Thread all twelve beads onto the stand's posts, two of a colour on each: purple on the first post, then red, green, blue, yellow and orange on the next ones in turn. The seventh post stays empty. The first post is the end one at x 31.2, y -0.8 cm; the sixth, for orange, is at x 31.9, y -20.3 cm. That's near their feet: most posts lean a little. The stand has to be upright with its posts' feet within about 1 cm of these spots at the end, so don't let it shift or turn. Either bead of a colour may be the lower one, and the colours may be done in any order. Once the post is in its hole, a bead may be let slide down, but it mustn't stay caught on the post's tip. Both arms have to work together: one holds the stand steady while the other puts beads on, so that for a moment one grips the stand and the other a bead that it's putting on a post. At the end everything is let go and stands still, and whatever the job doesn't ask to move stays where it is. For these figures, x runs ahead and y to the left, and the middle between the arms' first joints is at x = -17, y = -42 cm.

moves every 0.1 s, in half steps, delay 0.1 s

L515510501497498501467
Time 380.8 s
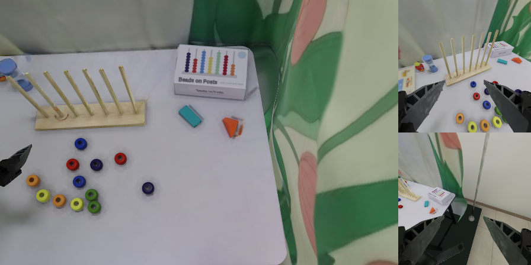C568 R601635320466558574592502540079e617599194 L406668312531559575593498463079e404623189

L528520503496494501467
L568540505489486501481
L596554508482478503500
L621558508478472503500
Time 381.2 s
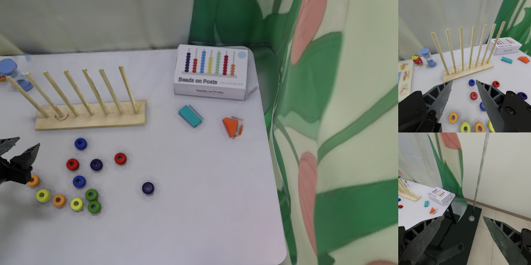C568 R601635320466558574592502540079e617599194 L416677313520567572597498475047e409630191

L625556512476468503500
L632554516479470501500
L630554520481472500500e568586575
L612552518486482498500
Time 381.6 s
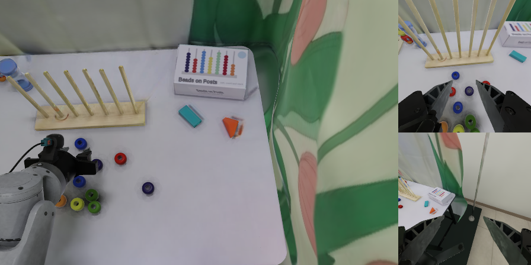C568 R601635320466558574592502540079e617599194 L439690315501579562600499500047e421646199

L587560510489488501500e541540547
L559546507494496498500
L525532502
L506514502e480492508
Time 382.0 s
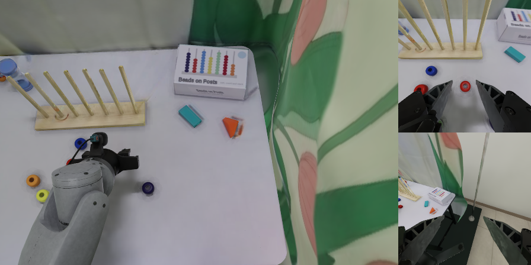C568 R601635320466558574592502540079e617599194 L450699316497582557600500506047e427652206

L503506499e479492506
hold
hold
hold
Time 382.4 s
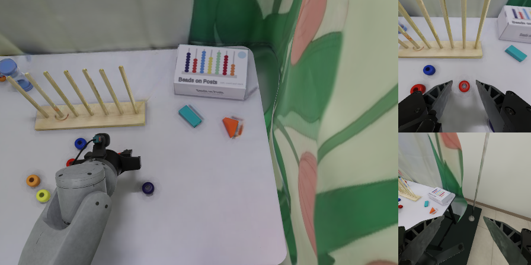C568 R601635320466558574592502540079e618599194 L450700316497582557600500506047e425652206

R482504505500498500460 L500516500
R463508509500496500460 L498532499
R419520516501486503471 L499546497e467484510
R390530521503480505490 L499552497e466484514
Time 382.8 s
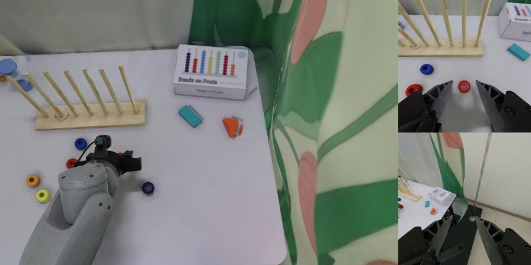C568 R594637322464557574590502543038e619599198 L451705316497582558600499506047e423651207

R372540523502474507500 L495540496499502504491
R369544526500470506500 L499524497499502502491
R367550526500466506500 L500510500500500500472
R367552526503464505500 L500504500500500500476
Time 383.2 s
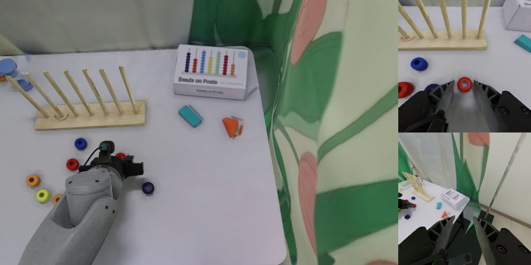C568 R568645327447553566580505560036e623596212 L450711316497582557600500505027e419649209

R372558523503462505500 L500500500500500500488e482490511
R371562521500462506500 L500500500500500500488e479490512
R373566521498462506500 L495480503499500502488
R371568521501460504500 L492462504
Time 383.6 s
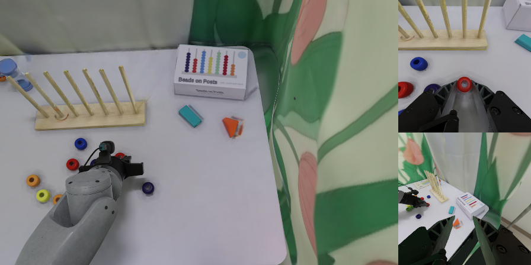C568 R543655333429548552562506578036e623592239 L450710316496582557600501505027e416648210

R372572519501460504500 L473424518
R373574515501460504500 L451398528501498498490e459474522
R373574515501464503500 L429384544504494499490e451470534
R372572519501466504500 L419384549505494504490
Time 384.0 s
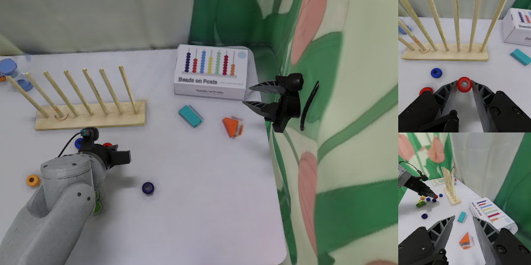C568 R519668338417544533540506592036e611594268 L441693320497583556600499507026e412645213

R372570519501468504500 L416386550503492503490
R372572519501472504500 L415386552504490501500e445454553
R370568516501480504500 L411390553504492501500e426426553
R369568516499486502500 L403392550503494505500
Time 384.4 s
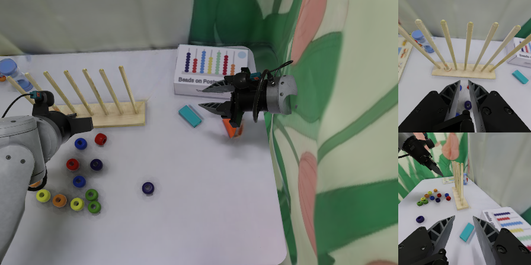C568 R495682343411541518522506597036e594603285 L425671329495583556599498512015e405640221

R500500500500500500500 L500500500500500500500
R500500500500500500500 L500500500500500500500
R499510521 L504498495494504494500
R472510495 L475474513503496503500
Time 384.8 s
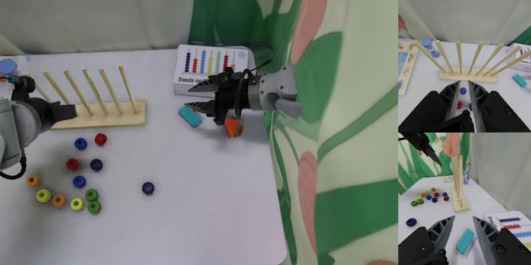C568 R489685345410541516520506598036e586608288 L421666332494582556599498513015e401635224

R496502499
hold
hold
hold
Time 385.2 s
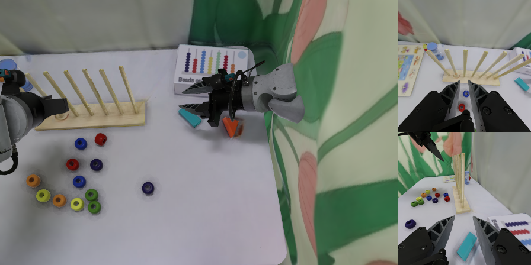C568 R489685345410541516520506598036e584609289 L421666332494583556599498513015e400634225

hold
hold
hold
L509516499501490503531
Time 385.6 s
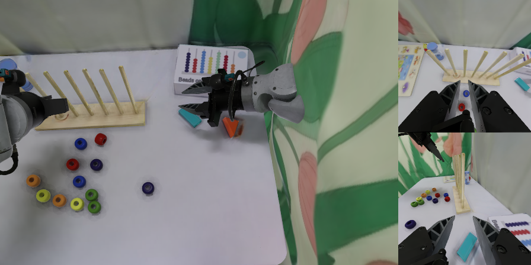C568 R489685345410541516520506598036e584609289 L421666332494583556599498513015e400634225

L515532499503482503531
L535554495504466501518e516520514
L540564492505448504500e537540527
L545564490504448506500
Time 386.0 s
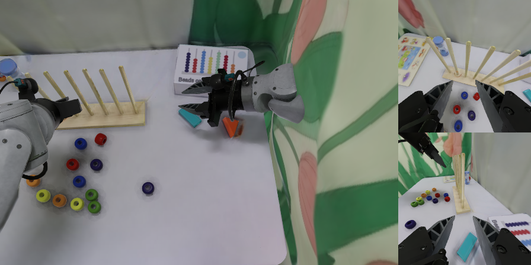C568 R489685345410541516520506598036e584609289 L423675331474579555591502541045e407640227

L551560493506448502500
L546562494506446502500
L544566493505444504500
L546596475501434496500e740570493
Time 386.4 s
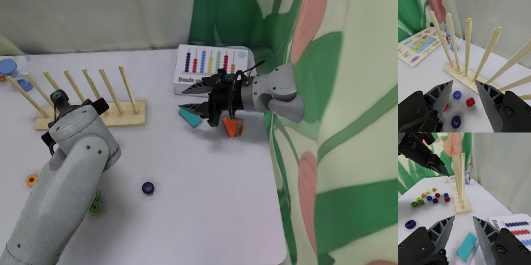C568 R489685345410541516520506598036e584609289 L428683332450572548571502571045e431655231

L555608474499438496500e669524511
L542576488499470496500
L517544499499492497500
L501520498e527500496
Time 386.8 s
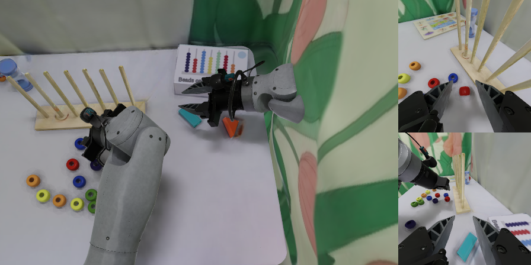C568 R489685345410541516520506598036e584609289 L435699329440573533548500588045e458661232

L503508499e527500496
L504506495
L501504498
hold
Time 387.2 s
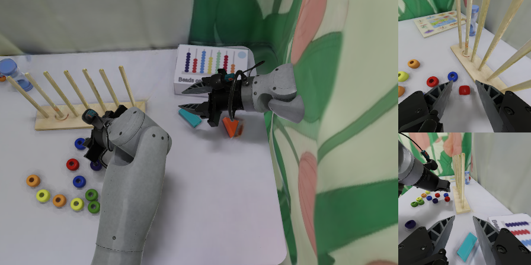C568 R489685345410541516520506598036e584609289 L435699329440573532548500588045e461661231

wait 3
L501516498
L503532497
L502544494499498502500e532498492
L501550496e540498494
L509544492497496497500
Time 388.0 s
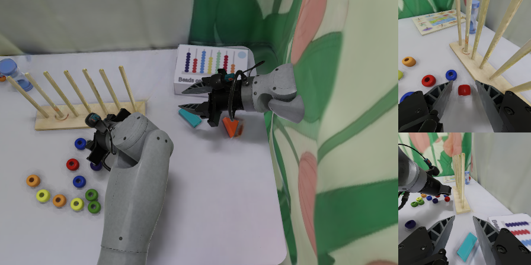C568 R489685345410541516520506598036e584609289 L436707329439572533548500588045e463661230

L502526494
L500508500500500500469
L500502500500500500469e511498499
L498500499500500500482e511498499
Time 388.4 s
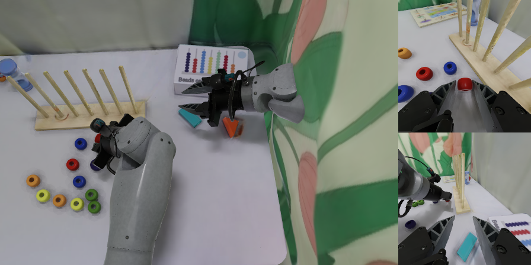C568 R489685345410541516520506598036e584609289 L435710329439573532547501588026e466661230

L503502499501500498489
L500500500500500500489
L500500500500498500489
L500490500500504500490
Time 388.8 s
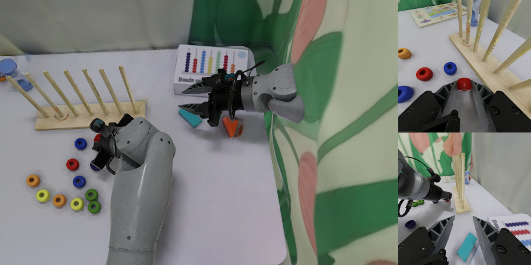C568 R489685345410541516520506598036e584609289 L436710328439573531546501589026e466661229

L503480499500508500490
L504470495502522501490
L508468490500536500490e488502446
L511468478499548497490e471500427
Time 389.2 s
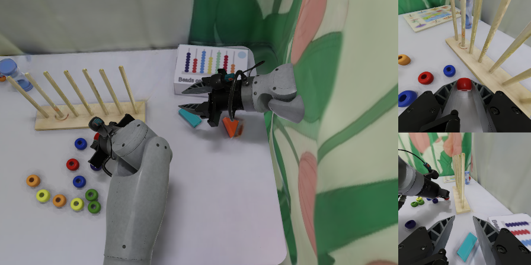C568 R489685345410541516520506598036e584609289 L437705328445573541561501579026e463661224

L516470471496556494490
L517472461479564487490
L521476456463568477490
L515478461451558477490
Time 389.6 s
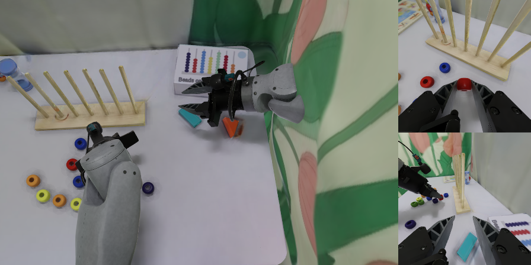C568 R489685345410541516520506598036e584609289 L444701320477585547589499545026e449660217

L514482456437560481490e205396628
L524490447420550480490e188324692
L508504418398536483490e223272729
L476520395385520492490e293270725
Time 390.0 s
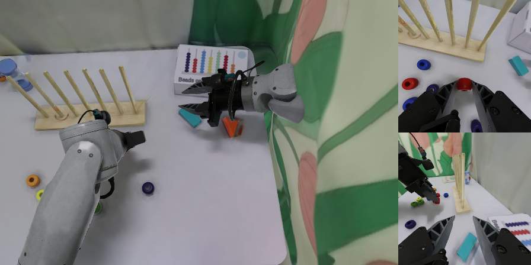C568 R489685345410541516520506598036e584609289 L460699320504595532598490519026e423650232

L435528384378504500490e365282706
L407530400386490507490e424318669
L405524429405482509490e471360638
L422518468434482510490e502408597
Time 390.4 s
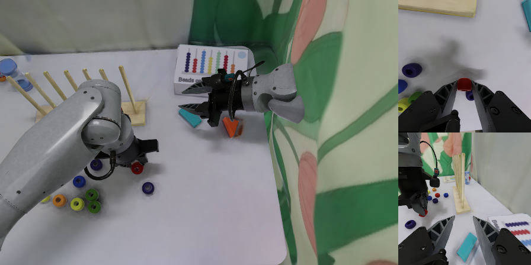C568 R489685345410541516520506598036e584609289 L459706303510596473599494515026e408631257

L449518502468490508490e518456561
L485516508491498503490
L501514503
L501508503500500500520
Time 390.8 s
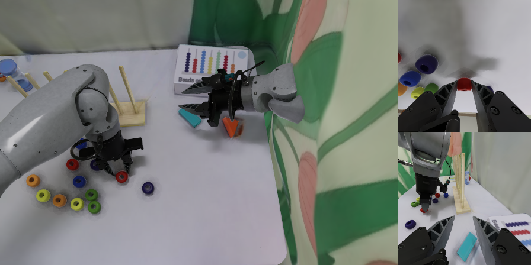C568 R489685345410541516520506598036e584609289 L453709303508591460598500520026e409622268

L502502501500500500520e500490506
L502502501500500500513e498490506
L497498503
hold
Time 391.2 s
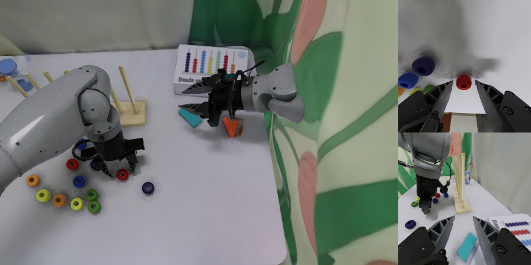C568 R489685345410541516520506598036e584609289 L453710303508591459598500520044e409621268

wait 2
L500488500
L500476500
L499476502526502504500
L499482504549502510500e438460450
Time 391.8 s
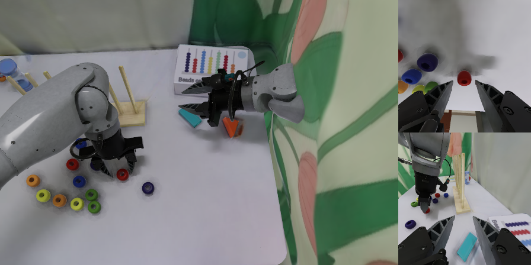C568 R489685345410541516520506598036e584609289 L453707304506594468598501520044e406619266

L504482493554502509500e439460442
L500484494553502511500
L503486491554502509500
L502490486552504509500
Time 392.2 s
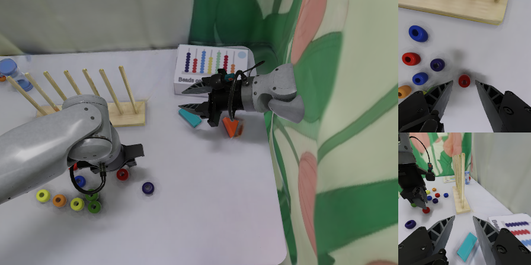C568 R489685345410541516520506598036e584609289 L452703306497599510598501521044e396614255

L505490485551504511500
L505490485551502511500
L508492482544502508500
L504494480538502506500
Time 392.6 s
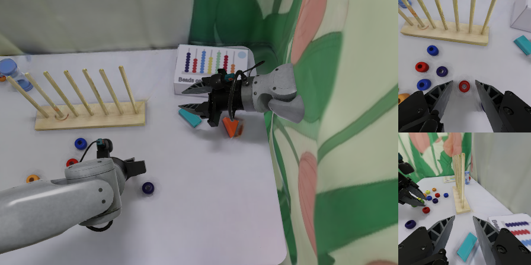C568 R489685345410541516520506598036e584609289 L452700307489587549598501520044e393613246

L504498482520502502500
L502506482e500510487
Le500508494
hold
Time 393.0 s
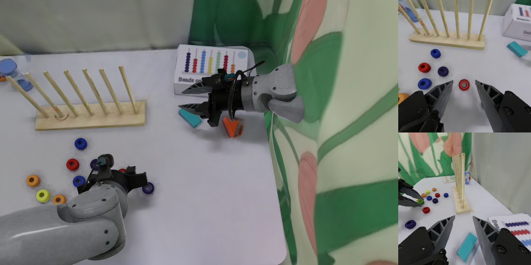C568 R489685345410541516520506598036e584609289 L453700305489582556598500520044e392615243

hold
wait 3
L499516504
L498532508
L496546505
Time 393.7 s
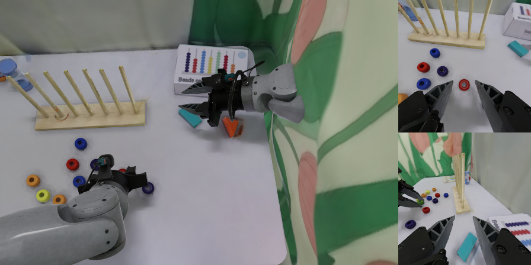C568 R489685345410541516520506598036e584609289 L453703305489582556598500519044e393616244

L497552501
L498540499497500501493
L501526498497500501493
L503514499500500500473
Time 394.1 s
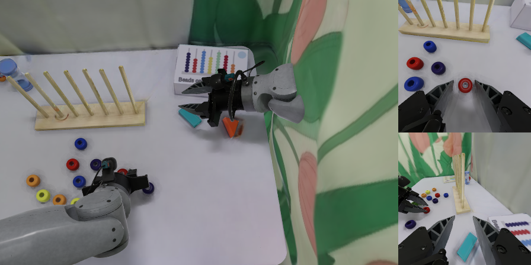C568 R489685345410541516520506598036e584609289 L452710306488582556598501520039e394619245

L501508498500500500476
L500502500500500500488
L500502500500500500489
L497486501500500500489
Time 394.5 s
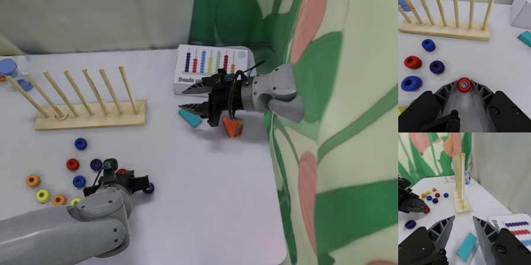C568 R489685345410541516520506598036e584609289 L452711306488582556598501520026e394619245

L494470504500500500489
R480508502 L476436522
R463516503 L459412535
R425528505499498502500 L441398552
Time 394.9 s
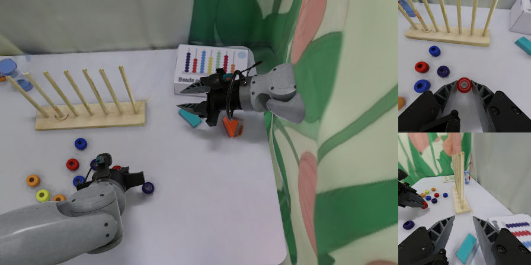C568 R485687345410542516520506598036e580612289 L448700308489583555598501519026e391612242

R396538508499496502500 L433398558503502499490e473434453
R387536503 L424398564e478438453
R394530501 L421404560504502501490
R415518502 L418404564
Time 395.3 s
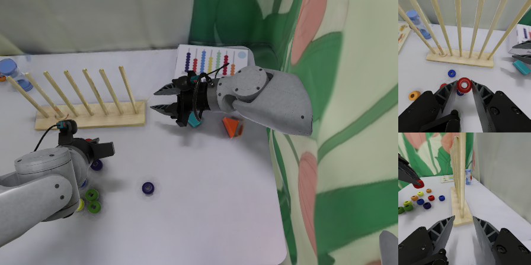C568 R466694348410541515519506598036e564619291 L435681319491583555599500516026e387600234

R430510500 L414406564
R455506502 L417408565504500501490
R470502501 L420410564
R487502502499498502465 L431424557
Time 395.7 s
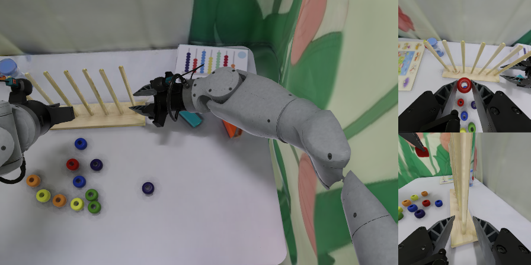C568 R456695348410541514518506598036e553623290 L419664331492583555599500515026e385593230

R494500500499498502465 L442436548
R498500499500500500481 L465460535
R498498499500500500494 L481476527
R500498500500500500494 L494492513
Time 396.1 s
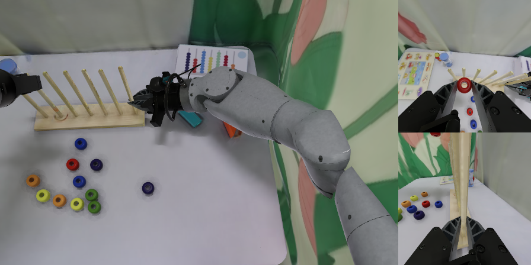C568 R455695348410540513517506598007e551624290 L410655338491583556599501516026e385593230

R501500503500500500494 L498496506
R501500503
hold
hold
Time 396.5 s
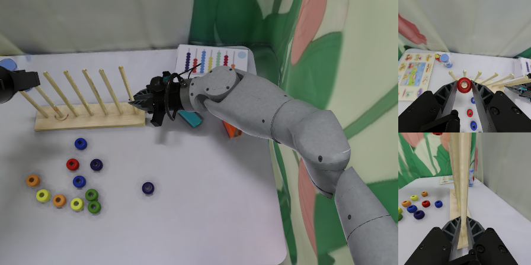C568 R456695348410541513517506598007e551624290 L410655339491582556599500516026e386593232

hold
L498498518
L495498534
L494500538
L494504536
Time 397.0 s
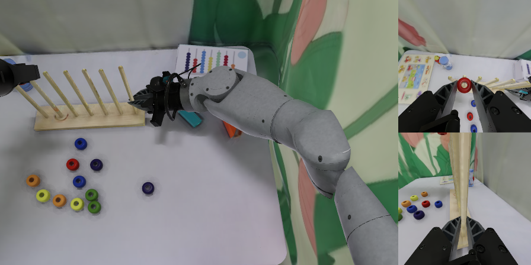C568 R456695348410541513517506598007e551624290 L409655344491582556599500516026e386595235

L498508525
L500510513
L499514504
L501520498
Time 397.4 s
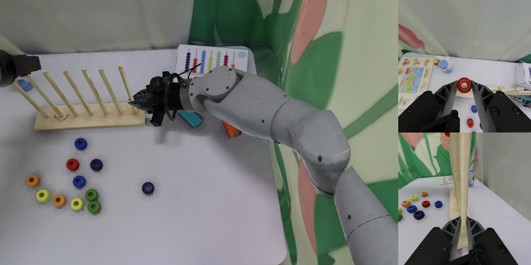C568 R456695348410541513517506598007e551624290 L409656347491582556599500516026e387597238

L501524498
L501524498
L501520498
L501516498
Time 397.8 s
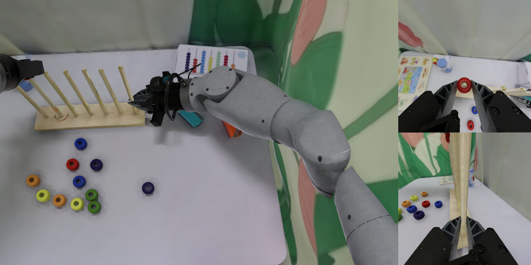C568 R456695348410541513517506598007e551624290 L409660347491582556599500516026e387598238

L500510500
L500506500
hold
hold
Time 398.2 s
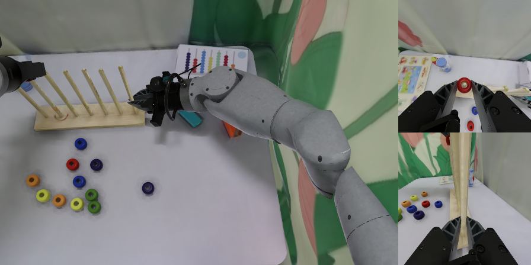C568 R456695348410541513517506598007e551624290 L409661347491582556599500516026e387598239

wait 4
L500500500500502500514
L500500500500502500511
L499500497500500500507
L499500496
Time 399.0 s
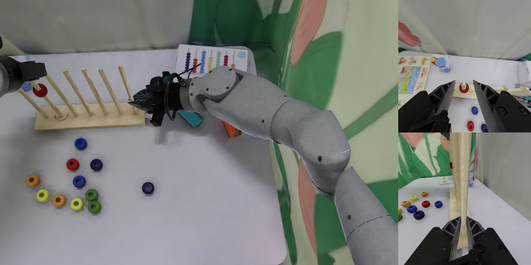C568 R456695348410541513517506598007e551624290 L409661347491582556599500515036e387598238

L508504482
L517508468
L547536446500504500509
L574560434499508502509
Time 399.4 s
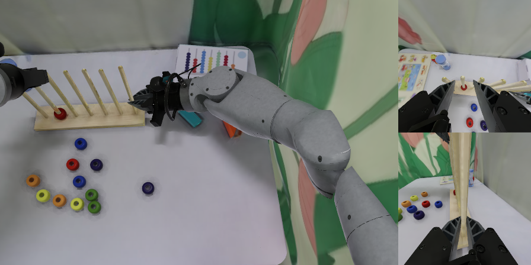C568 R456695348410541513517506598007e551624290 L413664342491581557599500516040e386597236

L596576426497516501505
L601576430498520499500
L604574427496522499500
L609570424496524499500
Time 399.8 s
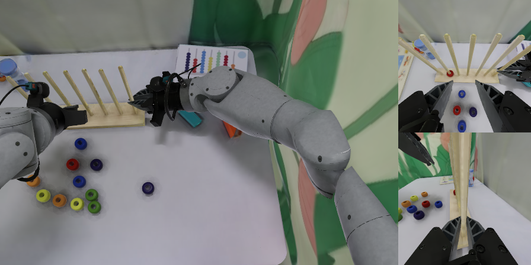C568 R456695348410541513517506598007e551624290 L432679328497582558600501504044e386599234

L610562421499524497500
L610558416497524497500
L609554412496522499500
L607550411499518497500e517564506
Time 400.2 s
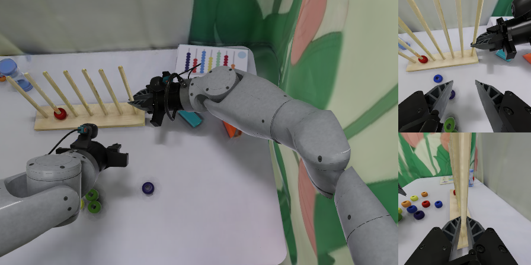C568 R456695348410541513517506598007e551624290 L453690312505582558599502488044e388607236

L595544417497514497500e519564500
L577540424495508496500
L551530454
L530526472
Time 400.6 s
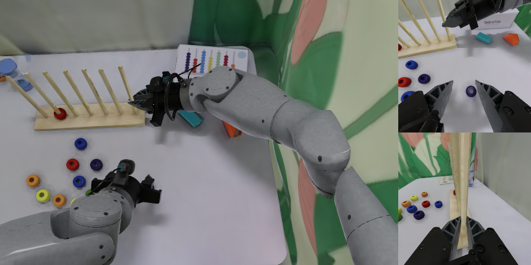C568 R456695348410541513517506598007e551624290 L468698299510582556598501482044e391616237

L509512490
L504504495
hold
hold
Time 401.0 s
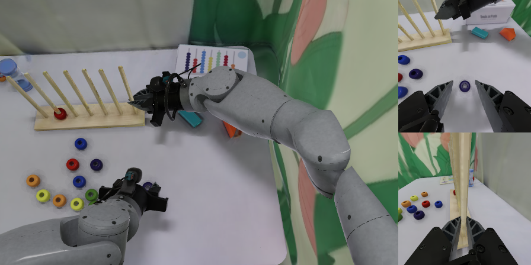C568 R456695348410541513517506598007e551624290 L469700297510582556598500482044e393619238

L502514501
L502530501
L501546498
L501552498
L501540498500500500493
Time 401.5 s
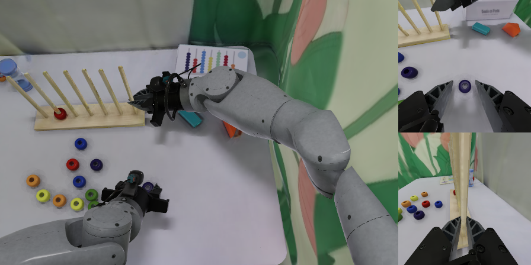C568 R456695348410541513517506598007e551624290 L469708298510582556598500482044e394622238

L501524498500500500493
L503510499500500500473
L503504499500500500476
L502500501501500498487
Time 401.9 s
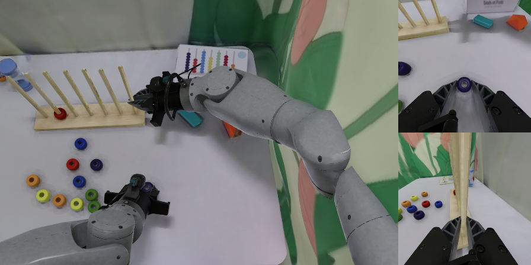C568 R456695348410541513517506598007e551624290 L469711297510582556598501482028e395623238

L500500500500500500488
L494484504500502500488
L489468507
L459442529502496501490
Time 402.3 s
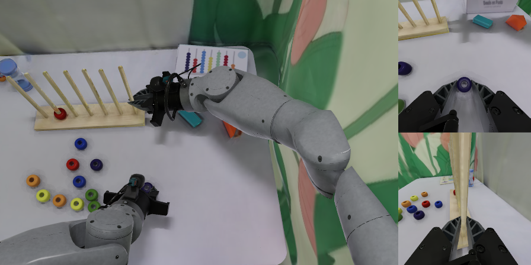C568 R456695348410541513517506598007e551624290 L468708297510582556598500482028e393620237

L431426545502494501490
L409418560504490499490
L399420564504484501490
L397422565503482503490
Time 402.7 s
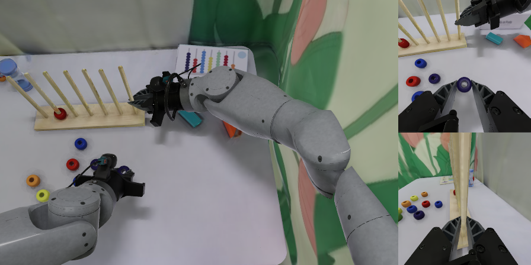C568 R456695348410541513517506598007e551624290 L451694307506583556599500490028e388606233

L399422564504482501490
L395422564504480501490
L395422564503480503490
L397418565504480501490
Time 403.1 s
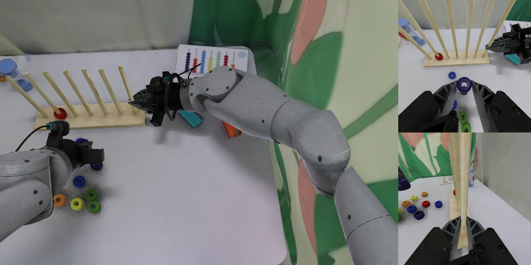C568 R456695348410541513517506598007e551624290 L431680318498583556600500503028e385594228

L399416564504480501490
L400414562506484502490
L404414561504486501490
L417424553504490501490
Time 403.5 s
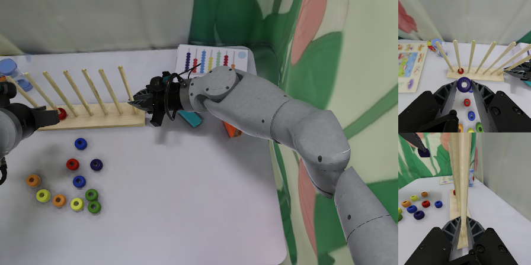C568 R456695348410541513517506598007e551624290 L411664329492583555599500515028e385590225

L436434548504494501490
L460458533
L477472526
L492488512
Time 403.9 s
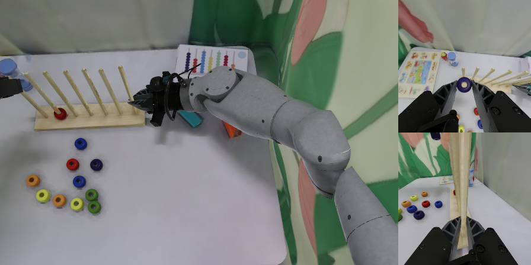C568 R456695348410541513517506598007e551624290 L401655336490583555598501517028e385590226

L498494506
L501496503
L501496503
L501496503
hold
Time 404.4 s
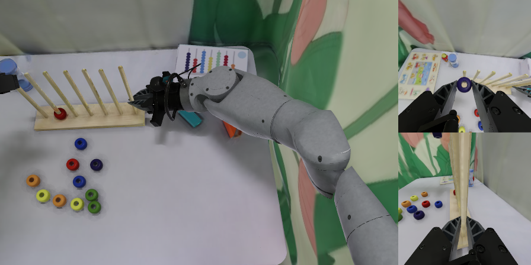C568 R456695348410541513517506598007e551624290 L401654337490582556598501517028e385591227

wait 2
L497500516
L494500532
L494502536
L496506532
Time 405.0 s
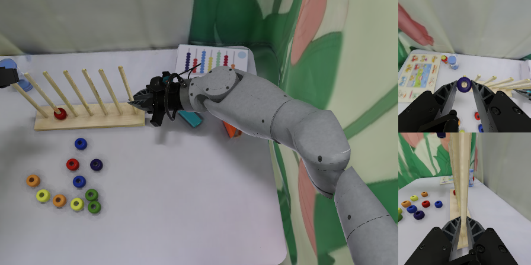C568 R456695348410541513517506598007e551624290 L400654342490582556599500517028e385593230

L498510520
L498512512
L499514504
L500518500
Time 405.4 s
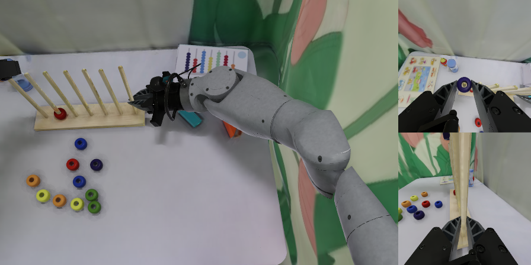C568 R456695348410541513517506598007e551624290 L400656345490582556598500517028e386596233

L501524498
L501526498
L501522498
L500516500
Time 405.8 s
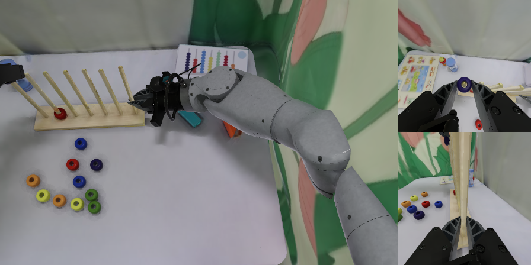C568 R456695348410541513517506598007e551624290 L400660345490582556598500517028e386597234

L500510500
L501504498
hold
hold
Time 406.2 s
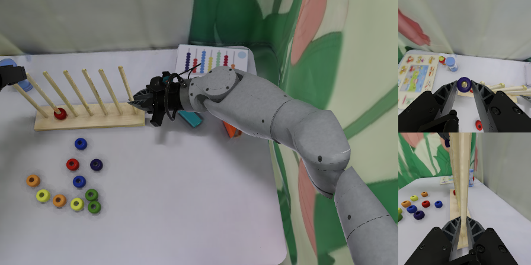C568 R456695348410541513517506598007e551624290 L400661345490582556598500517028e386597234

hold
L501502498500500500514
L501502498500500500510
L501502498500500500506
L501500498
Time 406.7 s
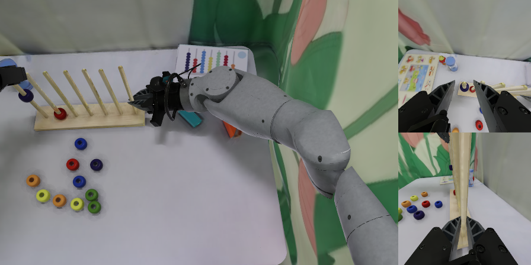C568 R456695348410541513517506598007e551624290 L400661345490582556598500517037e386597233

L503502484
L508504469
L530532449500500500509
L546560437500502500509
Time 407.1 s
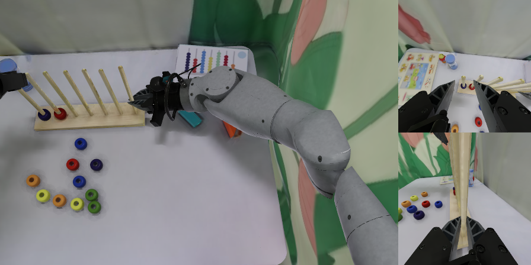C568 R456695348410541513517506598007e551624290 L402663340489581558598500518040e386595231

L562590438496504501505
L567600450
L574606461
L572608467
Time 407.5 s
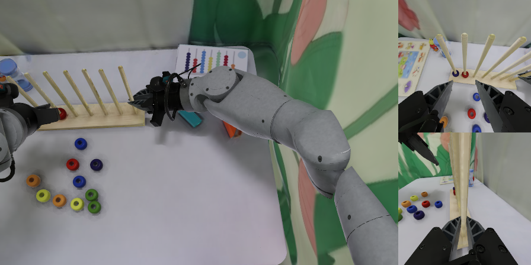C568 R456695348410541513517506598007e551624290 L415682330489581557598501517045e386598231

L559594473
L545580479
L520554490
L511538493
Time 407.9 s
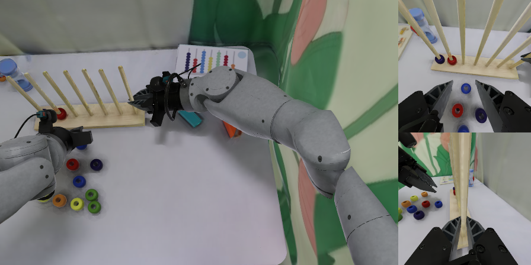C568 R456695348410541513517506598007e551624290 L424697326490582556599500516045e388606235

L501518498e503516497
L501506498e502510494
hold
hold
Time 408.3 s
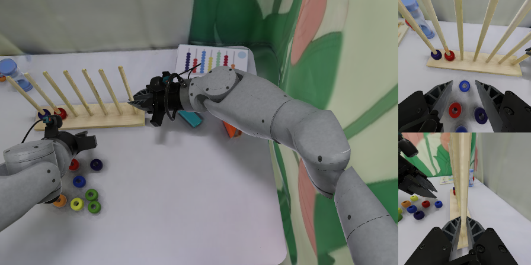C568 R456695348410541513517506598007e551624290 L424700326490582556599500517045e388609235

hold
L499516502
L499532502
L501548498
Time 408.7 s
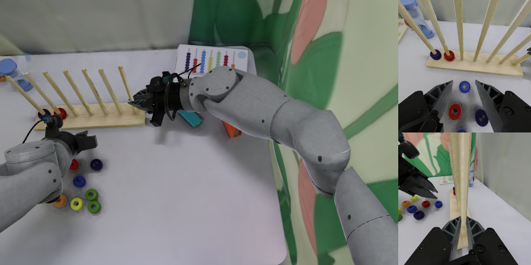C568 R456695348410541513517506598007e551624290 L424702326490582556599501516045e389610236

L501554498
L501540496500500500493
L501524498500500500492
L500512500501500498472
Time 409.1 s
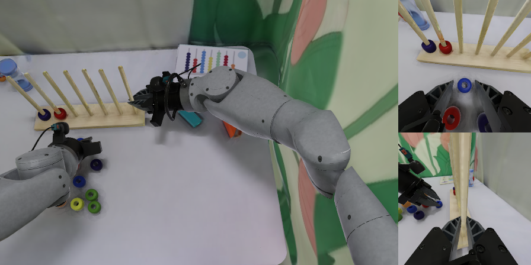C568 R456695348410541513517506598007e551624290 L424710326490582557599501516039e390614237

L500506500501500498476
L498502499500500500487
L496502499499500502487
L498482499499498502487
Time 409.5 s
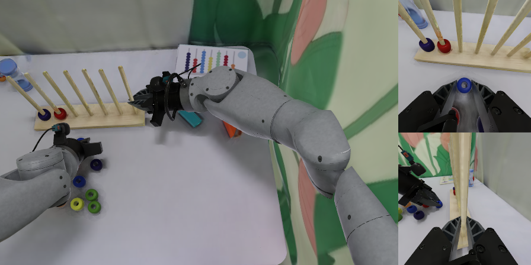C568 R456695348410541513517506598007e551624290 L424711326491582557599500516028e390614237

L500462500
L508416515501502498490
L508382526503504499490
L510360539506506502490
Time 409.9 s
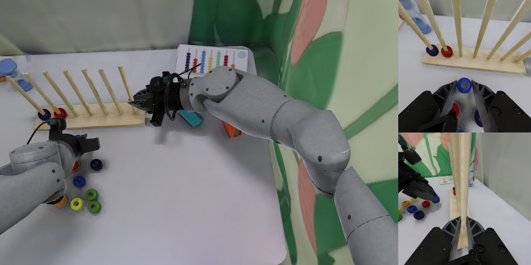C568 R456695348410541513517506598007e551624290 L425697327491583555599500516028e389609236

L513360538504506501490
L516358541504506499490
L515358543504506499490e500492506
L514376540504504501490e504506514
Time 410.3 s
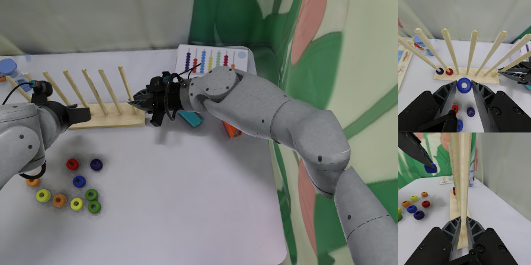C568 R456695348410541513517506598007e551624290 L428669334493583555599501512028e387603236

L515398537
L513432530
L506456527
L502482513
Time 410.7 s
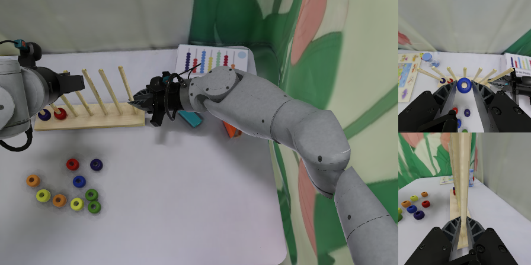C568 R456695348410541513517506598007e551624290 L430655339493582556599501511028e388604240

L502492507
hold
hold
hold
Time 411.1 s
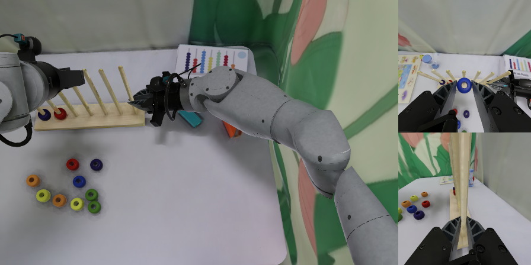C568 R456695348410541513517506598007e551624290 L430654340493582557599501511028e389605242

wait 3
L496498518
L495498534
L496500539
L497504535
L497510522
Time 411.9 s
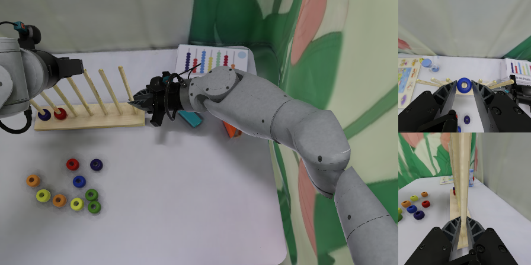C568 R456695348410541513517506598007e551624290 L429654347493582557599501511028e390608245

L501512511
L501516503
L500520500
L501522498
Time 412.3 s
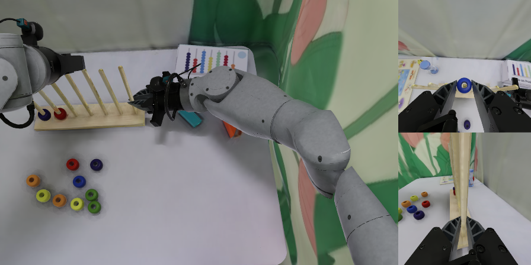C568 R456695348410541513517506598007e551624290 L429657349493582557599501511028e391609246

L501524498
L501520498
L501516498
L503510499e496492499
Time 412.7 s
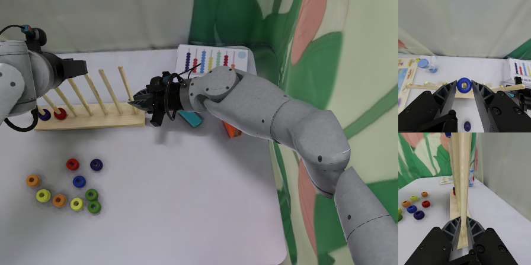C568 R456695348410541513517506598007e551624290 L429660349493582557599501511028e391610246

L503506499e496490499
hold
hold
hold
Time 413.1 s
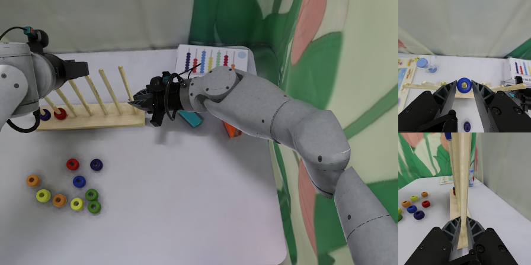C568 R456695348410541513517506598007e551624290 L429661349493582557599501511028e391609246

hold
L498500499501500498514
L498500499501500498509
L498502499500500500505
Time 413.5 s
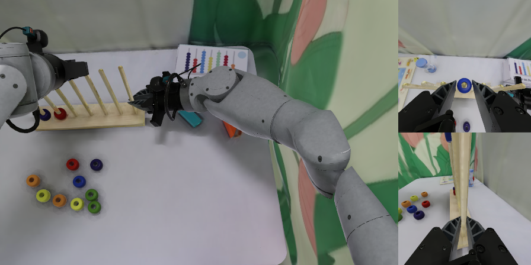C568 R456695348410541513517506598007e551624290 L429661348494582557599500511037e391609246

L501500498
L502502482
L505504466
L511530434500506500509
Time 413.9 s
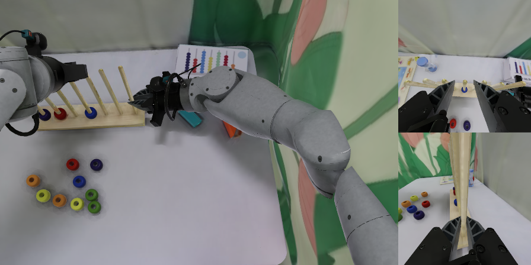C568 R456695348410541513517506598007e551624290 L429661345494582557599500511037e390606242

L515556408500510500509
L515586397497514503505
L516600400495518503500
L517610404494518500500
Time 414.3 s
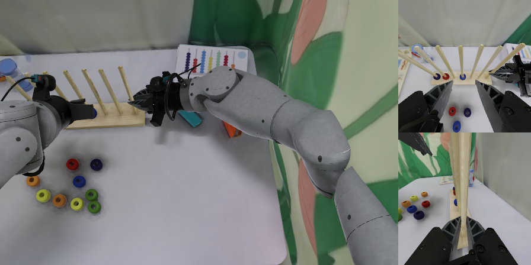C568 R456695348410541513517506598007e551624290 L433675328499581559600500502045e386601233

L515610410496516501500
L512600424496512501500
L512586439494508498500
L507560466
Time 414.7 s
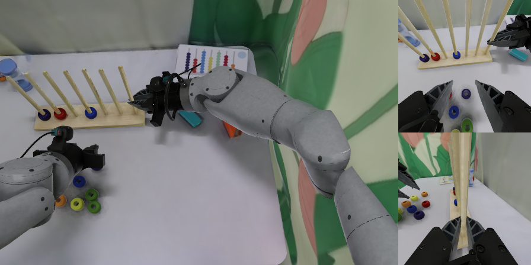C568 R456695348410541513517506598007e551624290 L435694314504581558600500493045e386600229

L504542482
L502518494
L501508496
hold
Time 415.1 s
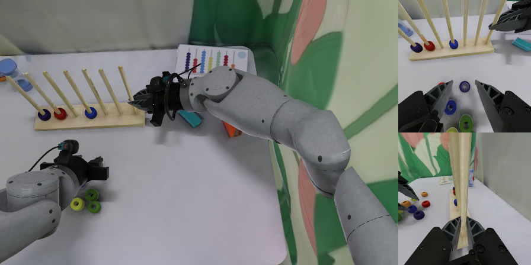C568 R456695348410541513517506598007e551624290 L436699312504582557600500492045e386603229

hold
L503516499
L503532499
L501548496
L501552498
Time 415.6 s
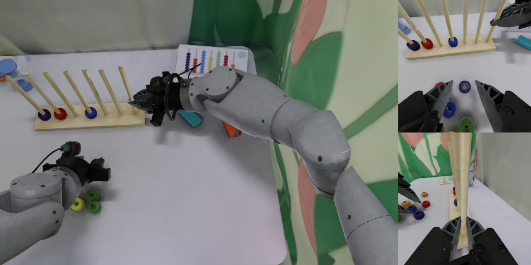C568 R456695348410541513517506598007e551624290 L436705313504582558600500492045e387606230

L501540496500500500493
L503524497500500500493
L503512497498500499472
L501506498500500500475
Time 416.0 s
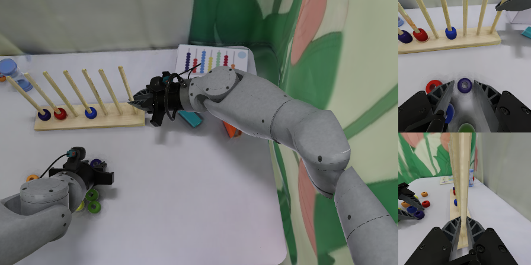C568 R456695348410541513517506598007e551624290 L436710312504582557600500492028e388610231

L500502500500500500487
L501502498500500500488
L497484501498500499488
L495466503
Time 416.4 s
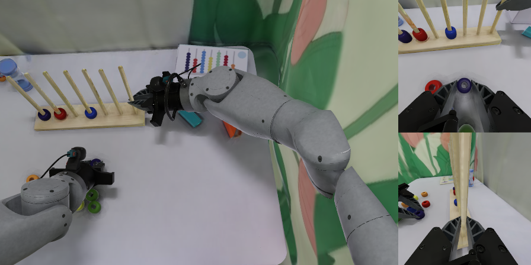C568 R456695348410541513517506598007e551624290 L436710312504582556600500493028e388608231

L476424522502496501490
L458396532502492501490
L440382548504488501490
L433384551504484501490
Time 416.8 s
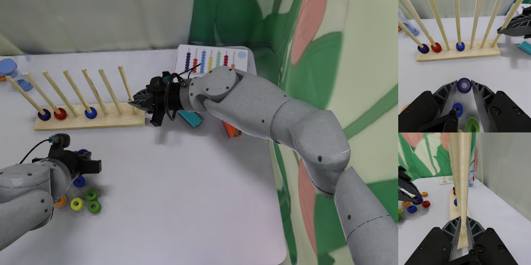C568 R456695348410541513517506598007e551624290 L428693317501583556600499499028e386599228

L427384556506482502490
L426386558505482504490
L422388557503484503490
L422390558504484501490
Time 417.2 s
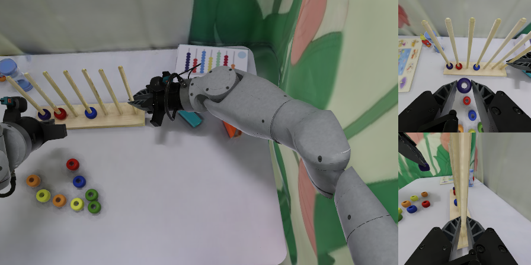C568 R456695348410541513517506598007e551624290 L414671326494583555599500511028e385590226

L430404553504488501490
L444420549504492501490
L465448537
L481468527
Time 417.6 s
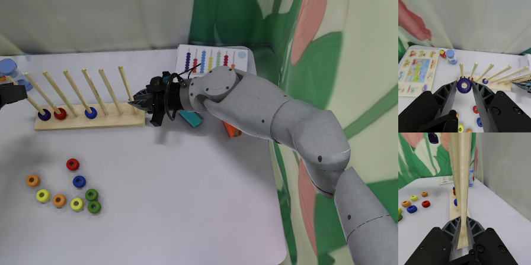C568 R456695348410541513517506598007e551624290 L402656335490582556598501517028e385590226

L492488512
L498494506
hold
hold
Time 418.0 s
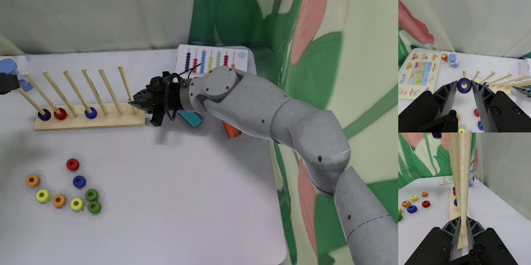C568 R456695348410541513517506598007e551624290 L401654337490582556598500518028e385592228

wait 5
L497500516
L493500534
L491502539
L494506536
L497510522
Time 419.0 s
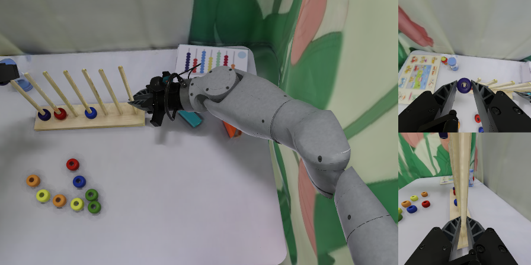C568 R456695348410541513517506598007e551624290 L400655344490582556598501517028e386596232

L498512512
L499514504
L500518500
L500522500
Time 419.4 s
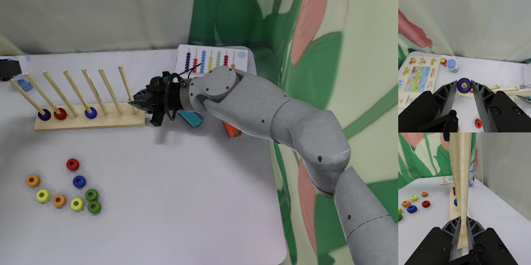C568 R456695348410541513517506598007e551624290 L400657345490582556598500517028e386598234

L500526500
L501522498
L501516498
L498508499
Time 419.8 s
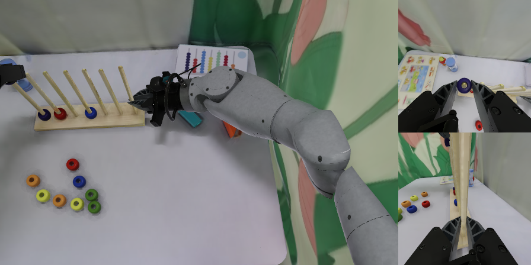C568 R456695348410541513517506598007e551624290 L400660345490582556598500517028e386599234

L498506499
L498504499
hold
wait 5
L500502500500500500514
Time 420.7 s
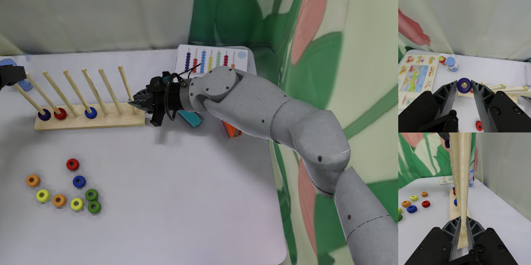C568 R456695348410541513517506598007e551624290 L400661345490582556598500517028e386599234

L500502500500500500510
L501500498500500500506
hold
L506502481
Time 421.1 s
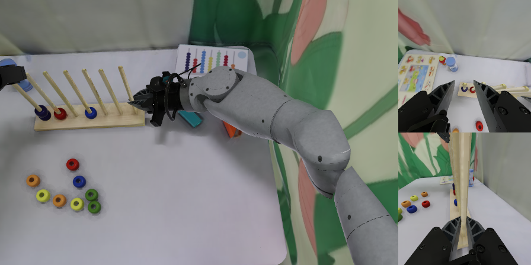C568 R456695348410541513517506598007e551624290 L399661345490582556598500518037e386598233

L512504464
L524532434500500500509
L539556414500496500509
L551586403496494501505
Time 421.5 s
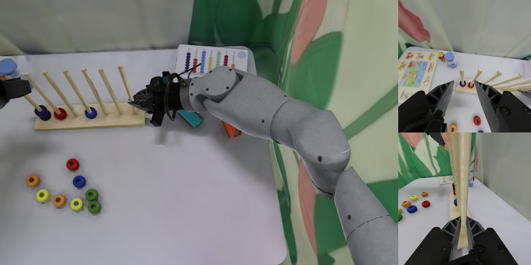C568 R456695348410541513517506598007e551624290 L404666334489581558598499520045e385593228

L557596411496494501500
L558604418496494501500
L560606425496492499500
L554596438496496499500
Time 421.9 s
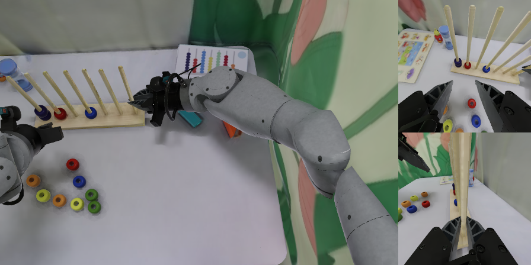C568 R456695348410541513517506598007e551624290 L415686319484581557596500526045e385594227

L546584450496498499500
L526560471
L513542485
L501518496
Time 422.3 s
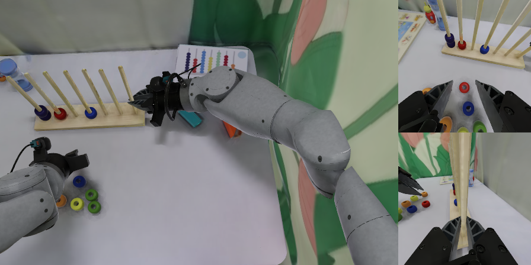C568 R456695348410541513517506598007e551624290 L421699313484582555596500527045e386601229

L501506498
hold
hold
L500516500
L500530500
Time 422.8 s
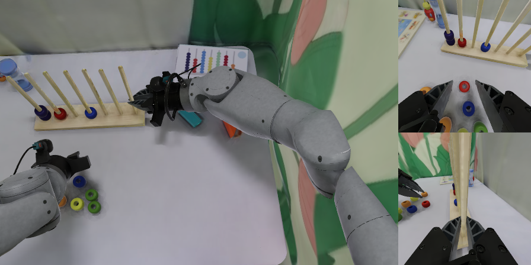C568 R456695348410541513517506598007e551624290 L421700313484582556596500527045e387604229

L501546498
L500552500
L501540498498500499492
L501524496498500499492
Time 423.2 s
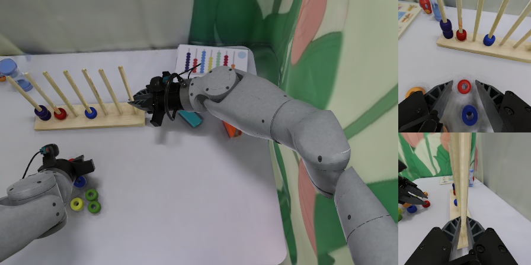C568 R456695348410541513517506598007e551624290 L421709313484582555596500527042e388608231

L500510500500500500472
L501504498500500500476
L498500499500500500488
L498500499500500500488
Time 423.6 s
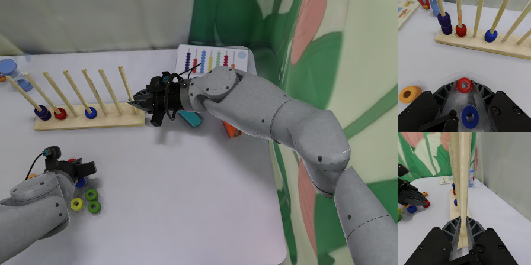C568 R456695348410541513517506598007e551624290 L421711313485582555596500527028e388608231

L497478501500500500488
L496458505
L491412528502504501490
L483380545502506501490
L475360563506508502490
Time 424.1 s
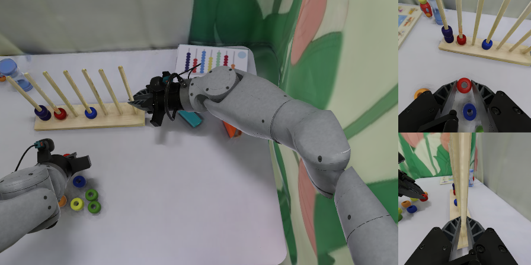C568 R456695348410541513517506598007e551624290 L419696316486583554597500525028e386601229

L473360569504512501490
L469360574504510499490
L466360577506508500490
L469380570506506502490
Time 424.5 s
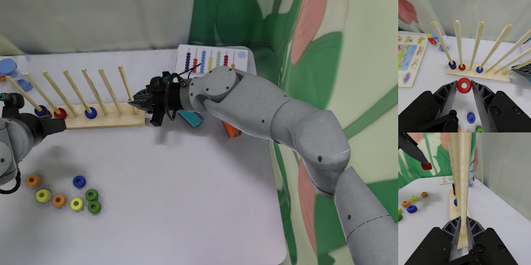C568 R456695348410541513517506598007e551624290 L414669329491583555599500517028e385593228

L473396563506504502490
L484432547
L490458537
L499482516
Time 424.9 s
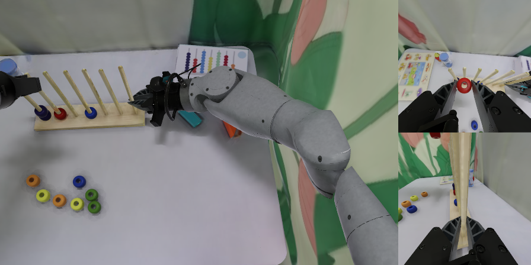C568 R456695348410541513517506598007e551624290 L410655338491582556599501515028e385594230

L500490506
hold
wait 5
L497500516
L495500534
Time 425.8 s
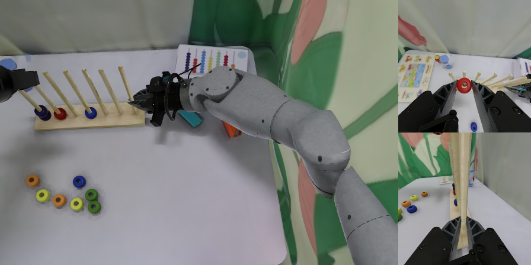C568 R456695348410541513517506598007e551624290 L410654340491582557599500515028e386596232

L493504540
L494506536
L499510523
L500512513
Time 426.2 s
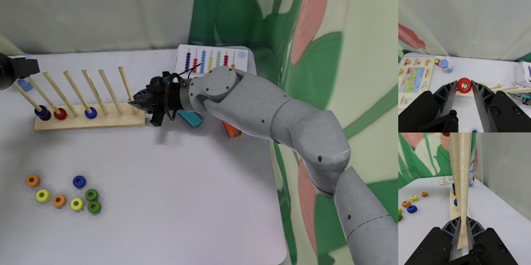C568 R456695348410541513517506598007e551624290 L409655347491582557599500515028e387600236

L501516504
L500518500
L501524498
L500526500
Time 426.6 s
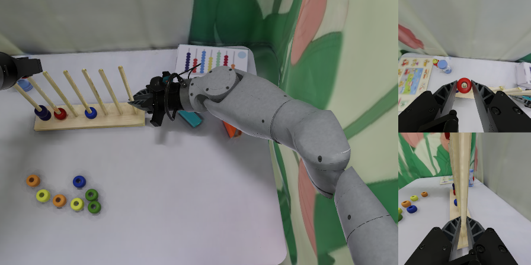C568 R456695348410541513517506598007e551624290 L409658347491581557599500515028e387602237

L501522498
L500516500
L500510500
L501506498
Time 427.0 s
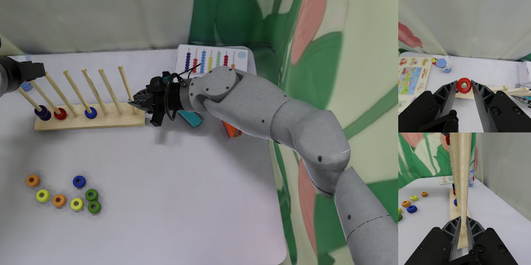C568 R456695348410541513517506598007e551624290 L409661347491582557599500515028e387602237

hold
hold
L500504500498500499514
L500504500498500499510
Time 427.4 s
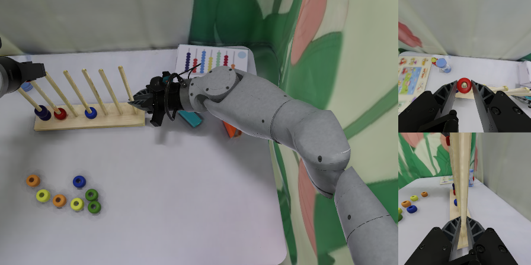C568 R456695348410541513517506598007e551624290 L409661347491582557599500515030e387602237

L500502500500500500506
L499500497
L504502476
L509506459
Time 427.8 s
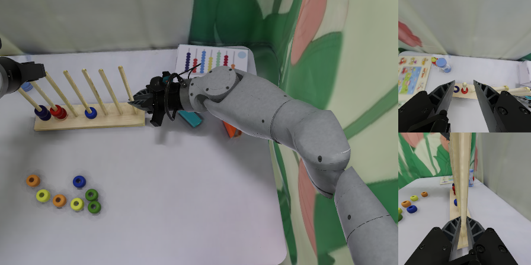C568 R456695348410541513517506598007e551624290 L409661346491582557599500515037e387601235

L522534421500490500509
L533558393498480499509
L542586379494472500505
L544592384496464501500
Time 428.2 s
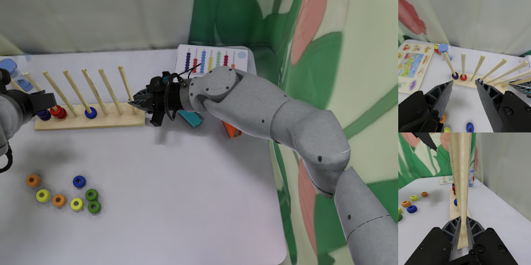C568 R456695348410541513517506598007e551624290 L414670328482581556595500531045e386597229

L553602385496464499500
L557604390496466499500
L551598407495476496500
L547590427495486496500
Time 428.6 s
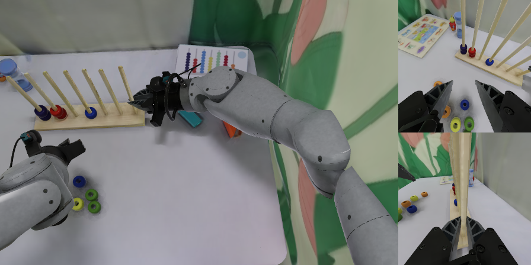C568 R456695348410541513517506598007e551624290 L423690308469581550584500554045e387603230

L526564454496494499500
L514546475
L502522492e504518493
L501508496e502512492
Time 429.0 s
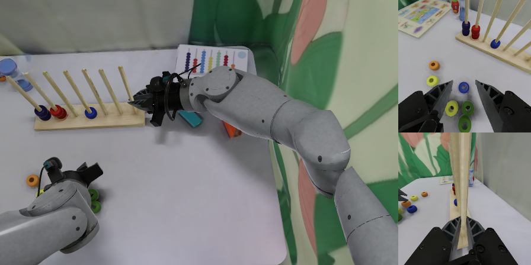C568 R456695348410541513517506598007e551624290 L426699302468582548583500556045e388610231

hold
hold
hold
hold
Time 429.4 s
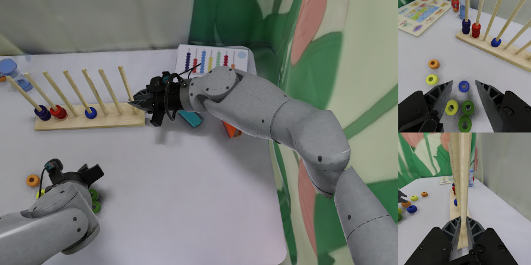C568 R456695348410541513517506598007e551624290 L426699301468582548583500556045e389612230

L497516501
L497532501
L501548498
L501552496
L501540496498500499492
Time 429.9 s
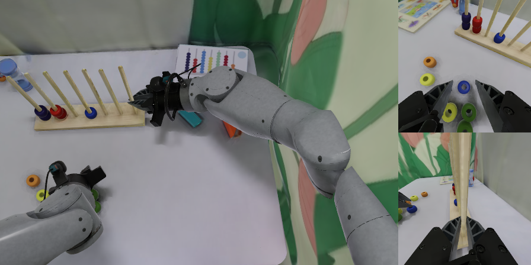C568 R456695348410541513517506598007e551624290 L426708302468582548583500556045e390616231

L501524498500500500492
L500512500500500500473
L501506496500500500476
L501502498500500500487
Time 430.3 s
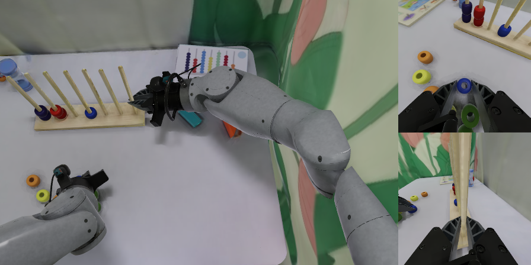C568 R456695348410541513517506598007e551624290 L426711302468582548583500556028e391618231

L501502498500500500487
L501484503498500499487
L501466504
L502426532503508499490
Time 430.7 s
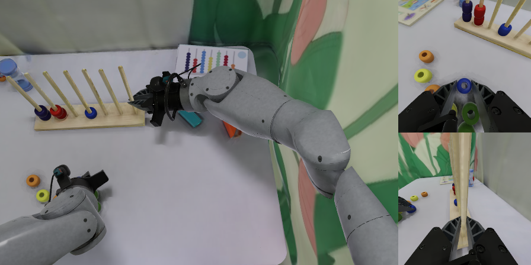C568 R456695348410541513517506598007e551624290 L426708301468582547583501556028e390615231

L505398550503516499490
L504382571506526502490
L505382580506532502490
L505382586504534499490
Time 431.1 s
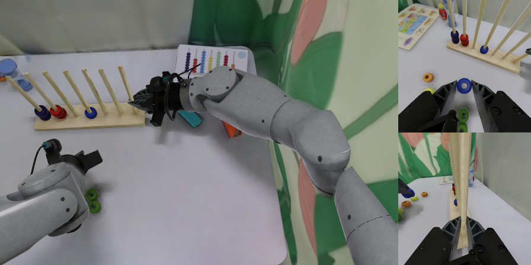C568 R456695348410541513517506598007e551624290 L428688313477583551592501540028e387606231

L504382590504536499490
L502384591506532502490
L500388589506528502490
L503404579504520499490
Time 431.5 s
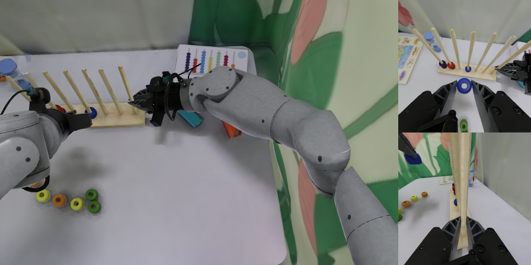C568 R456695348410541513517506598007e551624290 L430666329491583555599501515028e387602234

L502420570504510499490e513538536
L504448552e513538532
L506472533
L501488515
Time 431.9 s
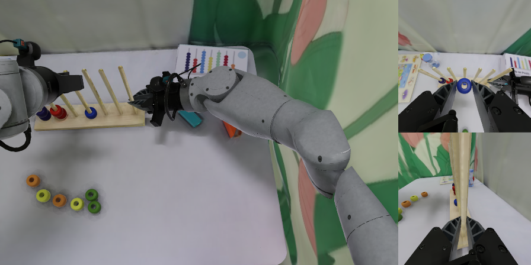C568 R456695348410541513517506598007e551624290 L430655339494582556599501510028e388606239

L500492506
hold
hold
L498498518
L494498536
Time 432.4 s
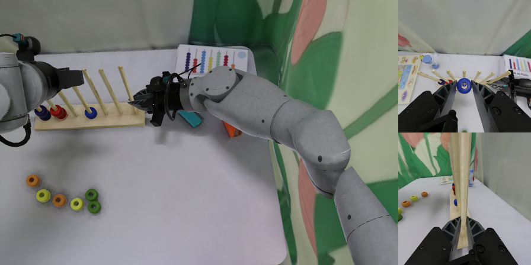C568 R456695348410541513517506598007e551624290 L430654341494582557599501510028e390608241

L495502540
L496504537
L499508523
L500510513
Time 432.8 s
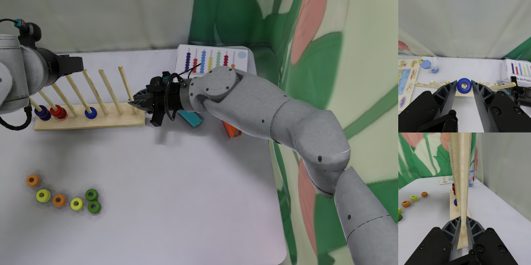C568 R456695348410541513517506598007e551624290 L429655348494582557599500511028e392611245

L501514504
L500518500e496490499
L501522498e495490496
L496520501
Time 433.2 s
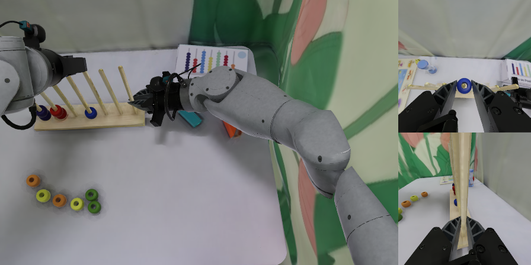C568 R456695348410541513517506598007e551624290 L429658349494582557599500510028e392612246

L498516499
L501514498
L500508500
L500504500
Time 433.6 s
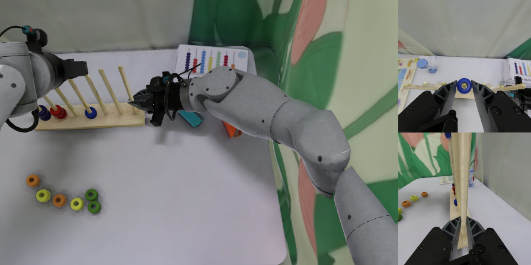C568 R456695348410541513517506598007e551624290 L429660349494582557599500510028e392611246

hold
hold
L500502500500500500514
L500502500500500500509
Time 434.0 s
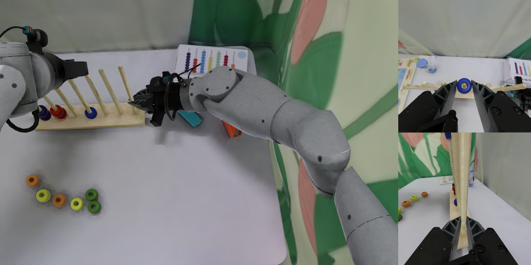C568 R456695348410541513517506598007e551624290 L429661349494582557599500510031e392612246

L501502498500500500505
L501500498
L502504480
L504506461
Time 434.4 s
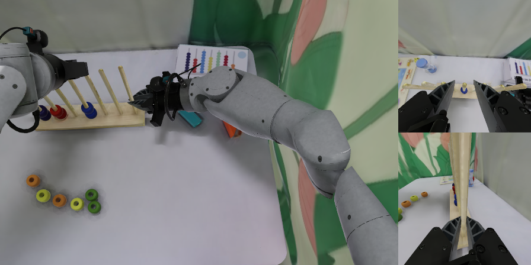C568 R456695348410541513517506598007e551624290 L429661347494582557599500511037e391610244

L507534427500492500509
L510560400500484500509
L513584382496476501505
L512588382496468501500
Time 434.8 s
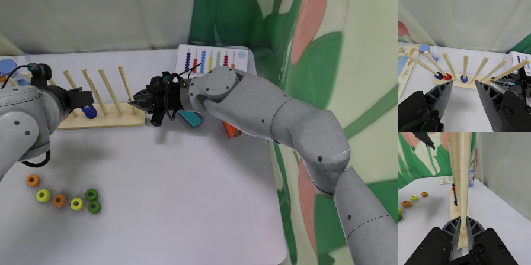C568 R456695348410541513517506598007e551624290 L430671331486581557597499524045e388608236

L518590380496464501500
L519590378496462499500
L527584374495466496500
L524578371494468498500
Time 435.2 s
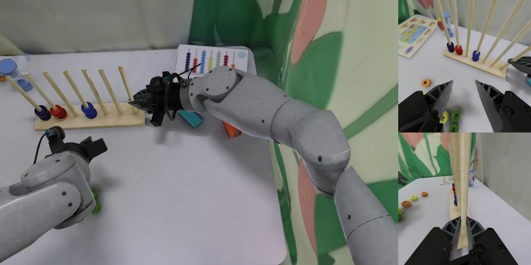C568 R456695348410541513517506598007e551624290 L432688307470581551586500551045e389612232

L524564388496480499500
L526554401495490496500
L518536432496494499500e508522475
L512524456e507520479
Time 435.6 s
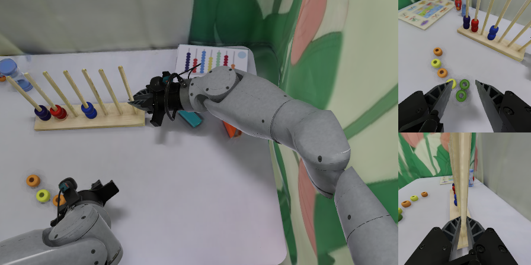C568 R456695348410541513517506598007e551624290 L436698288465581547580500560045e391618228

L507512479
L502504492
hold
hold
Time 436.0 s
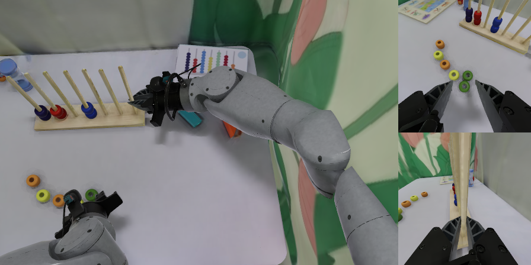C568 R456695348410541513517506598007e551624290 L437700286465582546580500560045e392620226

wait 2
L500516500
L500532500
L499548497
L499552497
L499540496498500499493
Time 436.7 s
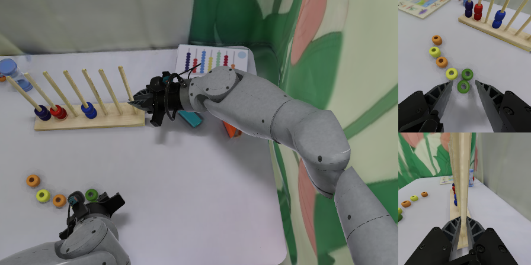C568 R456695348410541513517506598007e551624290 L437708286465582546580500560045e393623226

L499524497498500499493
L499512497500500500472
L501506498500500500476
L501502498500500500487
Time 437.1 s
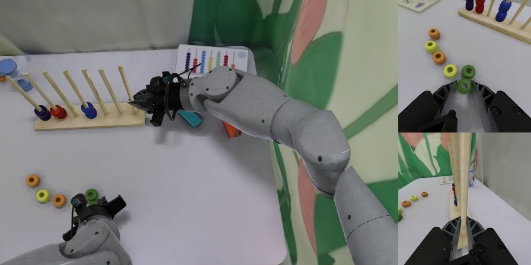C568 R456695348410541513517506598007e551624290 L437710286466582546580500560028e394625226

L501502498498500499487
L499486502498500499487
L498470506
L491434535502506501490e483466501
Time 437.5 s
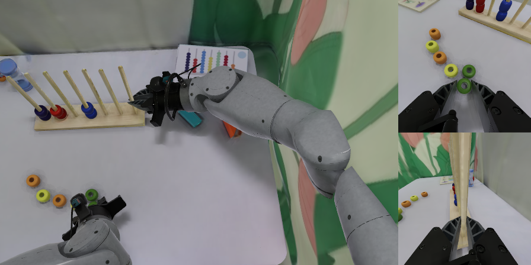C568 R456695348410541513517506598007e551624290 L437708286466582545580500560028e393622226

L483408558502512501490e475446505
L474398578504520501490
L470398591504526499490
L464398598504530501490
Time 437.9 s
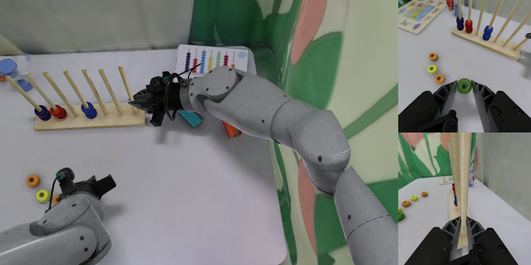C568 R456695348410541513517506598007e551624290 L433690299474583548588500548028e388610227

L461398599505532504490
L459400600506530502490
L458402602506530502490
L458404602505526504490
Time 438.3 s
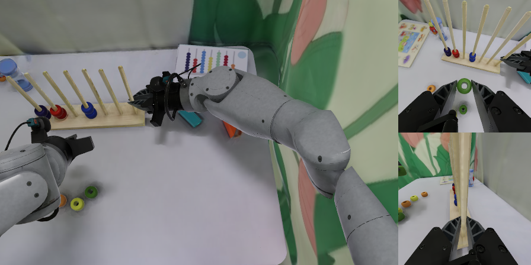C568 R456695348410541513517506598007e551624290 L427672318487583554597500524028e386597228

L459408598504520501490
L469422589504512499490
L475436576504506499490
L489460551
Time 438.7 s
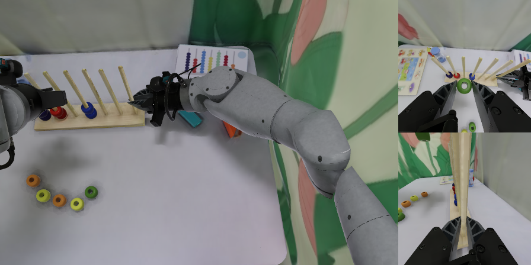C568 R456695348410541513517506598007e551624290 L421657335492583556599501512028e386599231

L493474535
L499488516e505522510
L500494506
hold
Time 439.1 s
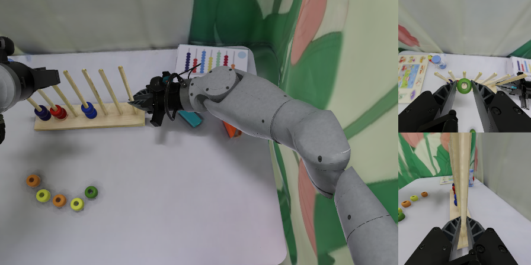C568 R456695348410541513517506598007e551624290 L420654340493582557599500513028e387604235

hold
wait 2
L496500518
L495500534
L495500540
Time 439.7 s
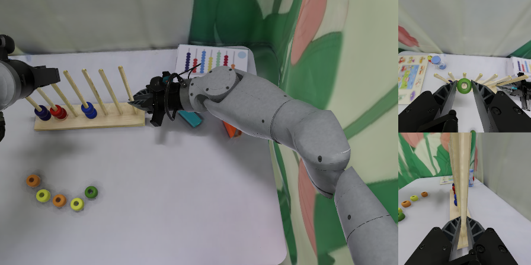C568 R456695348410541513517506598007e551624290 L419654343492582556599500513028e388607237

L496502537
L496508524
L500510513e499492508
L501514504e495486503
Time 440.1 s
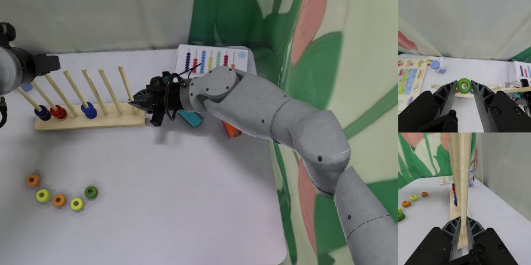C568 R456695348410541513517506598007e551624290 L419656348493582557599499512028e390611241

L496514501
L498518499
L499522497
L501520498
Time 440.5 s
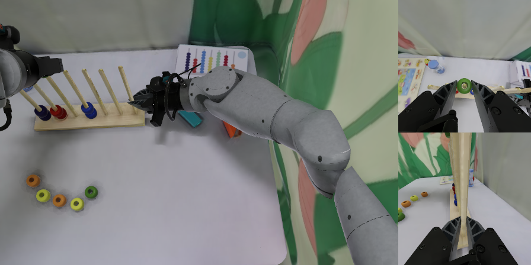C568 R456695348410541513517506598007e551624290 L418659348493582557599500513028e390610241

L500514500
L500508500
Le498490499
Le497488501
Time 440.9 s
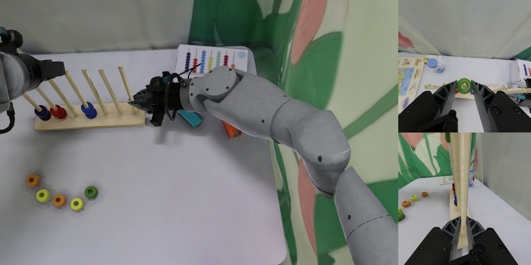C568 R456695348410541513517506598007e551624290 L419661348493582557599500513028e390610241

hold
hold
hold
hold
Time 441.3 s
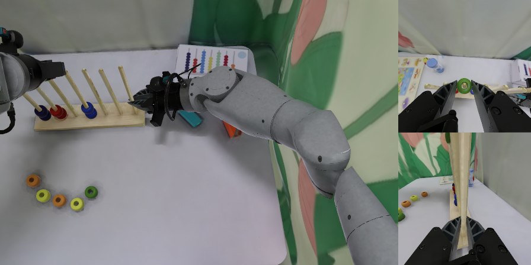C568 R456695348410541513517506598007e551624290 L419661348493582557599500513028e390609241

hold
L500500500500500500514
L500500500500500500509
L500500500500500500505
L501498498
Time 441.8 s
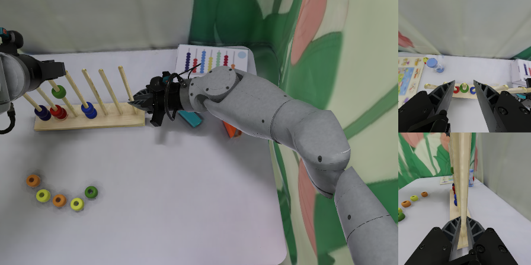C568 R456695348410541513517506598007e551624290 L418661348493582557599500513037e389609240

L501500484
L500502468
L490524436500496500509
L477544410500492500509
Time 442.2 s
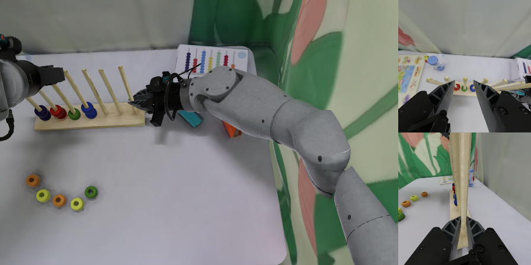C568 R456695348410541513517506598007e551624290 L418661342493581558599498515040e388603235

L463568395497486503505
L453578394494480504500
L452586396493480502500
L450586402495478503500
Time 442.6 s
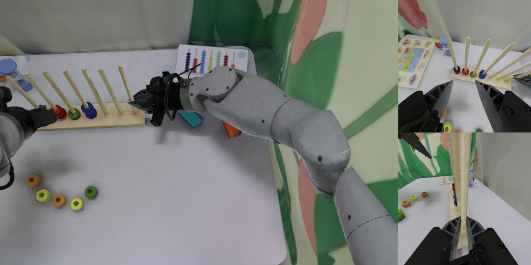C568 R456695348410541513517506598007e551624290 L409675323485581557596498528045e385589226

L451588406495478503500
L456590410496482501500
L463580427496488501500
L469572441496494501500
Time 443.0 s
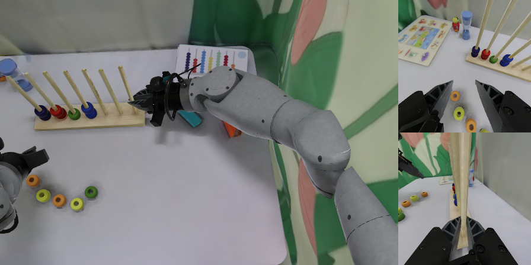C568 R456695348410541513517506598007e551624290 L400692307476581553591500541045e385585224

L483550467
L494536479
L500516494
L501508496
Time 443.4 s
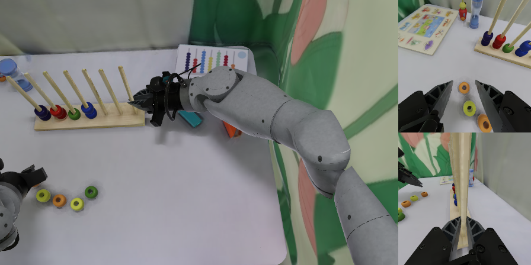C568 R456695348410541513517506598007e551624290 L398699302476582552591500542045e385587224

hold
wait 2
L501518498
L501534498
L503546497
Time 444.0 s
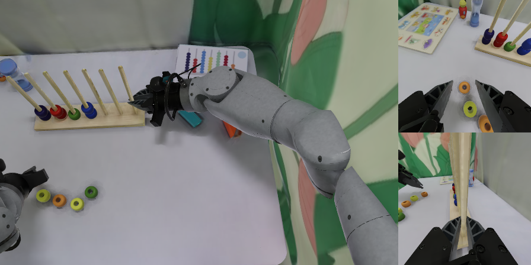C568 R456695348410541513517506598007e551624290 L398703302476582553591500541045e385590225

L503552499
L503540499498498499493
L501526498498498499493
L500512500500500500472
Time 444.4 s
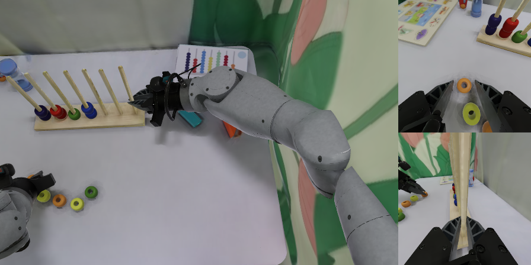C568 R456695348410541513517506598007e551624290 L398710302476582552591500542039e385597225

L501504498500500500476
L501500498500500500488
L501500498500500500488
L506482502500500500488
L509466505
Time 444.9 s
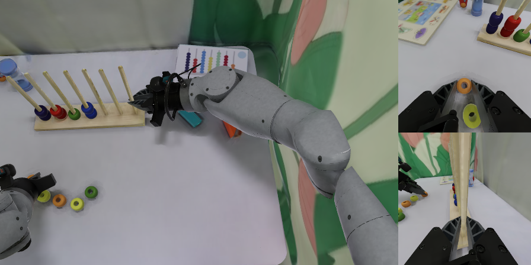C568 R456695348410541513517506598007e551624290 L398710302475582552591500542028e385596225

L533432528501506498490
L553406543500510500490
L572396562504516499490
L583400567504520499490
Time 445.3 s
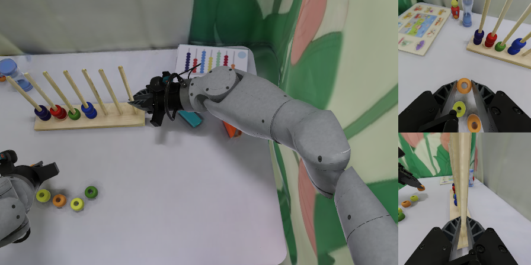C568 R456695348410541513517506598007e551624290 L408694309479583553593501536028e385592226

L584404570503522499490
L590406572503524497490
L591406574504524499490
L593408575504524499490
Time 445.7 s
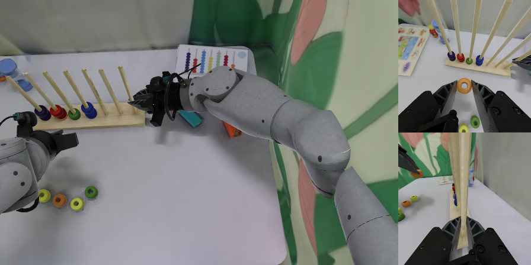C568 R456695348410541513517506598007e551624290 L424676321487583554598502520028e386598230

L595408576506520496490
L593408575506518496490e536598571
L581422567505512497490e542586577
L571436559504506495490
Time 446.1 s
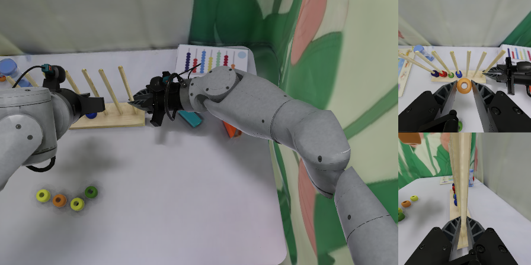C568 R456695348410541513517506598007e551624290 L442660335495582556600501508028e391612241

L547458543
L530472531
L512490514e503490518
L504496506e496484507
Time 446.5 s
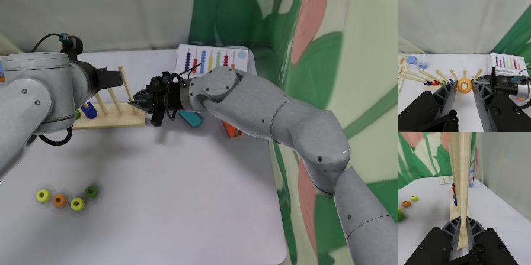C568 R456695348410541513517506598007e551624290 L449654341497582557600499506028e396618250

L496498501
hold
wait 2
L498498518
L497498535
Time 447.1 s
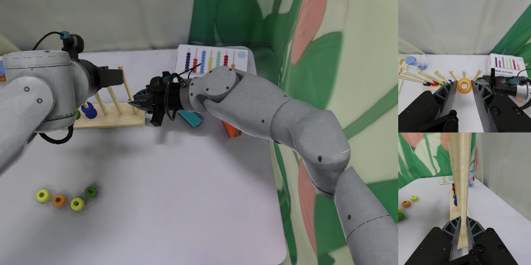C568 R456695348410541513517506598007e551624290 L448654342497582557600500506028e396617252

L498502539
L498506537e506488521
L499510523e499482515
L494508513
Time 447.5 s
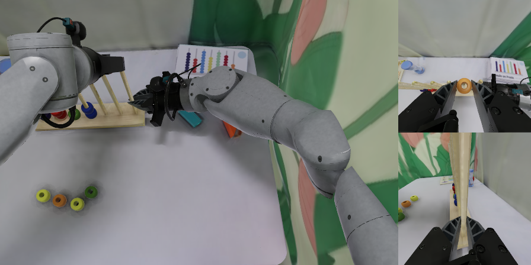C568 R456695348410541513517506598007e551624290 L448655349497582557600499506028e398617255

L496512505
L499516502
L501522498
L501524498e497494497
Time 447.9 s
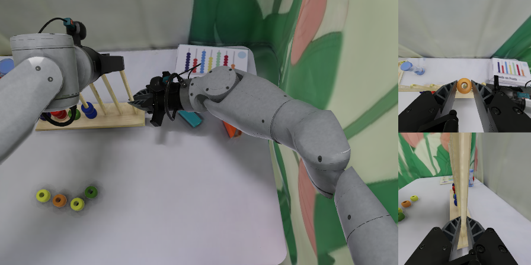C568 R456695348410541513517506598007e551624290 L448658350497582557600500506028e398616256

L501520498e496490499
L496512501
L497504501
hold
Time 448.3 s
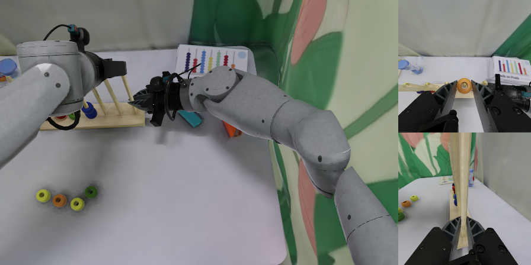C568 R456695348410541513517506598007e551624290 L448661350497582557600500506028e397615255

hold
hold
L500502500500500500514
L500502500500500500510
L501502498500500500506
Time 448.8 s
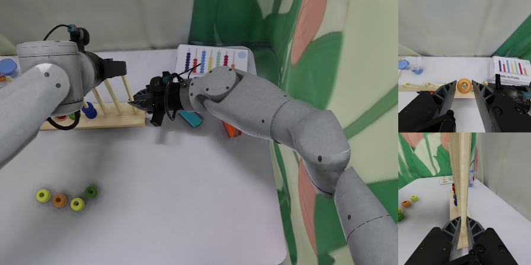C568 R456695348410541513517506598007e551624290 L448661350497582557600500506037e397615255

L501500498
L498502480
L497502463
L481520431500490500509
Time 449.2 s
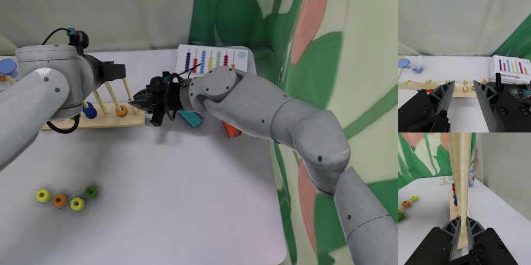C568 R456695348410541513517506598007e551624290 L447661346497582557600500506037e395614252

L467536403500478500509
L454554390497462501505
L447560392497448501500
L451562400497446501500
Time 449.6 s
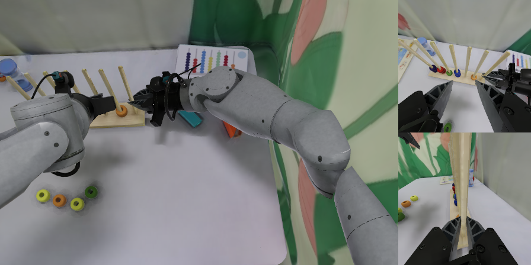C568 R456695348410541513517506598007e551624290 L437670327480581555594499535045e391611242

L453560407497446501500
L454562409496446499500
L454562409496446499500
L448566407497446501500
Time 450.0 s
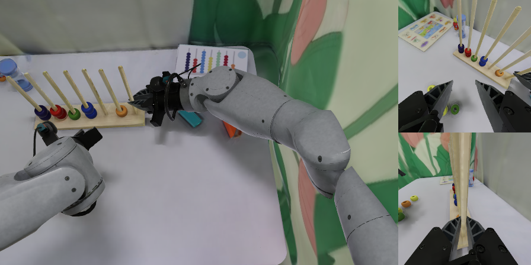C568 R456695348410541513517506598007e551624290 L426682308459581541570499571045e390612237

L447572405498448499500
L447562424497466503500
L458556442497482503500
L475544462498492499500
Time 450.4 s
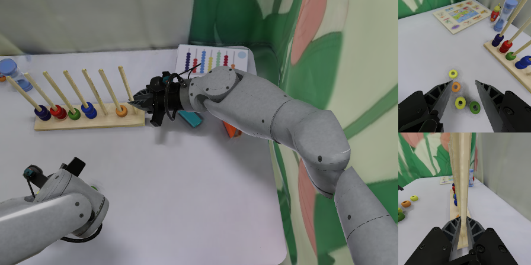C568 R456695348410541513517506598007e551624290 L417695293450582529549499587045e389610235

L487534477
L495516490
L499506496
hold
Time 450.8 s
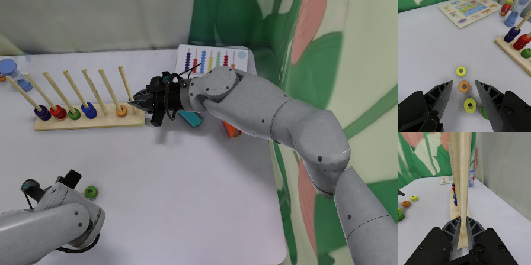C568 R456695348410541513517506598007e551624290 L415699290450582528548500588045e389610234

hold
L500516500
L500532500
L501546498
L501552498
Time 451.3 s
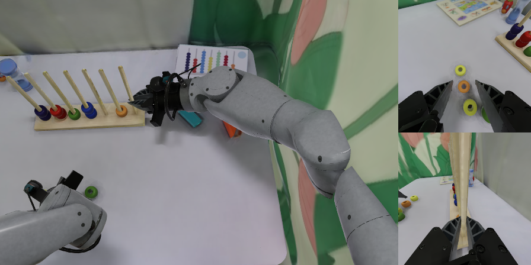C568 R456695348410541513517506598007e551624290 L415705290450582528548499588045e389613234

L501538498499500502492
L499524497499500502492
L501512498498500499473
L501504498498500499476
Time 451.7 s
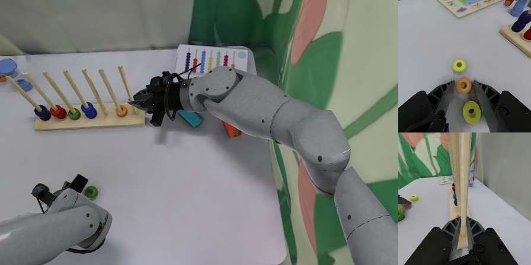C568 R456695348410541513517506598007e551624290 L415711290450582528548500588027e391616235

L500500500500500500488
L500500500500500500488
L503482503500500500488
L506464508
L524430537503512499490
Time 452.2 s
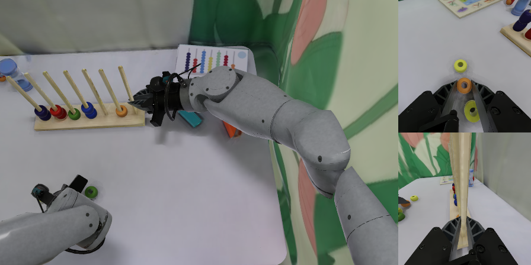C568 R456695348410541513517506598007e551624290 L416708290450582527548501588027e390615236

L537406561503526499490
L548398579503542499490
L552400585502552501490
L552406586504556499490
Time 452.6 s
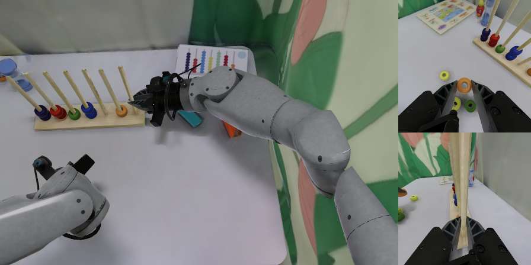C568 R456695348410541513517506598007e551624290 L425689304460582540572502570027e389609237

L552410586504558499490
L548412583504558499490
L552412586504556499490
L550410590504552501490
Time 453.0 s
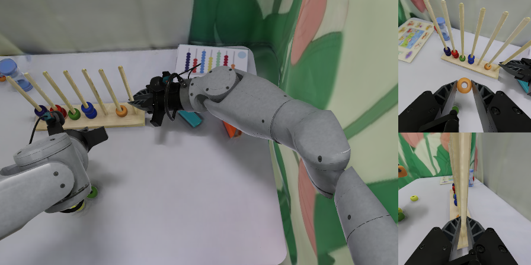C568 R456695348410541513517506598007e551624290 L437672320482583553595501532027e388605239

L553408595504548499490
L546420585504530499490
L539432574504516499490
L529456554503508499490
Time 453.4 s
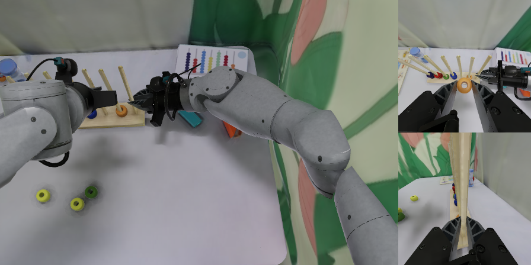C568 R456695348410541513517506598007e551624290 L447657336496582557600501507027e390605247

L515474537
L507490517
L503494505
hold
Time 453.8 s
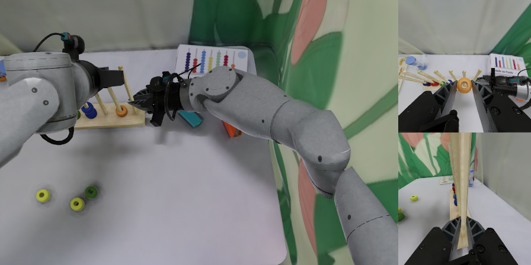C568 R456695348410541513517506598007e551624290 L449654341496582557600500506027e393607252

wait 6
L498500518
L497500535
L498502539
L498506537
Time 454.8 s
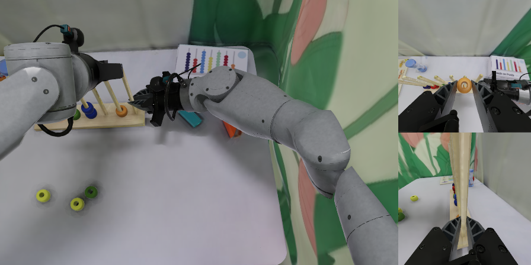C568 R456695348410541513517506598007e551624290 L448654346496582558600500506027e394608254

L499510523
L499514510
L501518504
L500522500
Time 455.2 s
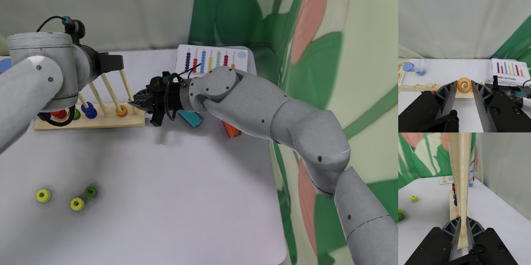C568 R456695348410541513517506598007e551624290 L447656350496581558600500506027e395609256

L501524498
L501526498
L500522500
L502516501
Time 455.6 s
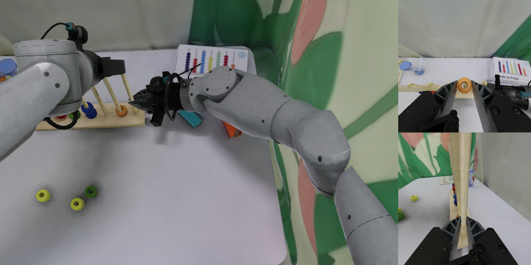C568 R456695348410541513517506598007e551624290 L447660349496582558600500506027e396610256

L502510501
L501506498
L500504500
hold
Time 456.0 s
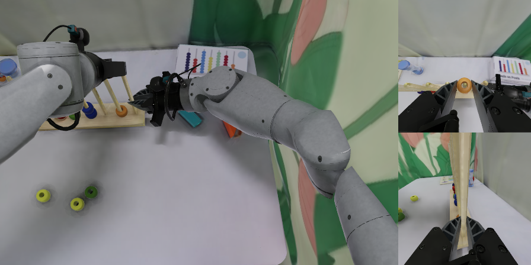C568 R456695348410541513517506598007e551624290 L448661350496582557600500506027e396611256

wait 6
L500500500500500500514
L500502500500500500510
L501500498500500500506
hold
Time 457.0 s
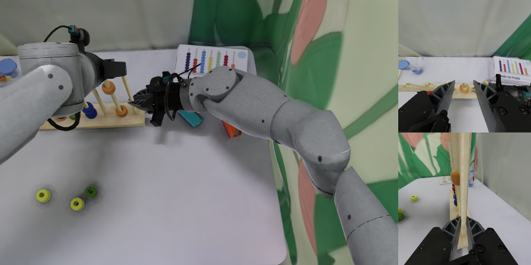C568 R456695348410541513517506598007e551624290 L448661350496582558600500506036e395611255

L499504479
L499508460
L487534424500502500509
L475560397500504500509
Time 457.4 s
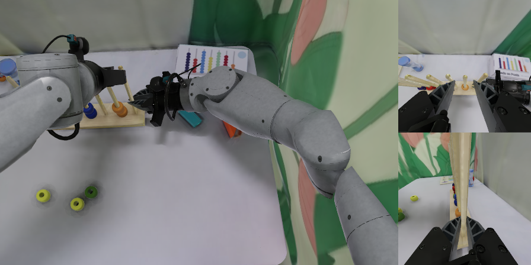C568 R456695348410541513517506598007e551624290 L447663342497581559600499506040e392608249

L463580381495506503505
L460586379495508503500
L455584380497508501500
L451582374495508503500
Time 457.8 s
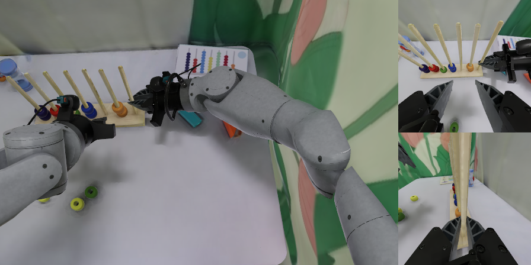C568 R456695348410541513517506598007e551624290 L440679320501580560600499500044e387599232

L448578371493506502500
L448574371495506503500
L453564388495504503500
L460556398494502500500
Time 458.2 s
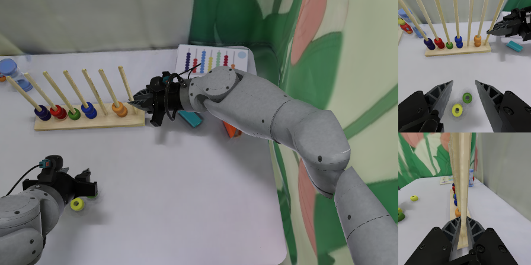C568 R456695348410541513517506598007e551624290 L431693296503581559600500495044e385587222

L472542438
L482536465
L495518490
L499506496
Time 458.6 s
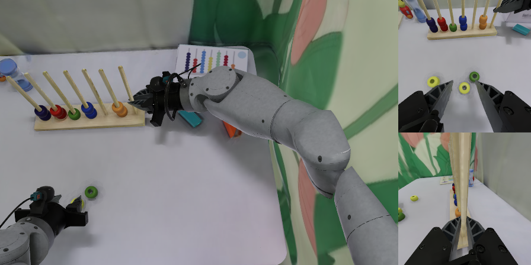C568 R456695348410541513517506598007e551624290 L427700288503582557600500495044e385585221

hold
hold
L500516500
L500532500
L501546498
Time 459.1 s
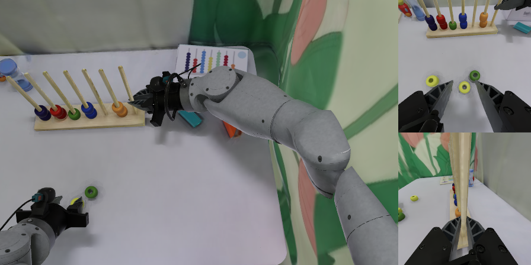C568 R456695348410541513517506598007e551624290 L427703288503582558600500495044e385588222

L501552498
L501540498500498500493
L501524498500498500493
L501510498499500502473
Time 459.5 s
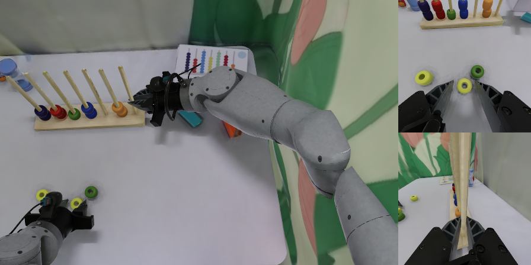C568 R456695348410541513517506598007e551624290 L427710288503582558600500496039e385594224

L498504499499500502476
L500502500500500500488
L500500500500500500489
L501484503498500499489
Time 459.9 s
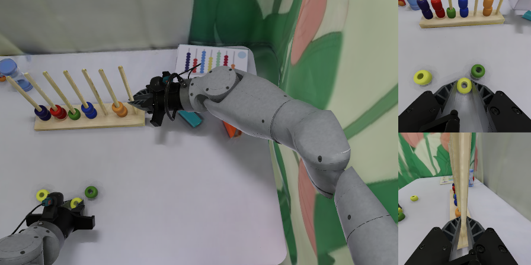C568 R456695348410541513517506598007e551624290 L427711288502582558600500496027e385594224

L503468505498500499489
L508434534
L513410557502498501490
L517396583506496500490
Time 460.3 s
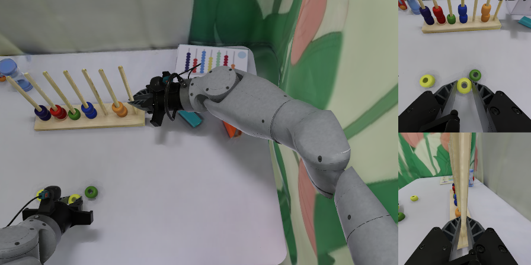C568 R456695348410541513517506598007e551624290 L428700293502583556600500497026e385590223

L523396592504494499490
L523396596504492499490
L528398602506494500490
L529400604506494500490
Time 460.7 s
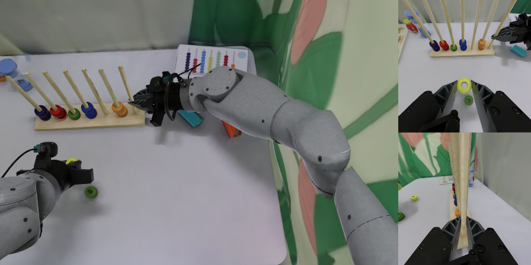C568 R456695348410541513517506598007e551624290 L432681310498583555600501503026e385590225

L529402604507494498490
L527404604507494498490
L525408603504494499490
L525422590e522564568
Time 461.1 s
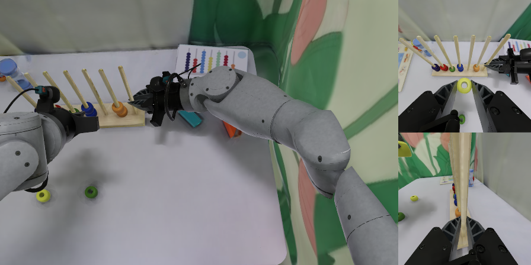C568 R456695348410541513517506598007e551624290 L437663329495583555600501508026e387600235

L523434577e524556561
L515464549
L508478534
L503488516
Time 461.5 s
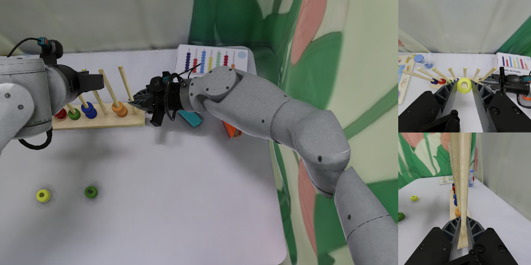C568 R456695348410541513517506598007e551624290 L440655340495582557600500508026e390608245

L502494507
hold
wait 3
L496498518
L495498534
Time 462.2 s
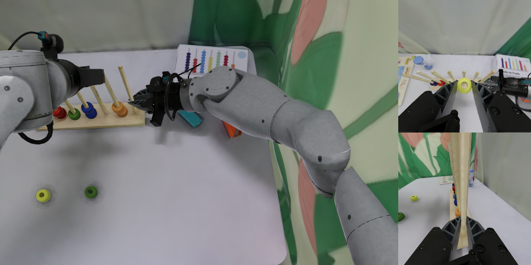C568 R456695348410541513517506598007e551624290 L439654342495582557600500508026e392609247

L498500539
L499504535
L499510523
L501512511
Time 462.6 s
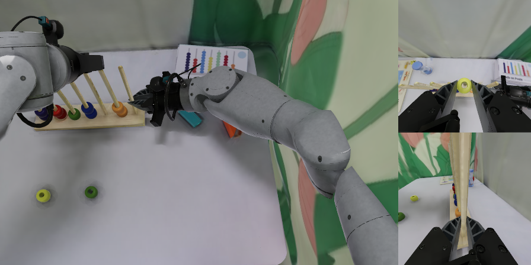C568 R456695348410541513517506598007e551624290 L439654349495582557600500508026e394611251

L501516503
L503520499
L501524498
L501524498
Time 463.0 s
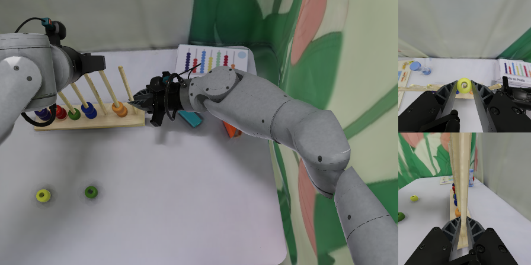C568 R456695348410541513517506598007e551624290 L439657350495582558600500508026e394612251

L501520498
L503516499
L503508499e498492499
L501504498e496490501
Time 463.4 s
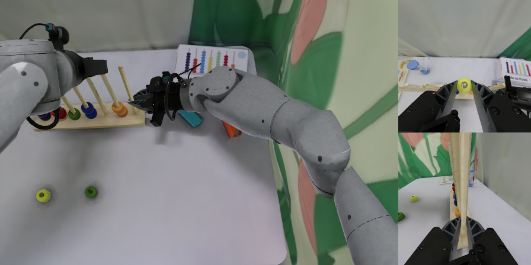C568 R456695348410541513517506598007e551624290 L439661350496582557600500508026e394612251

hold
hold
hold
hold
L501502498500500500514
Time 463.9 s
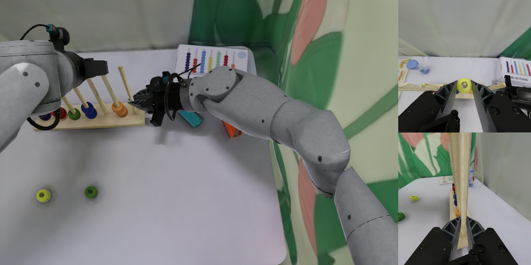C568 R456695348410541513517506598007e551624290 L439660350495582557600500508026e394612251

L501502498500500500511
L501500498500500500507
hold
L502504482
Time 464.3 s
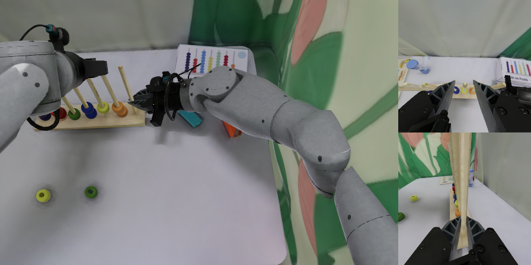C568 R456695348410541513517506598007e551624290 L439660349495582557600500508036e393611250

L502508467
L498534436500496500509
L495558412500494500509
L492582396497492501505
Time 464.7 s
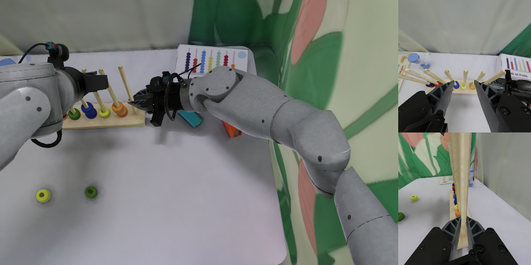C568 R456695348410541513517506598007e551624290 L439666338494581558599499511044e390609243

L488590397496488501500
L485594392496486501500
L482592393496486501500
L486588388494486500500
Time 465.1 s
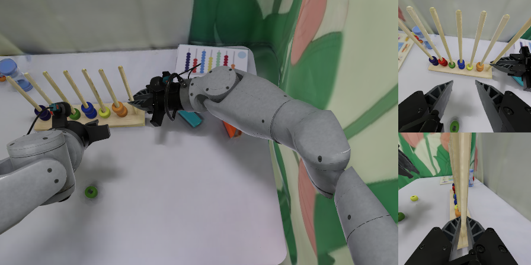C568 R456695348410541513517506598007e551624290 L436684318488581558598499522044e387605233

L486580390496488501500
L493566401496492501500
L497554413496496501500
L502536442
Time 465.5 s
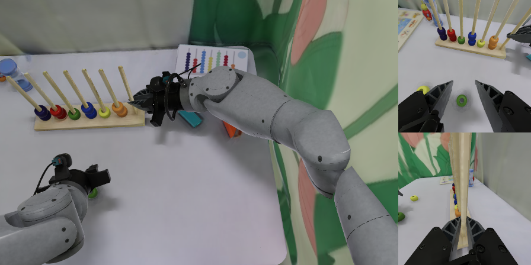C568 R456695348410541513517506598007e551624290 L434696300484581556596500528044e386603229

L507524460
L506510483
L504504493
hold
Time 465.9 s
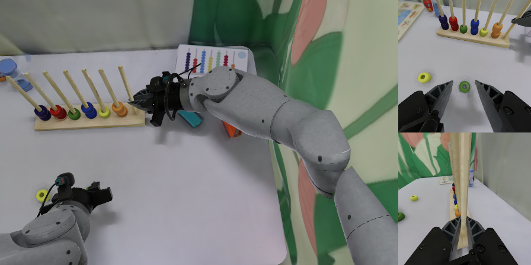C568 R456695348410541513517506598007e551624290 L434700295484582555596500528044e386604228

hold
L500516500
L500532500
L499548497
L501552498
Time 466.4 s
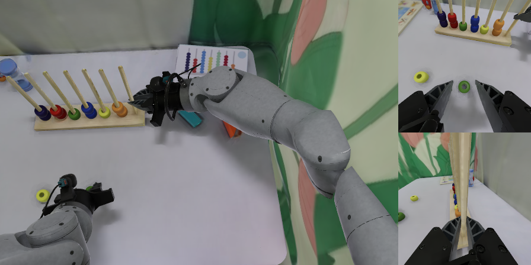C568 R456695348410541513517506598007e551624290 L434705295484582556596500528044e387607228

L501540498498500499493
L501526498500500500493
L498512499500500500473
L499506497498500499476
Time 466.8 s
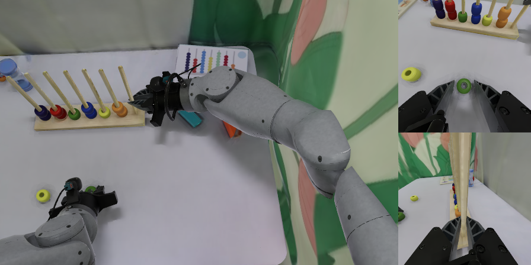C568 R456695348410541513517506598007e551624290 L435711295484582555596500528028e388611229

L498502499500500500487
L498500499499500502487
L495484509499500502487
L494468519
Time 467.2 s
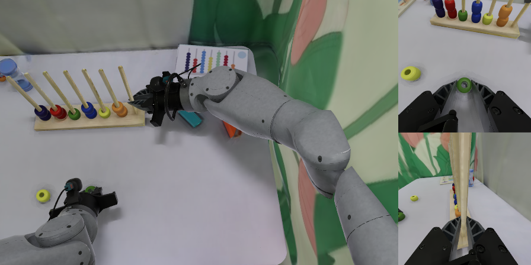C568 R456695348410541513517506598007e551624290 L434710295484582554596500528028e388609229

L483432551
L476406574502504501490
L469390595506510500490
L468388597506510500490
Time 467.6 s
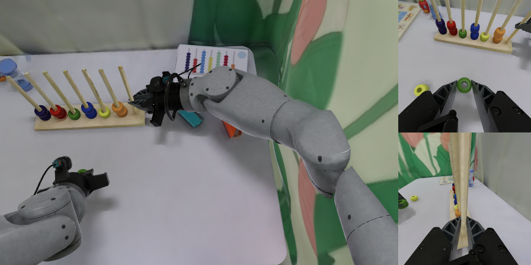C568 R456695348410541513517506598007e551624290 L431695307487583554597500524028e386602229

L464386598506510502490
L466384598506512502490
L463382593506510502490
L466380592504508501490
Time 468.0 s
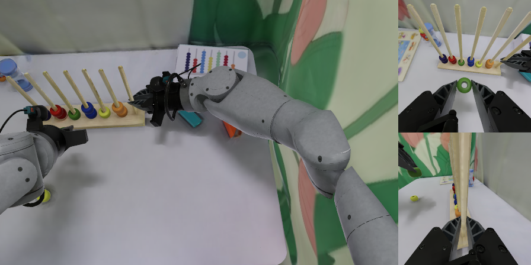C568 R456695348410541513517506598007e551624290 L425673325492583555599500515028e386596229

L471396581
L479410571506502500490
L486442548
L489462534e505528518
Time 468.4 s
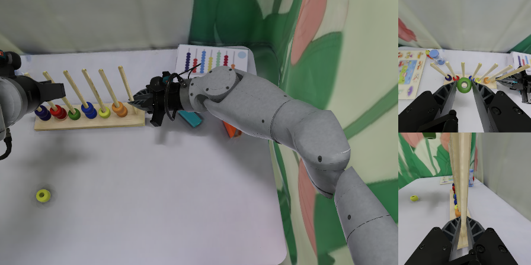C568 R456695348410541513517506598007e551624290 L420656338493582557599500512028e386598233

L497484516e505524510
L501500504
hold
hold
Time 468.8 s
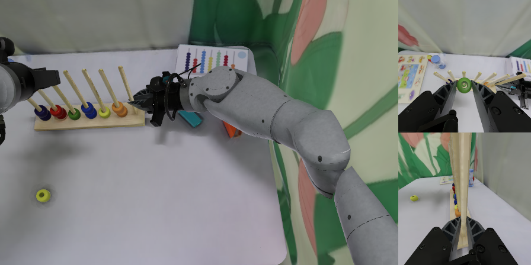C568 R456695348410541513517506598007e551624290 L420654340493582557599500513028e387601235

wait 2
L496500518
L495500534
L496500539
L497502535
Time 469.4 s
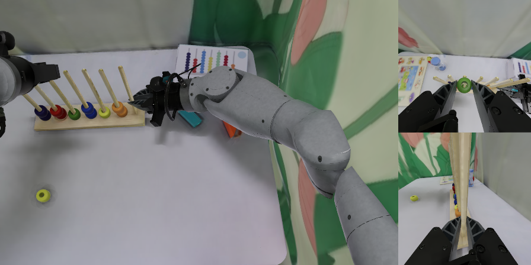C568 R456695348410541513517506598007e551624290 L419654345493582557599500512028e388604238

L497506522
L498510512
L501514504
L502518501
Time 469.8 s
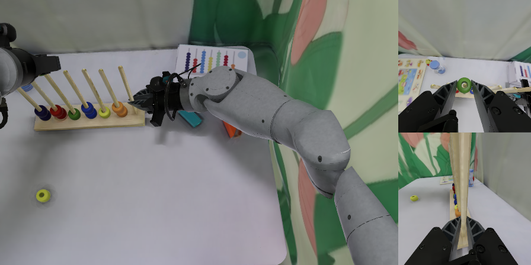C568 R456695348410541513517506598007e551624290 L418656348493582557599500513028e389607241

L501522498
L501524498
L501520498
L500514500e499492504
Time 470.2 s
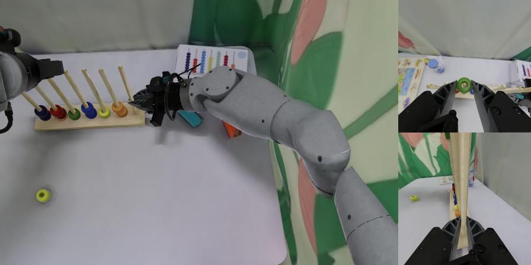C568 R456695348410541513517506598007e551624290 L419660348493582557599500513028e389607241

L500506500e499490504
hold
hold
hold
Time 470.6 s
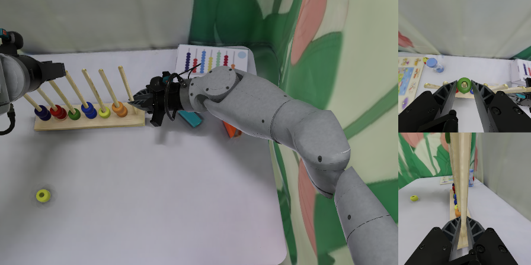C568 R456695348410541513517506598007e551624290 L419661348493582557599500513028e389607241

hold
L500500500500500500514
L500502500500500500510
L500500500500500500506
L501500498
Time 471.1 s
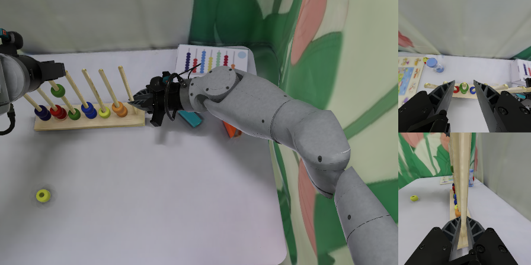C568 R456695348410541513517506598007e551624290 L419661348493582557599500513037e389606240

L500502481
L501504465
L494524429499494502509
L487544399499488502509
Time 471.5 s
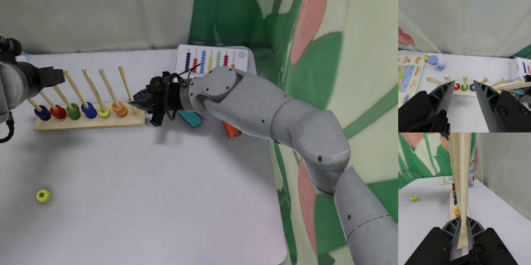C568 R456695348410541513517506598007e551624290 L418662341492581558599499516041e387601235

L480568382496480501505
L472576381496474501500
L470582381495472503500
L469584382495470503500
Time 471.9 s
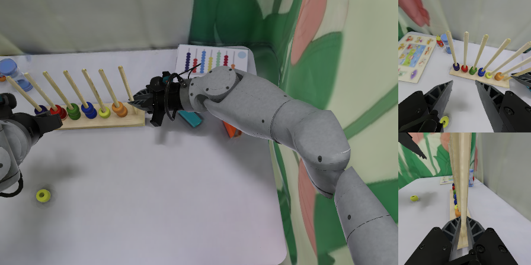C568 R456695348410541513517506598007e551624290 L413675319481581556594499534045e385589225

L472586388494472500500
L472588392494474500500
L477580410496484501500
L485574425496492499500
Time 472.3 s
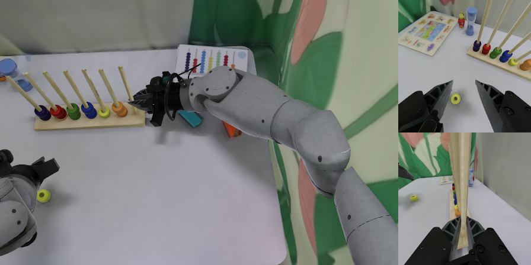C568 R456695348410541513517506598007e551624290 L407691299471581551587500550045e385586223

L489554456
L495538477
L500518494
L499508496
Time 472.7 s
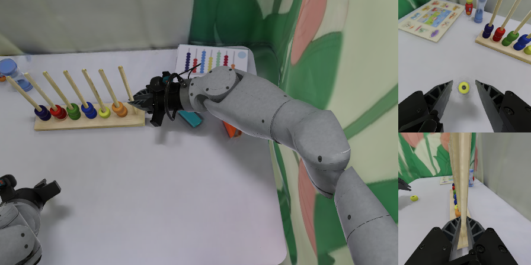C568 R456695348410541513517506598007e551624290 L405699293470582549586500552045e385589224

hold
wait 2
L500516500
L500532500
L501546498
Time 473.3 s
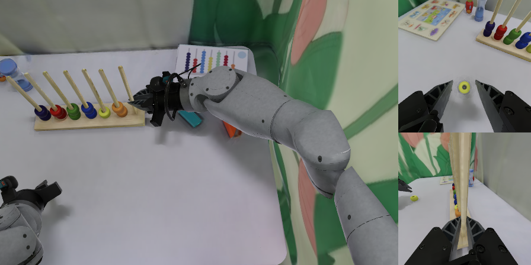C568 R456695348410541513517506598007e551624290 L405702293470582550586500552045e385592224

L501552498
L503540497498500499492
L503526497498500499492
L500512500500500500472
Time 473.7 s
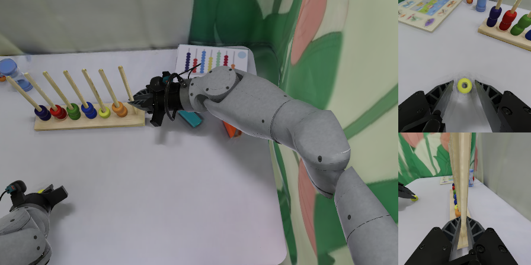C568 R456695348410541513517506598007e551624290 L405710293470582549586500552039e385598225

L500506500500500500476
L500500500500500500487
L501500498500500500487
L503484503500500500487
L506466506
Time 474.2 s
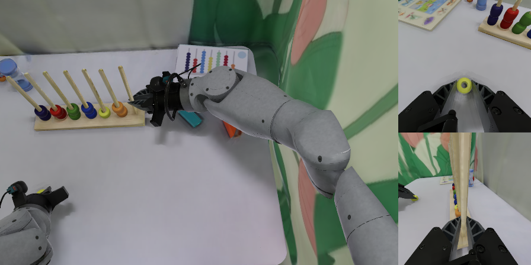C568 R456695348410541513517506598007e551624290 L405710293470582549585500552028e385597225

L523432533502506501490
L536408552502510501490
L550398573503518499490
L555398583503524499490
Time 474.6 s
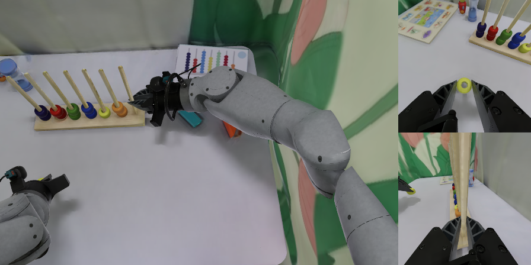C568 R456695348410541513517506598007e551624290 L412695301474583549589501545028e385593225

L557400588504528499490
L559402589504530499490
L561404590504528499490
L562404592506528500490
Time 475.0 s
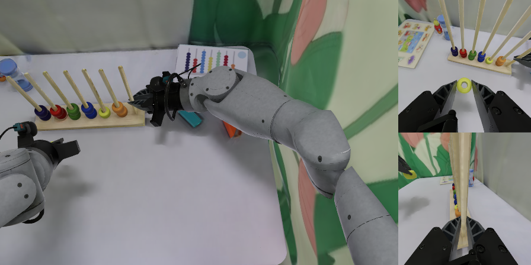C568 R456695348410541513517506598007e551624290 L424676317485583553597501525028e386595228

L562408592505526497490
L560410591505522497490
L551420582505514497490e527580564
L546434570505506497490e533572568
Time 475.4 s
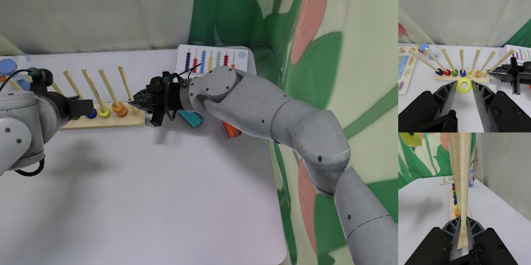C568 R456695348410541513517506598007e551624290 L435659334494582556600502509028e388605237

L533462547
L520476534
L507490517
L504496506
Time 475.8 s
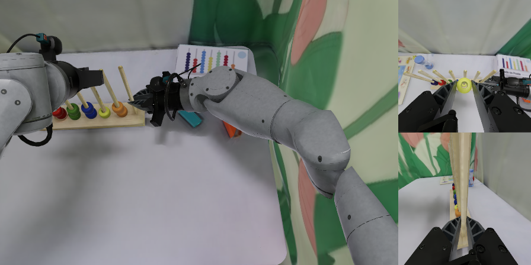C568 R456695348410541513517506598007e551624290 L440654341495582557600500509028e392613245

hold
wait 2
L499500516
L498500533
L496502539
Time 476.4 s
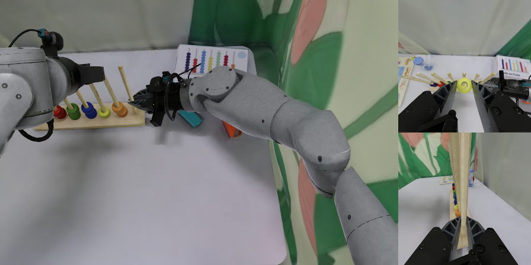C568 R456695348410541513517506598007e551624290 L439654344495582557600500508028e393614248

L496504537
L499508523e503492516
L501510511e498484508
L494512504
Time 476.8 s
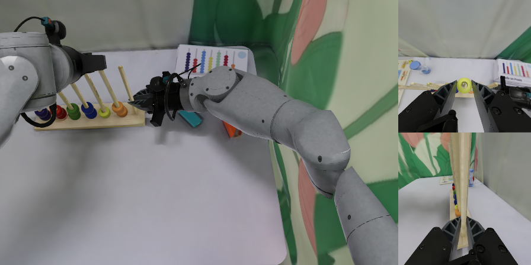C568 R456695348410541513517506598007e551624290 L439656349496582557600500508028e395615251

L497514501
L498520499
L498524499
L498520499
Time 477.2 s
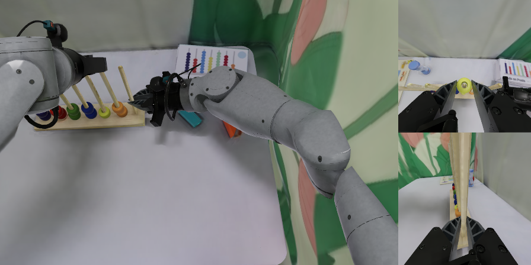C568 R456695348410541513517506598007e551624290 L439659350495582558600500508028e395614251

L501514498
L501508498
L502504501e497492501
Le497492501
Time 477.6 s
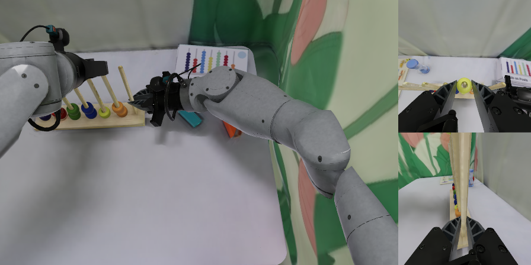C568 R456695348410541513517506598007e551624290 L439661349495582557600500508028e395615251

hold
hold
R500500500500500500528 L498500499500500500514
R500500500500500500528 L498500499500500500509
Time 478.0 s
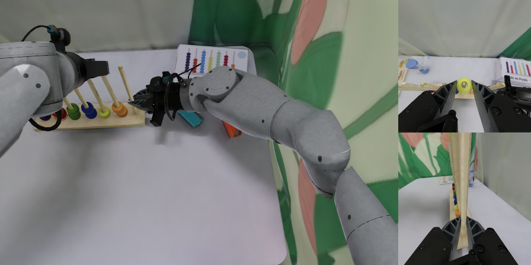C568 R456695348410541513517506598014e551624290 L439661349495582557600500508031e395614251

R500500500500500500520 L498500499500500500505
hold
hold
hold
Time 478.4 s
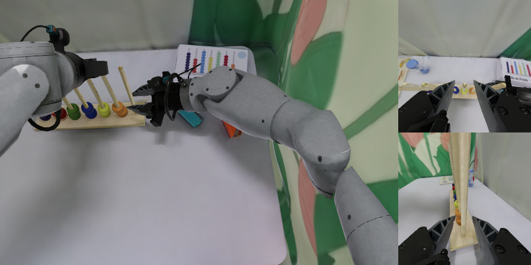C568 R456695348410541513517506598034e552624290 L439661349495582557600500508037e394614251

hold
R516498497 L503498484
R532496494 L504496468
R569484495 L506482437
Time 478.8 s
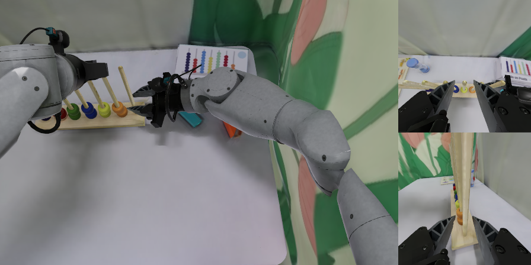C568 R458695347409540513517507598034e557622290 L439660346495582557600500509037e393612248

R595474491 L505470413
R594464497 L505460420
R578458498 L504458432
R551464498 L502468456
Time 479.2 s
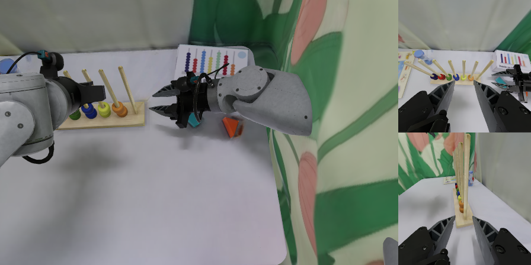C568 R473688345409540513517507598034e571616291 L441653330496582557600499509037e388605240

R534478500 L500478475
R515490499 L500490487
R508498501 L499494497
R504502501
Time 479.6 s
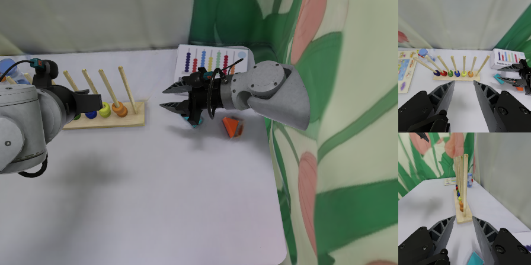C568 R477685345409540513517507598034e577612291 L441651327495582557600500509037e387601236

hold
hold
hold
hold
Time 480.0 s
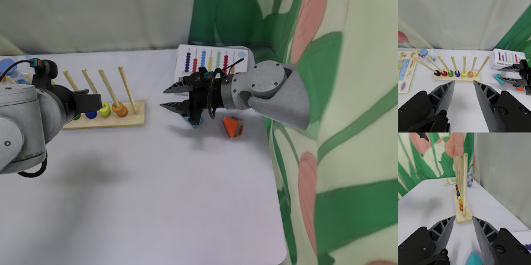C568 R478685345409540513517507598034e577612291 L441651327495582557600500509037e387601236

hold
hold
hold
hold
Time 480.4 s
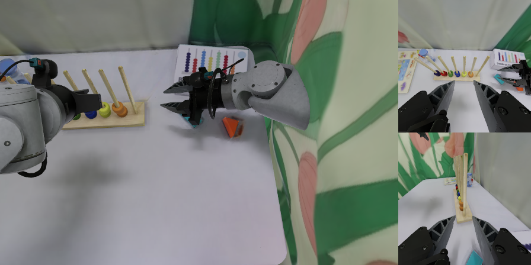C568 R478685345409540513517507598034e577612291 L441651327495582557600500509037e387601236

hold
hold
hold
hold
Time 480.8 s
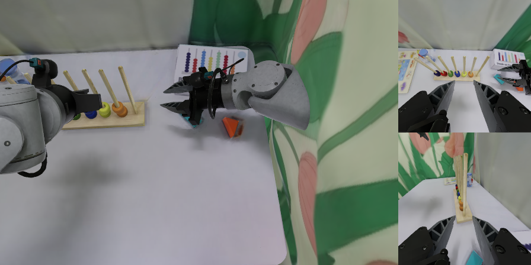C568 R478685345409540513517507598034e577612291 L441651327495582557600500509037e387601236

done
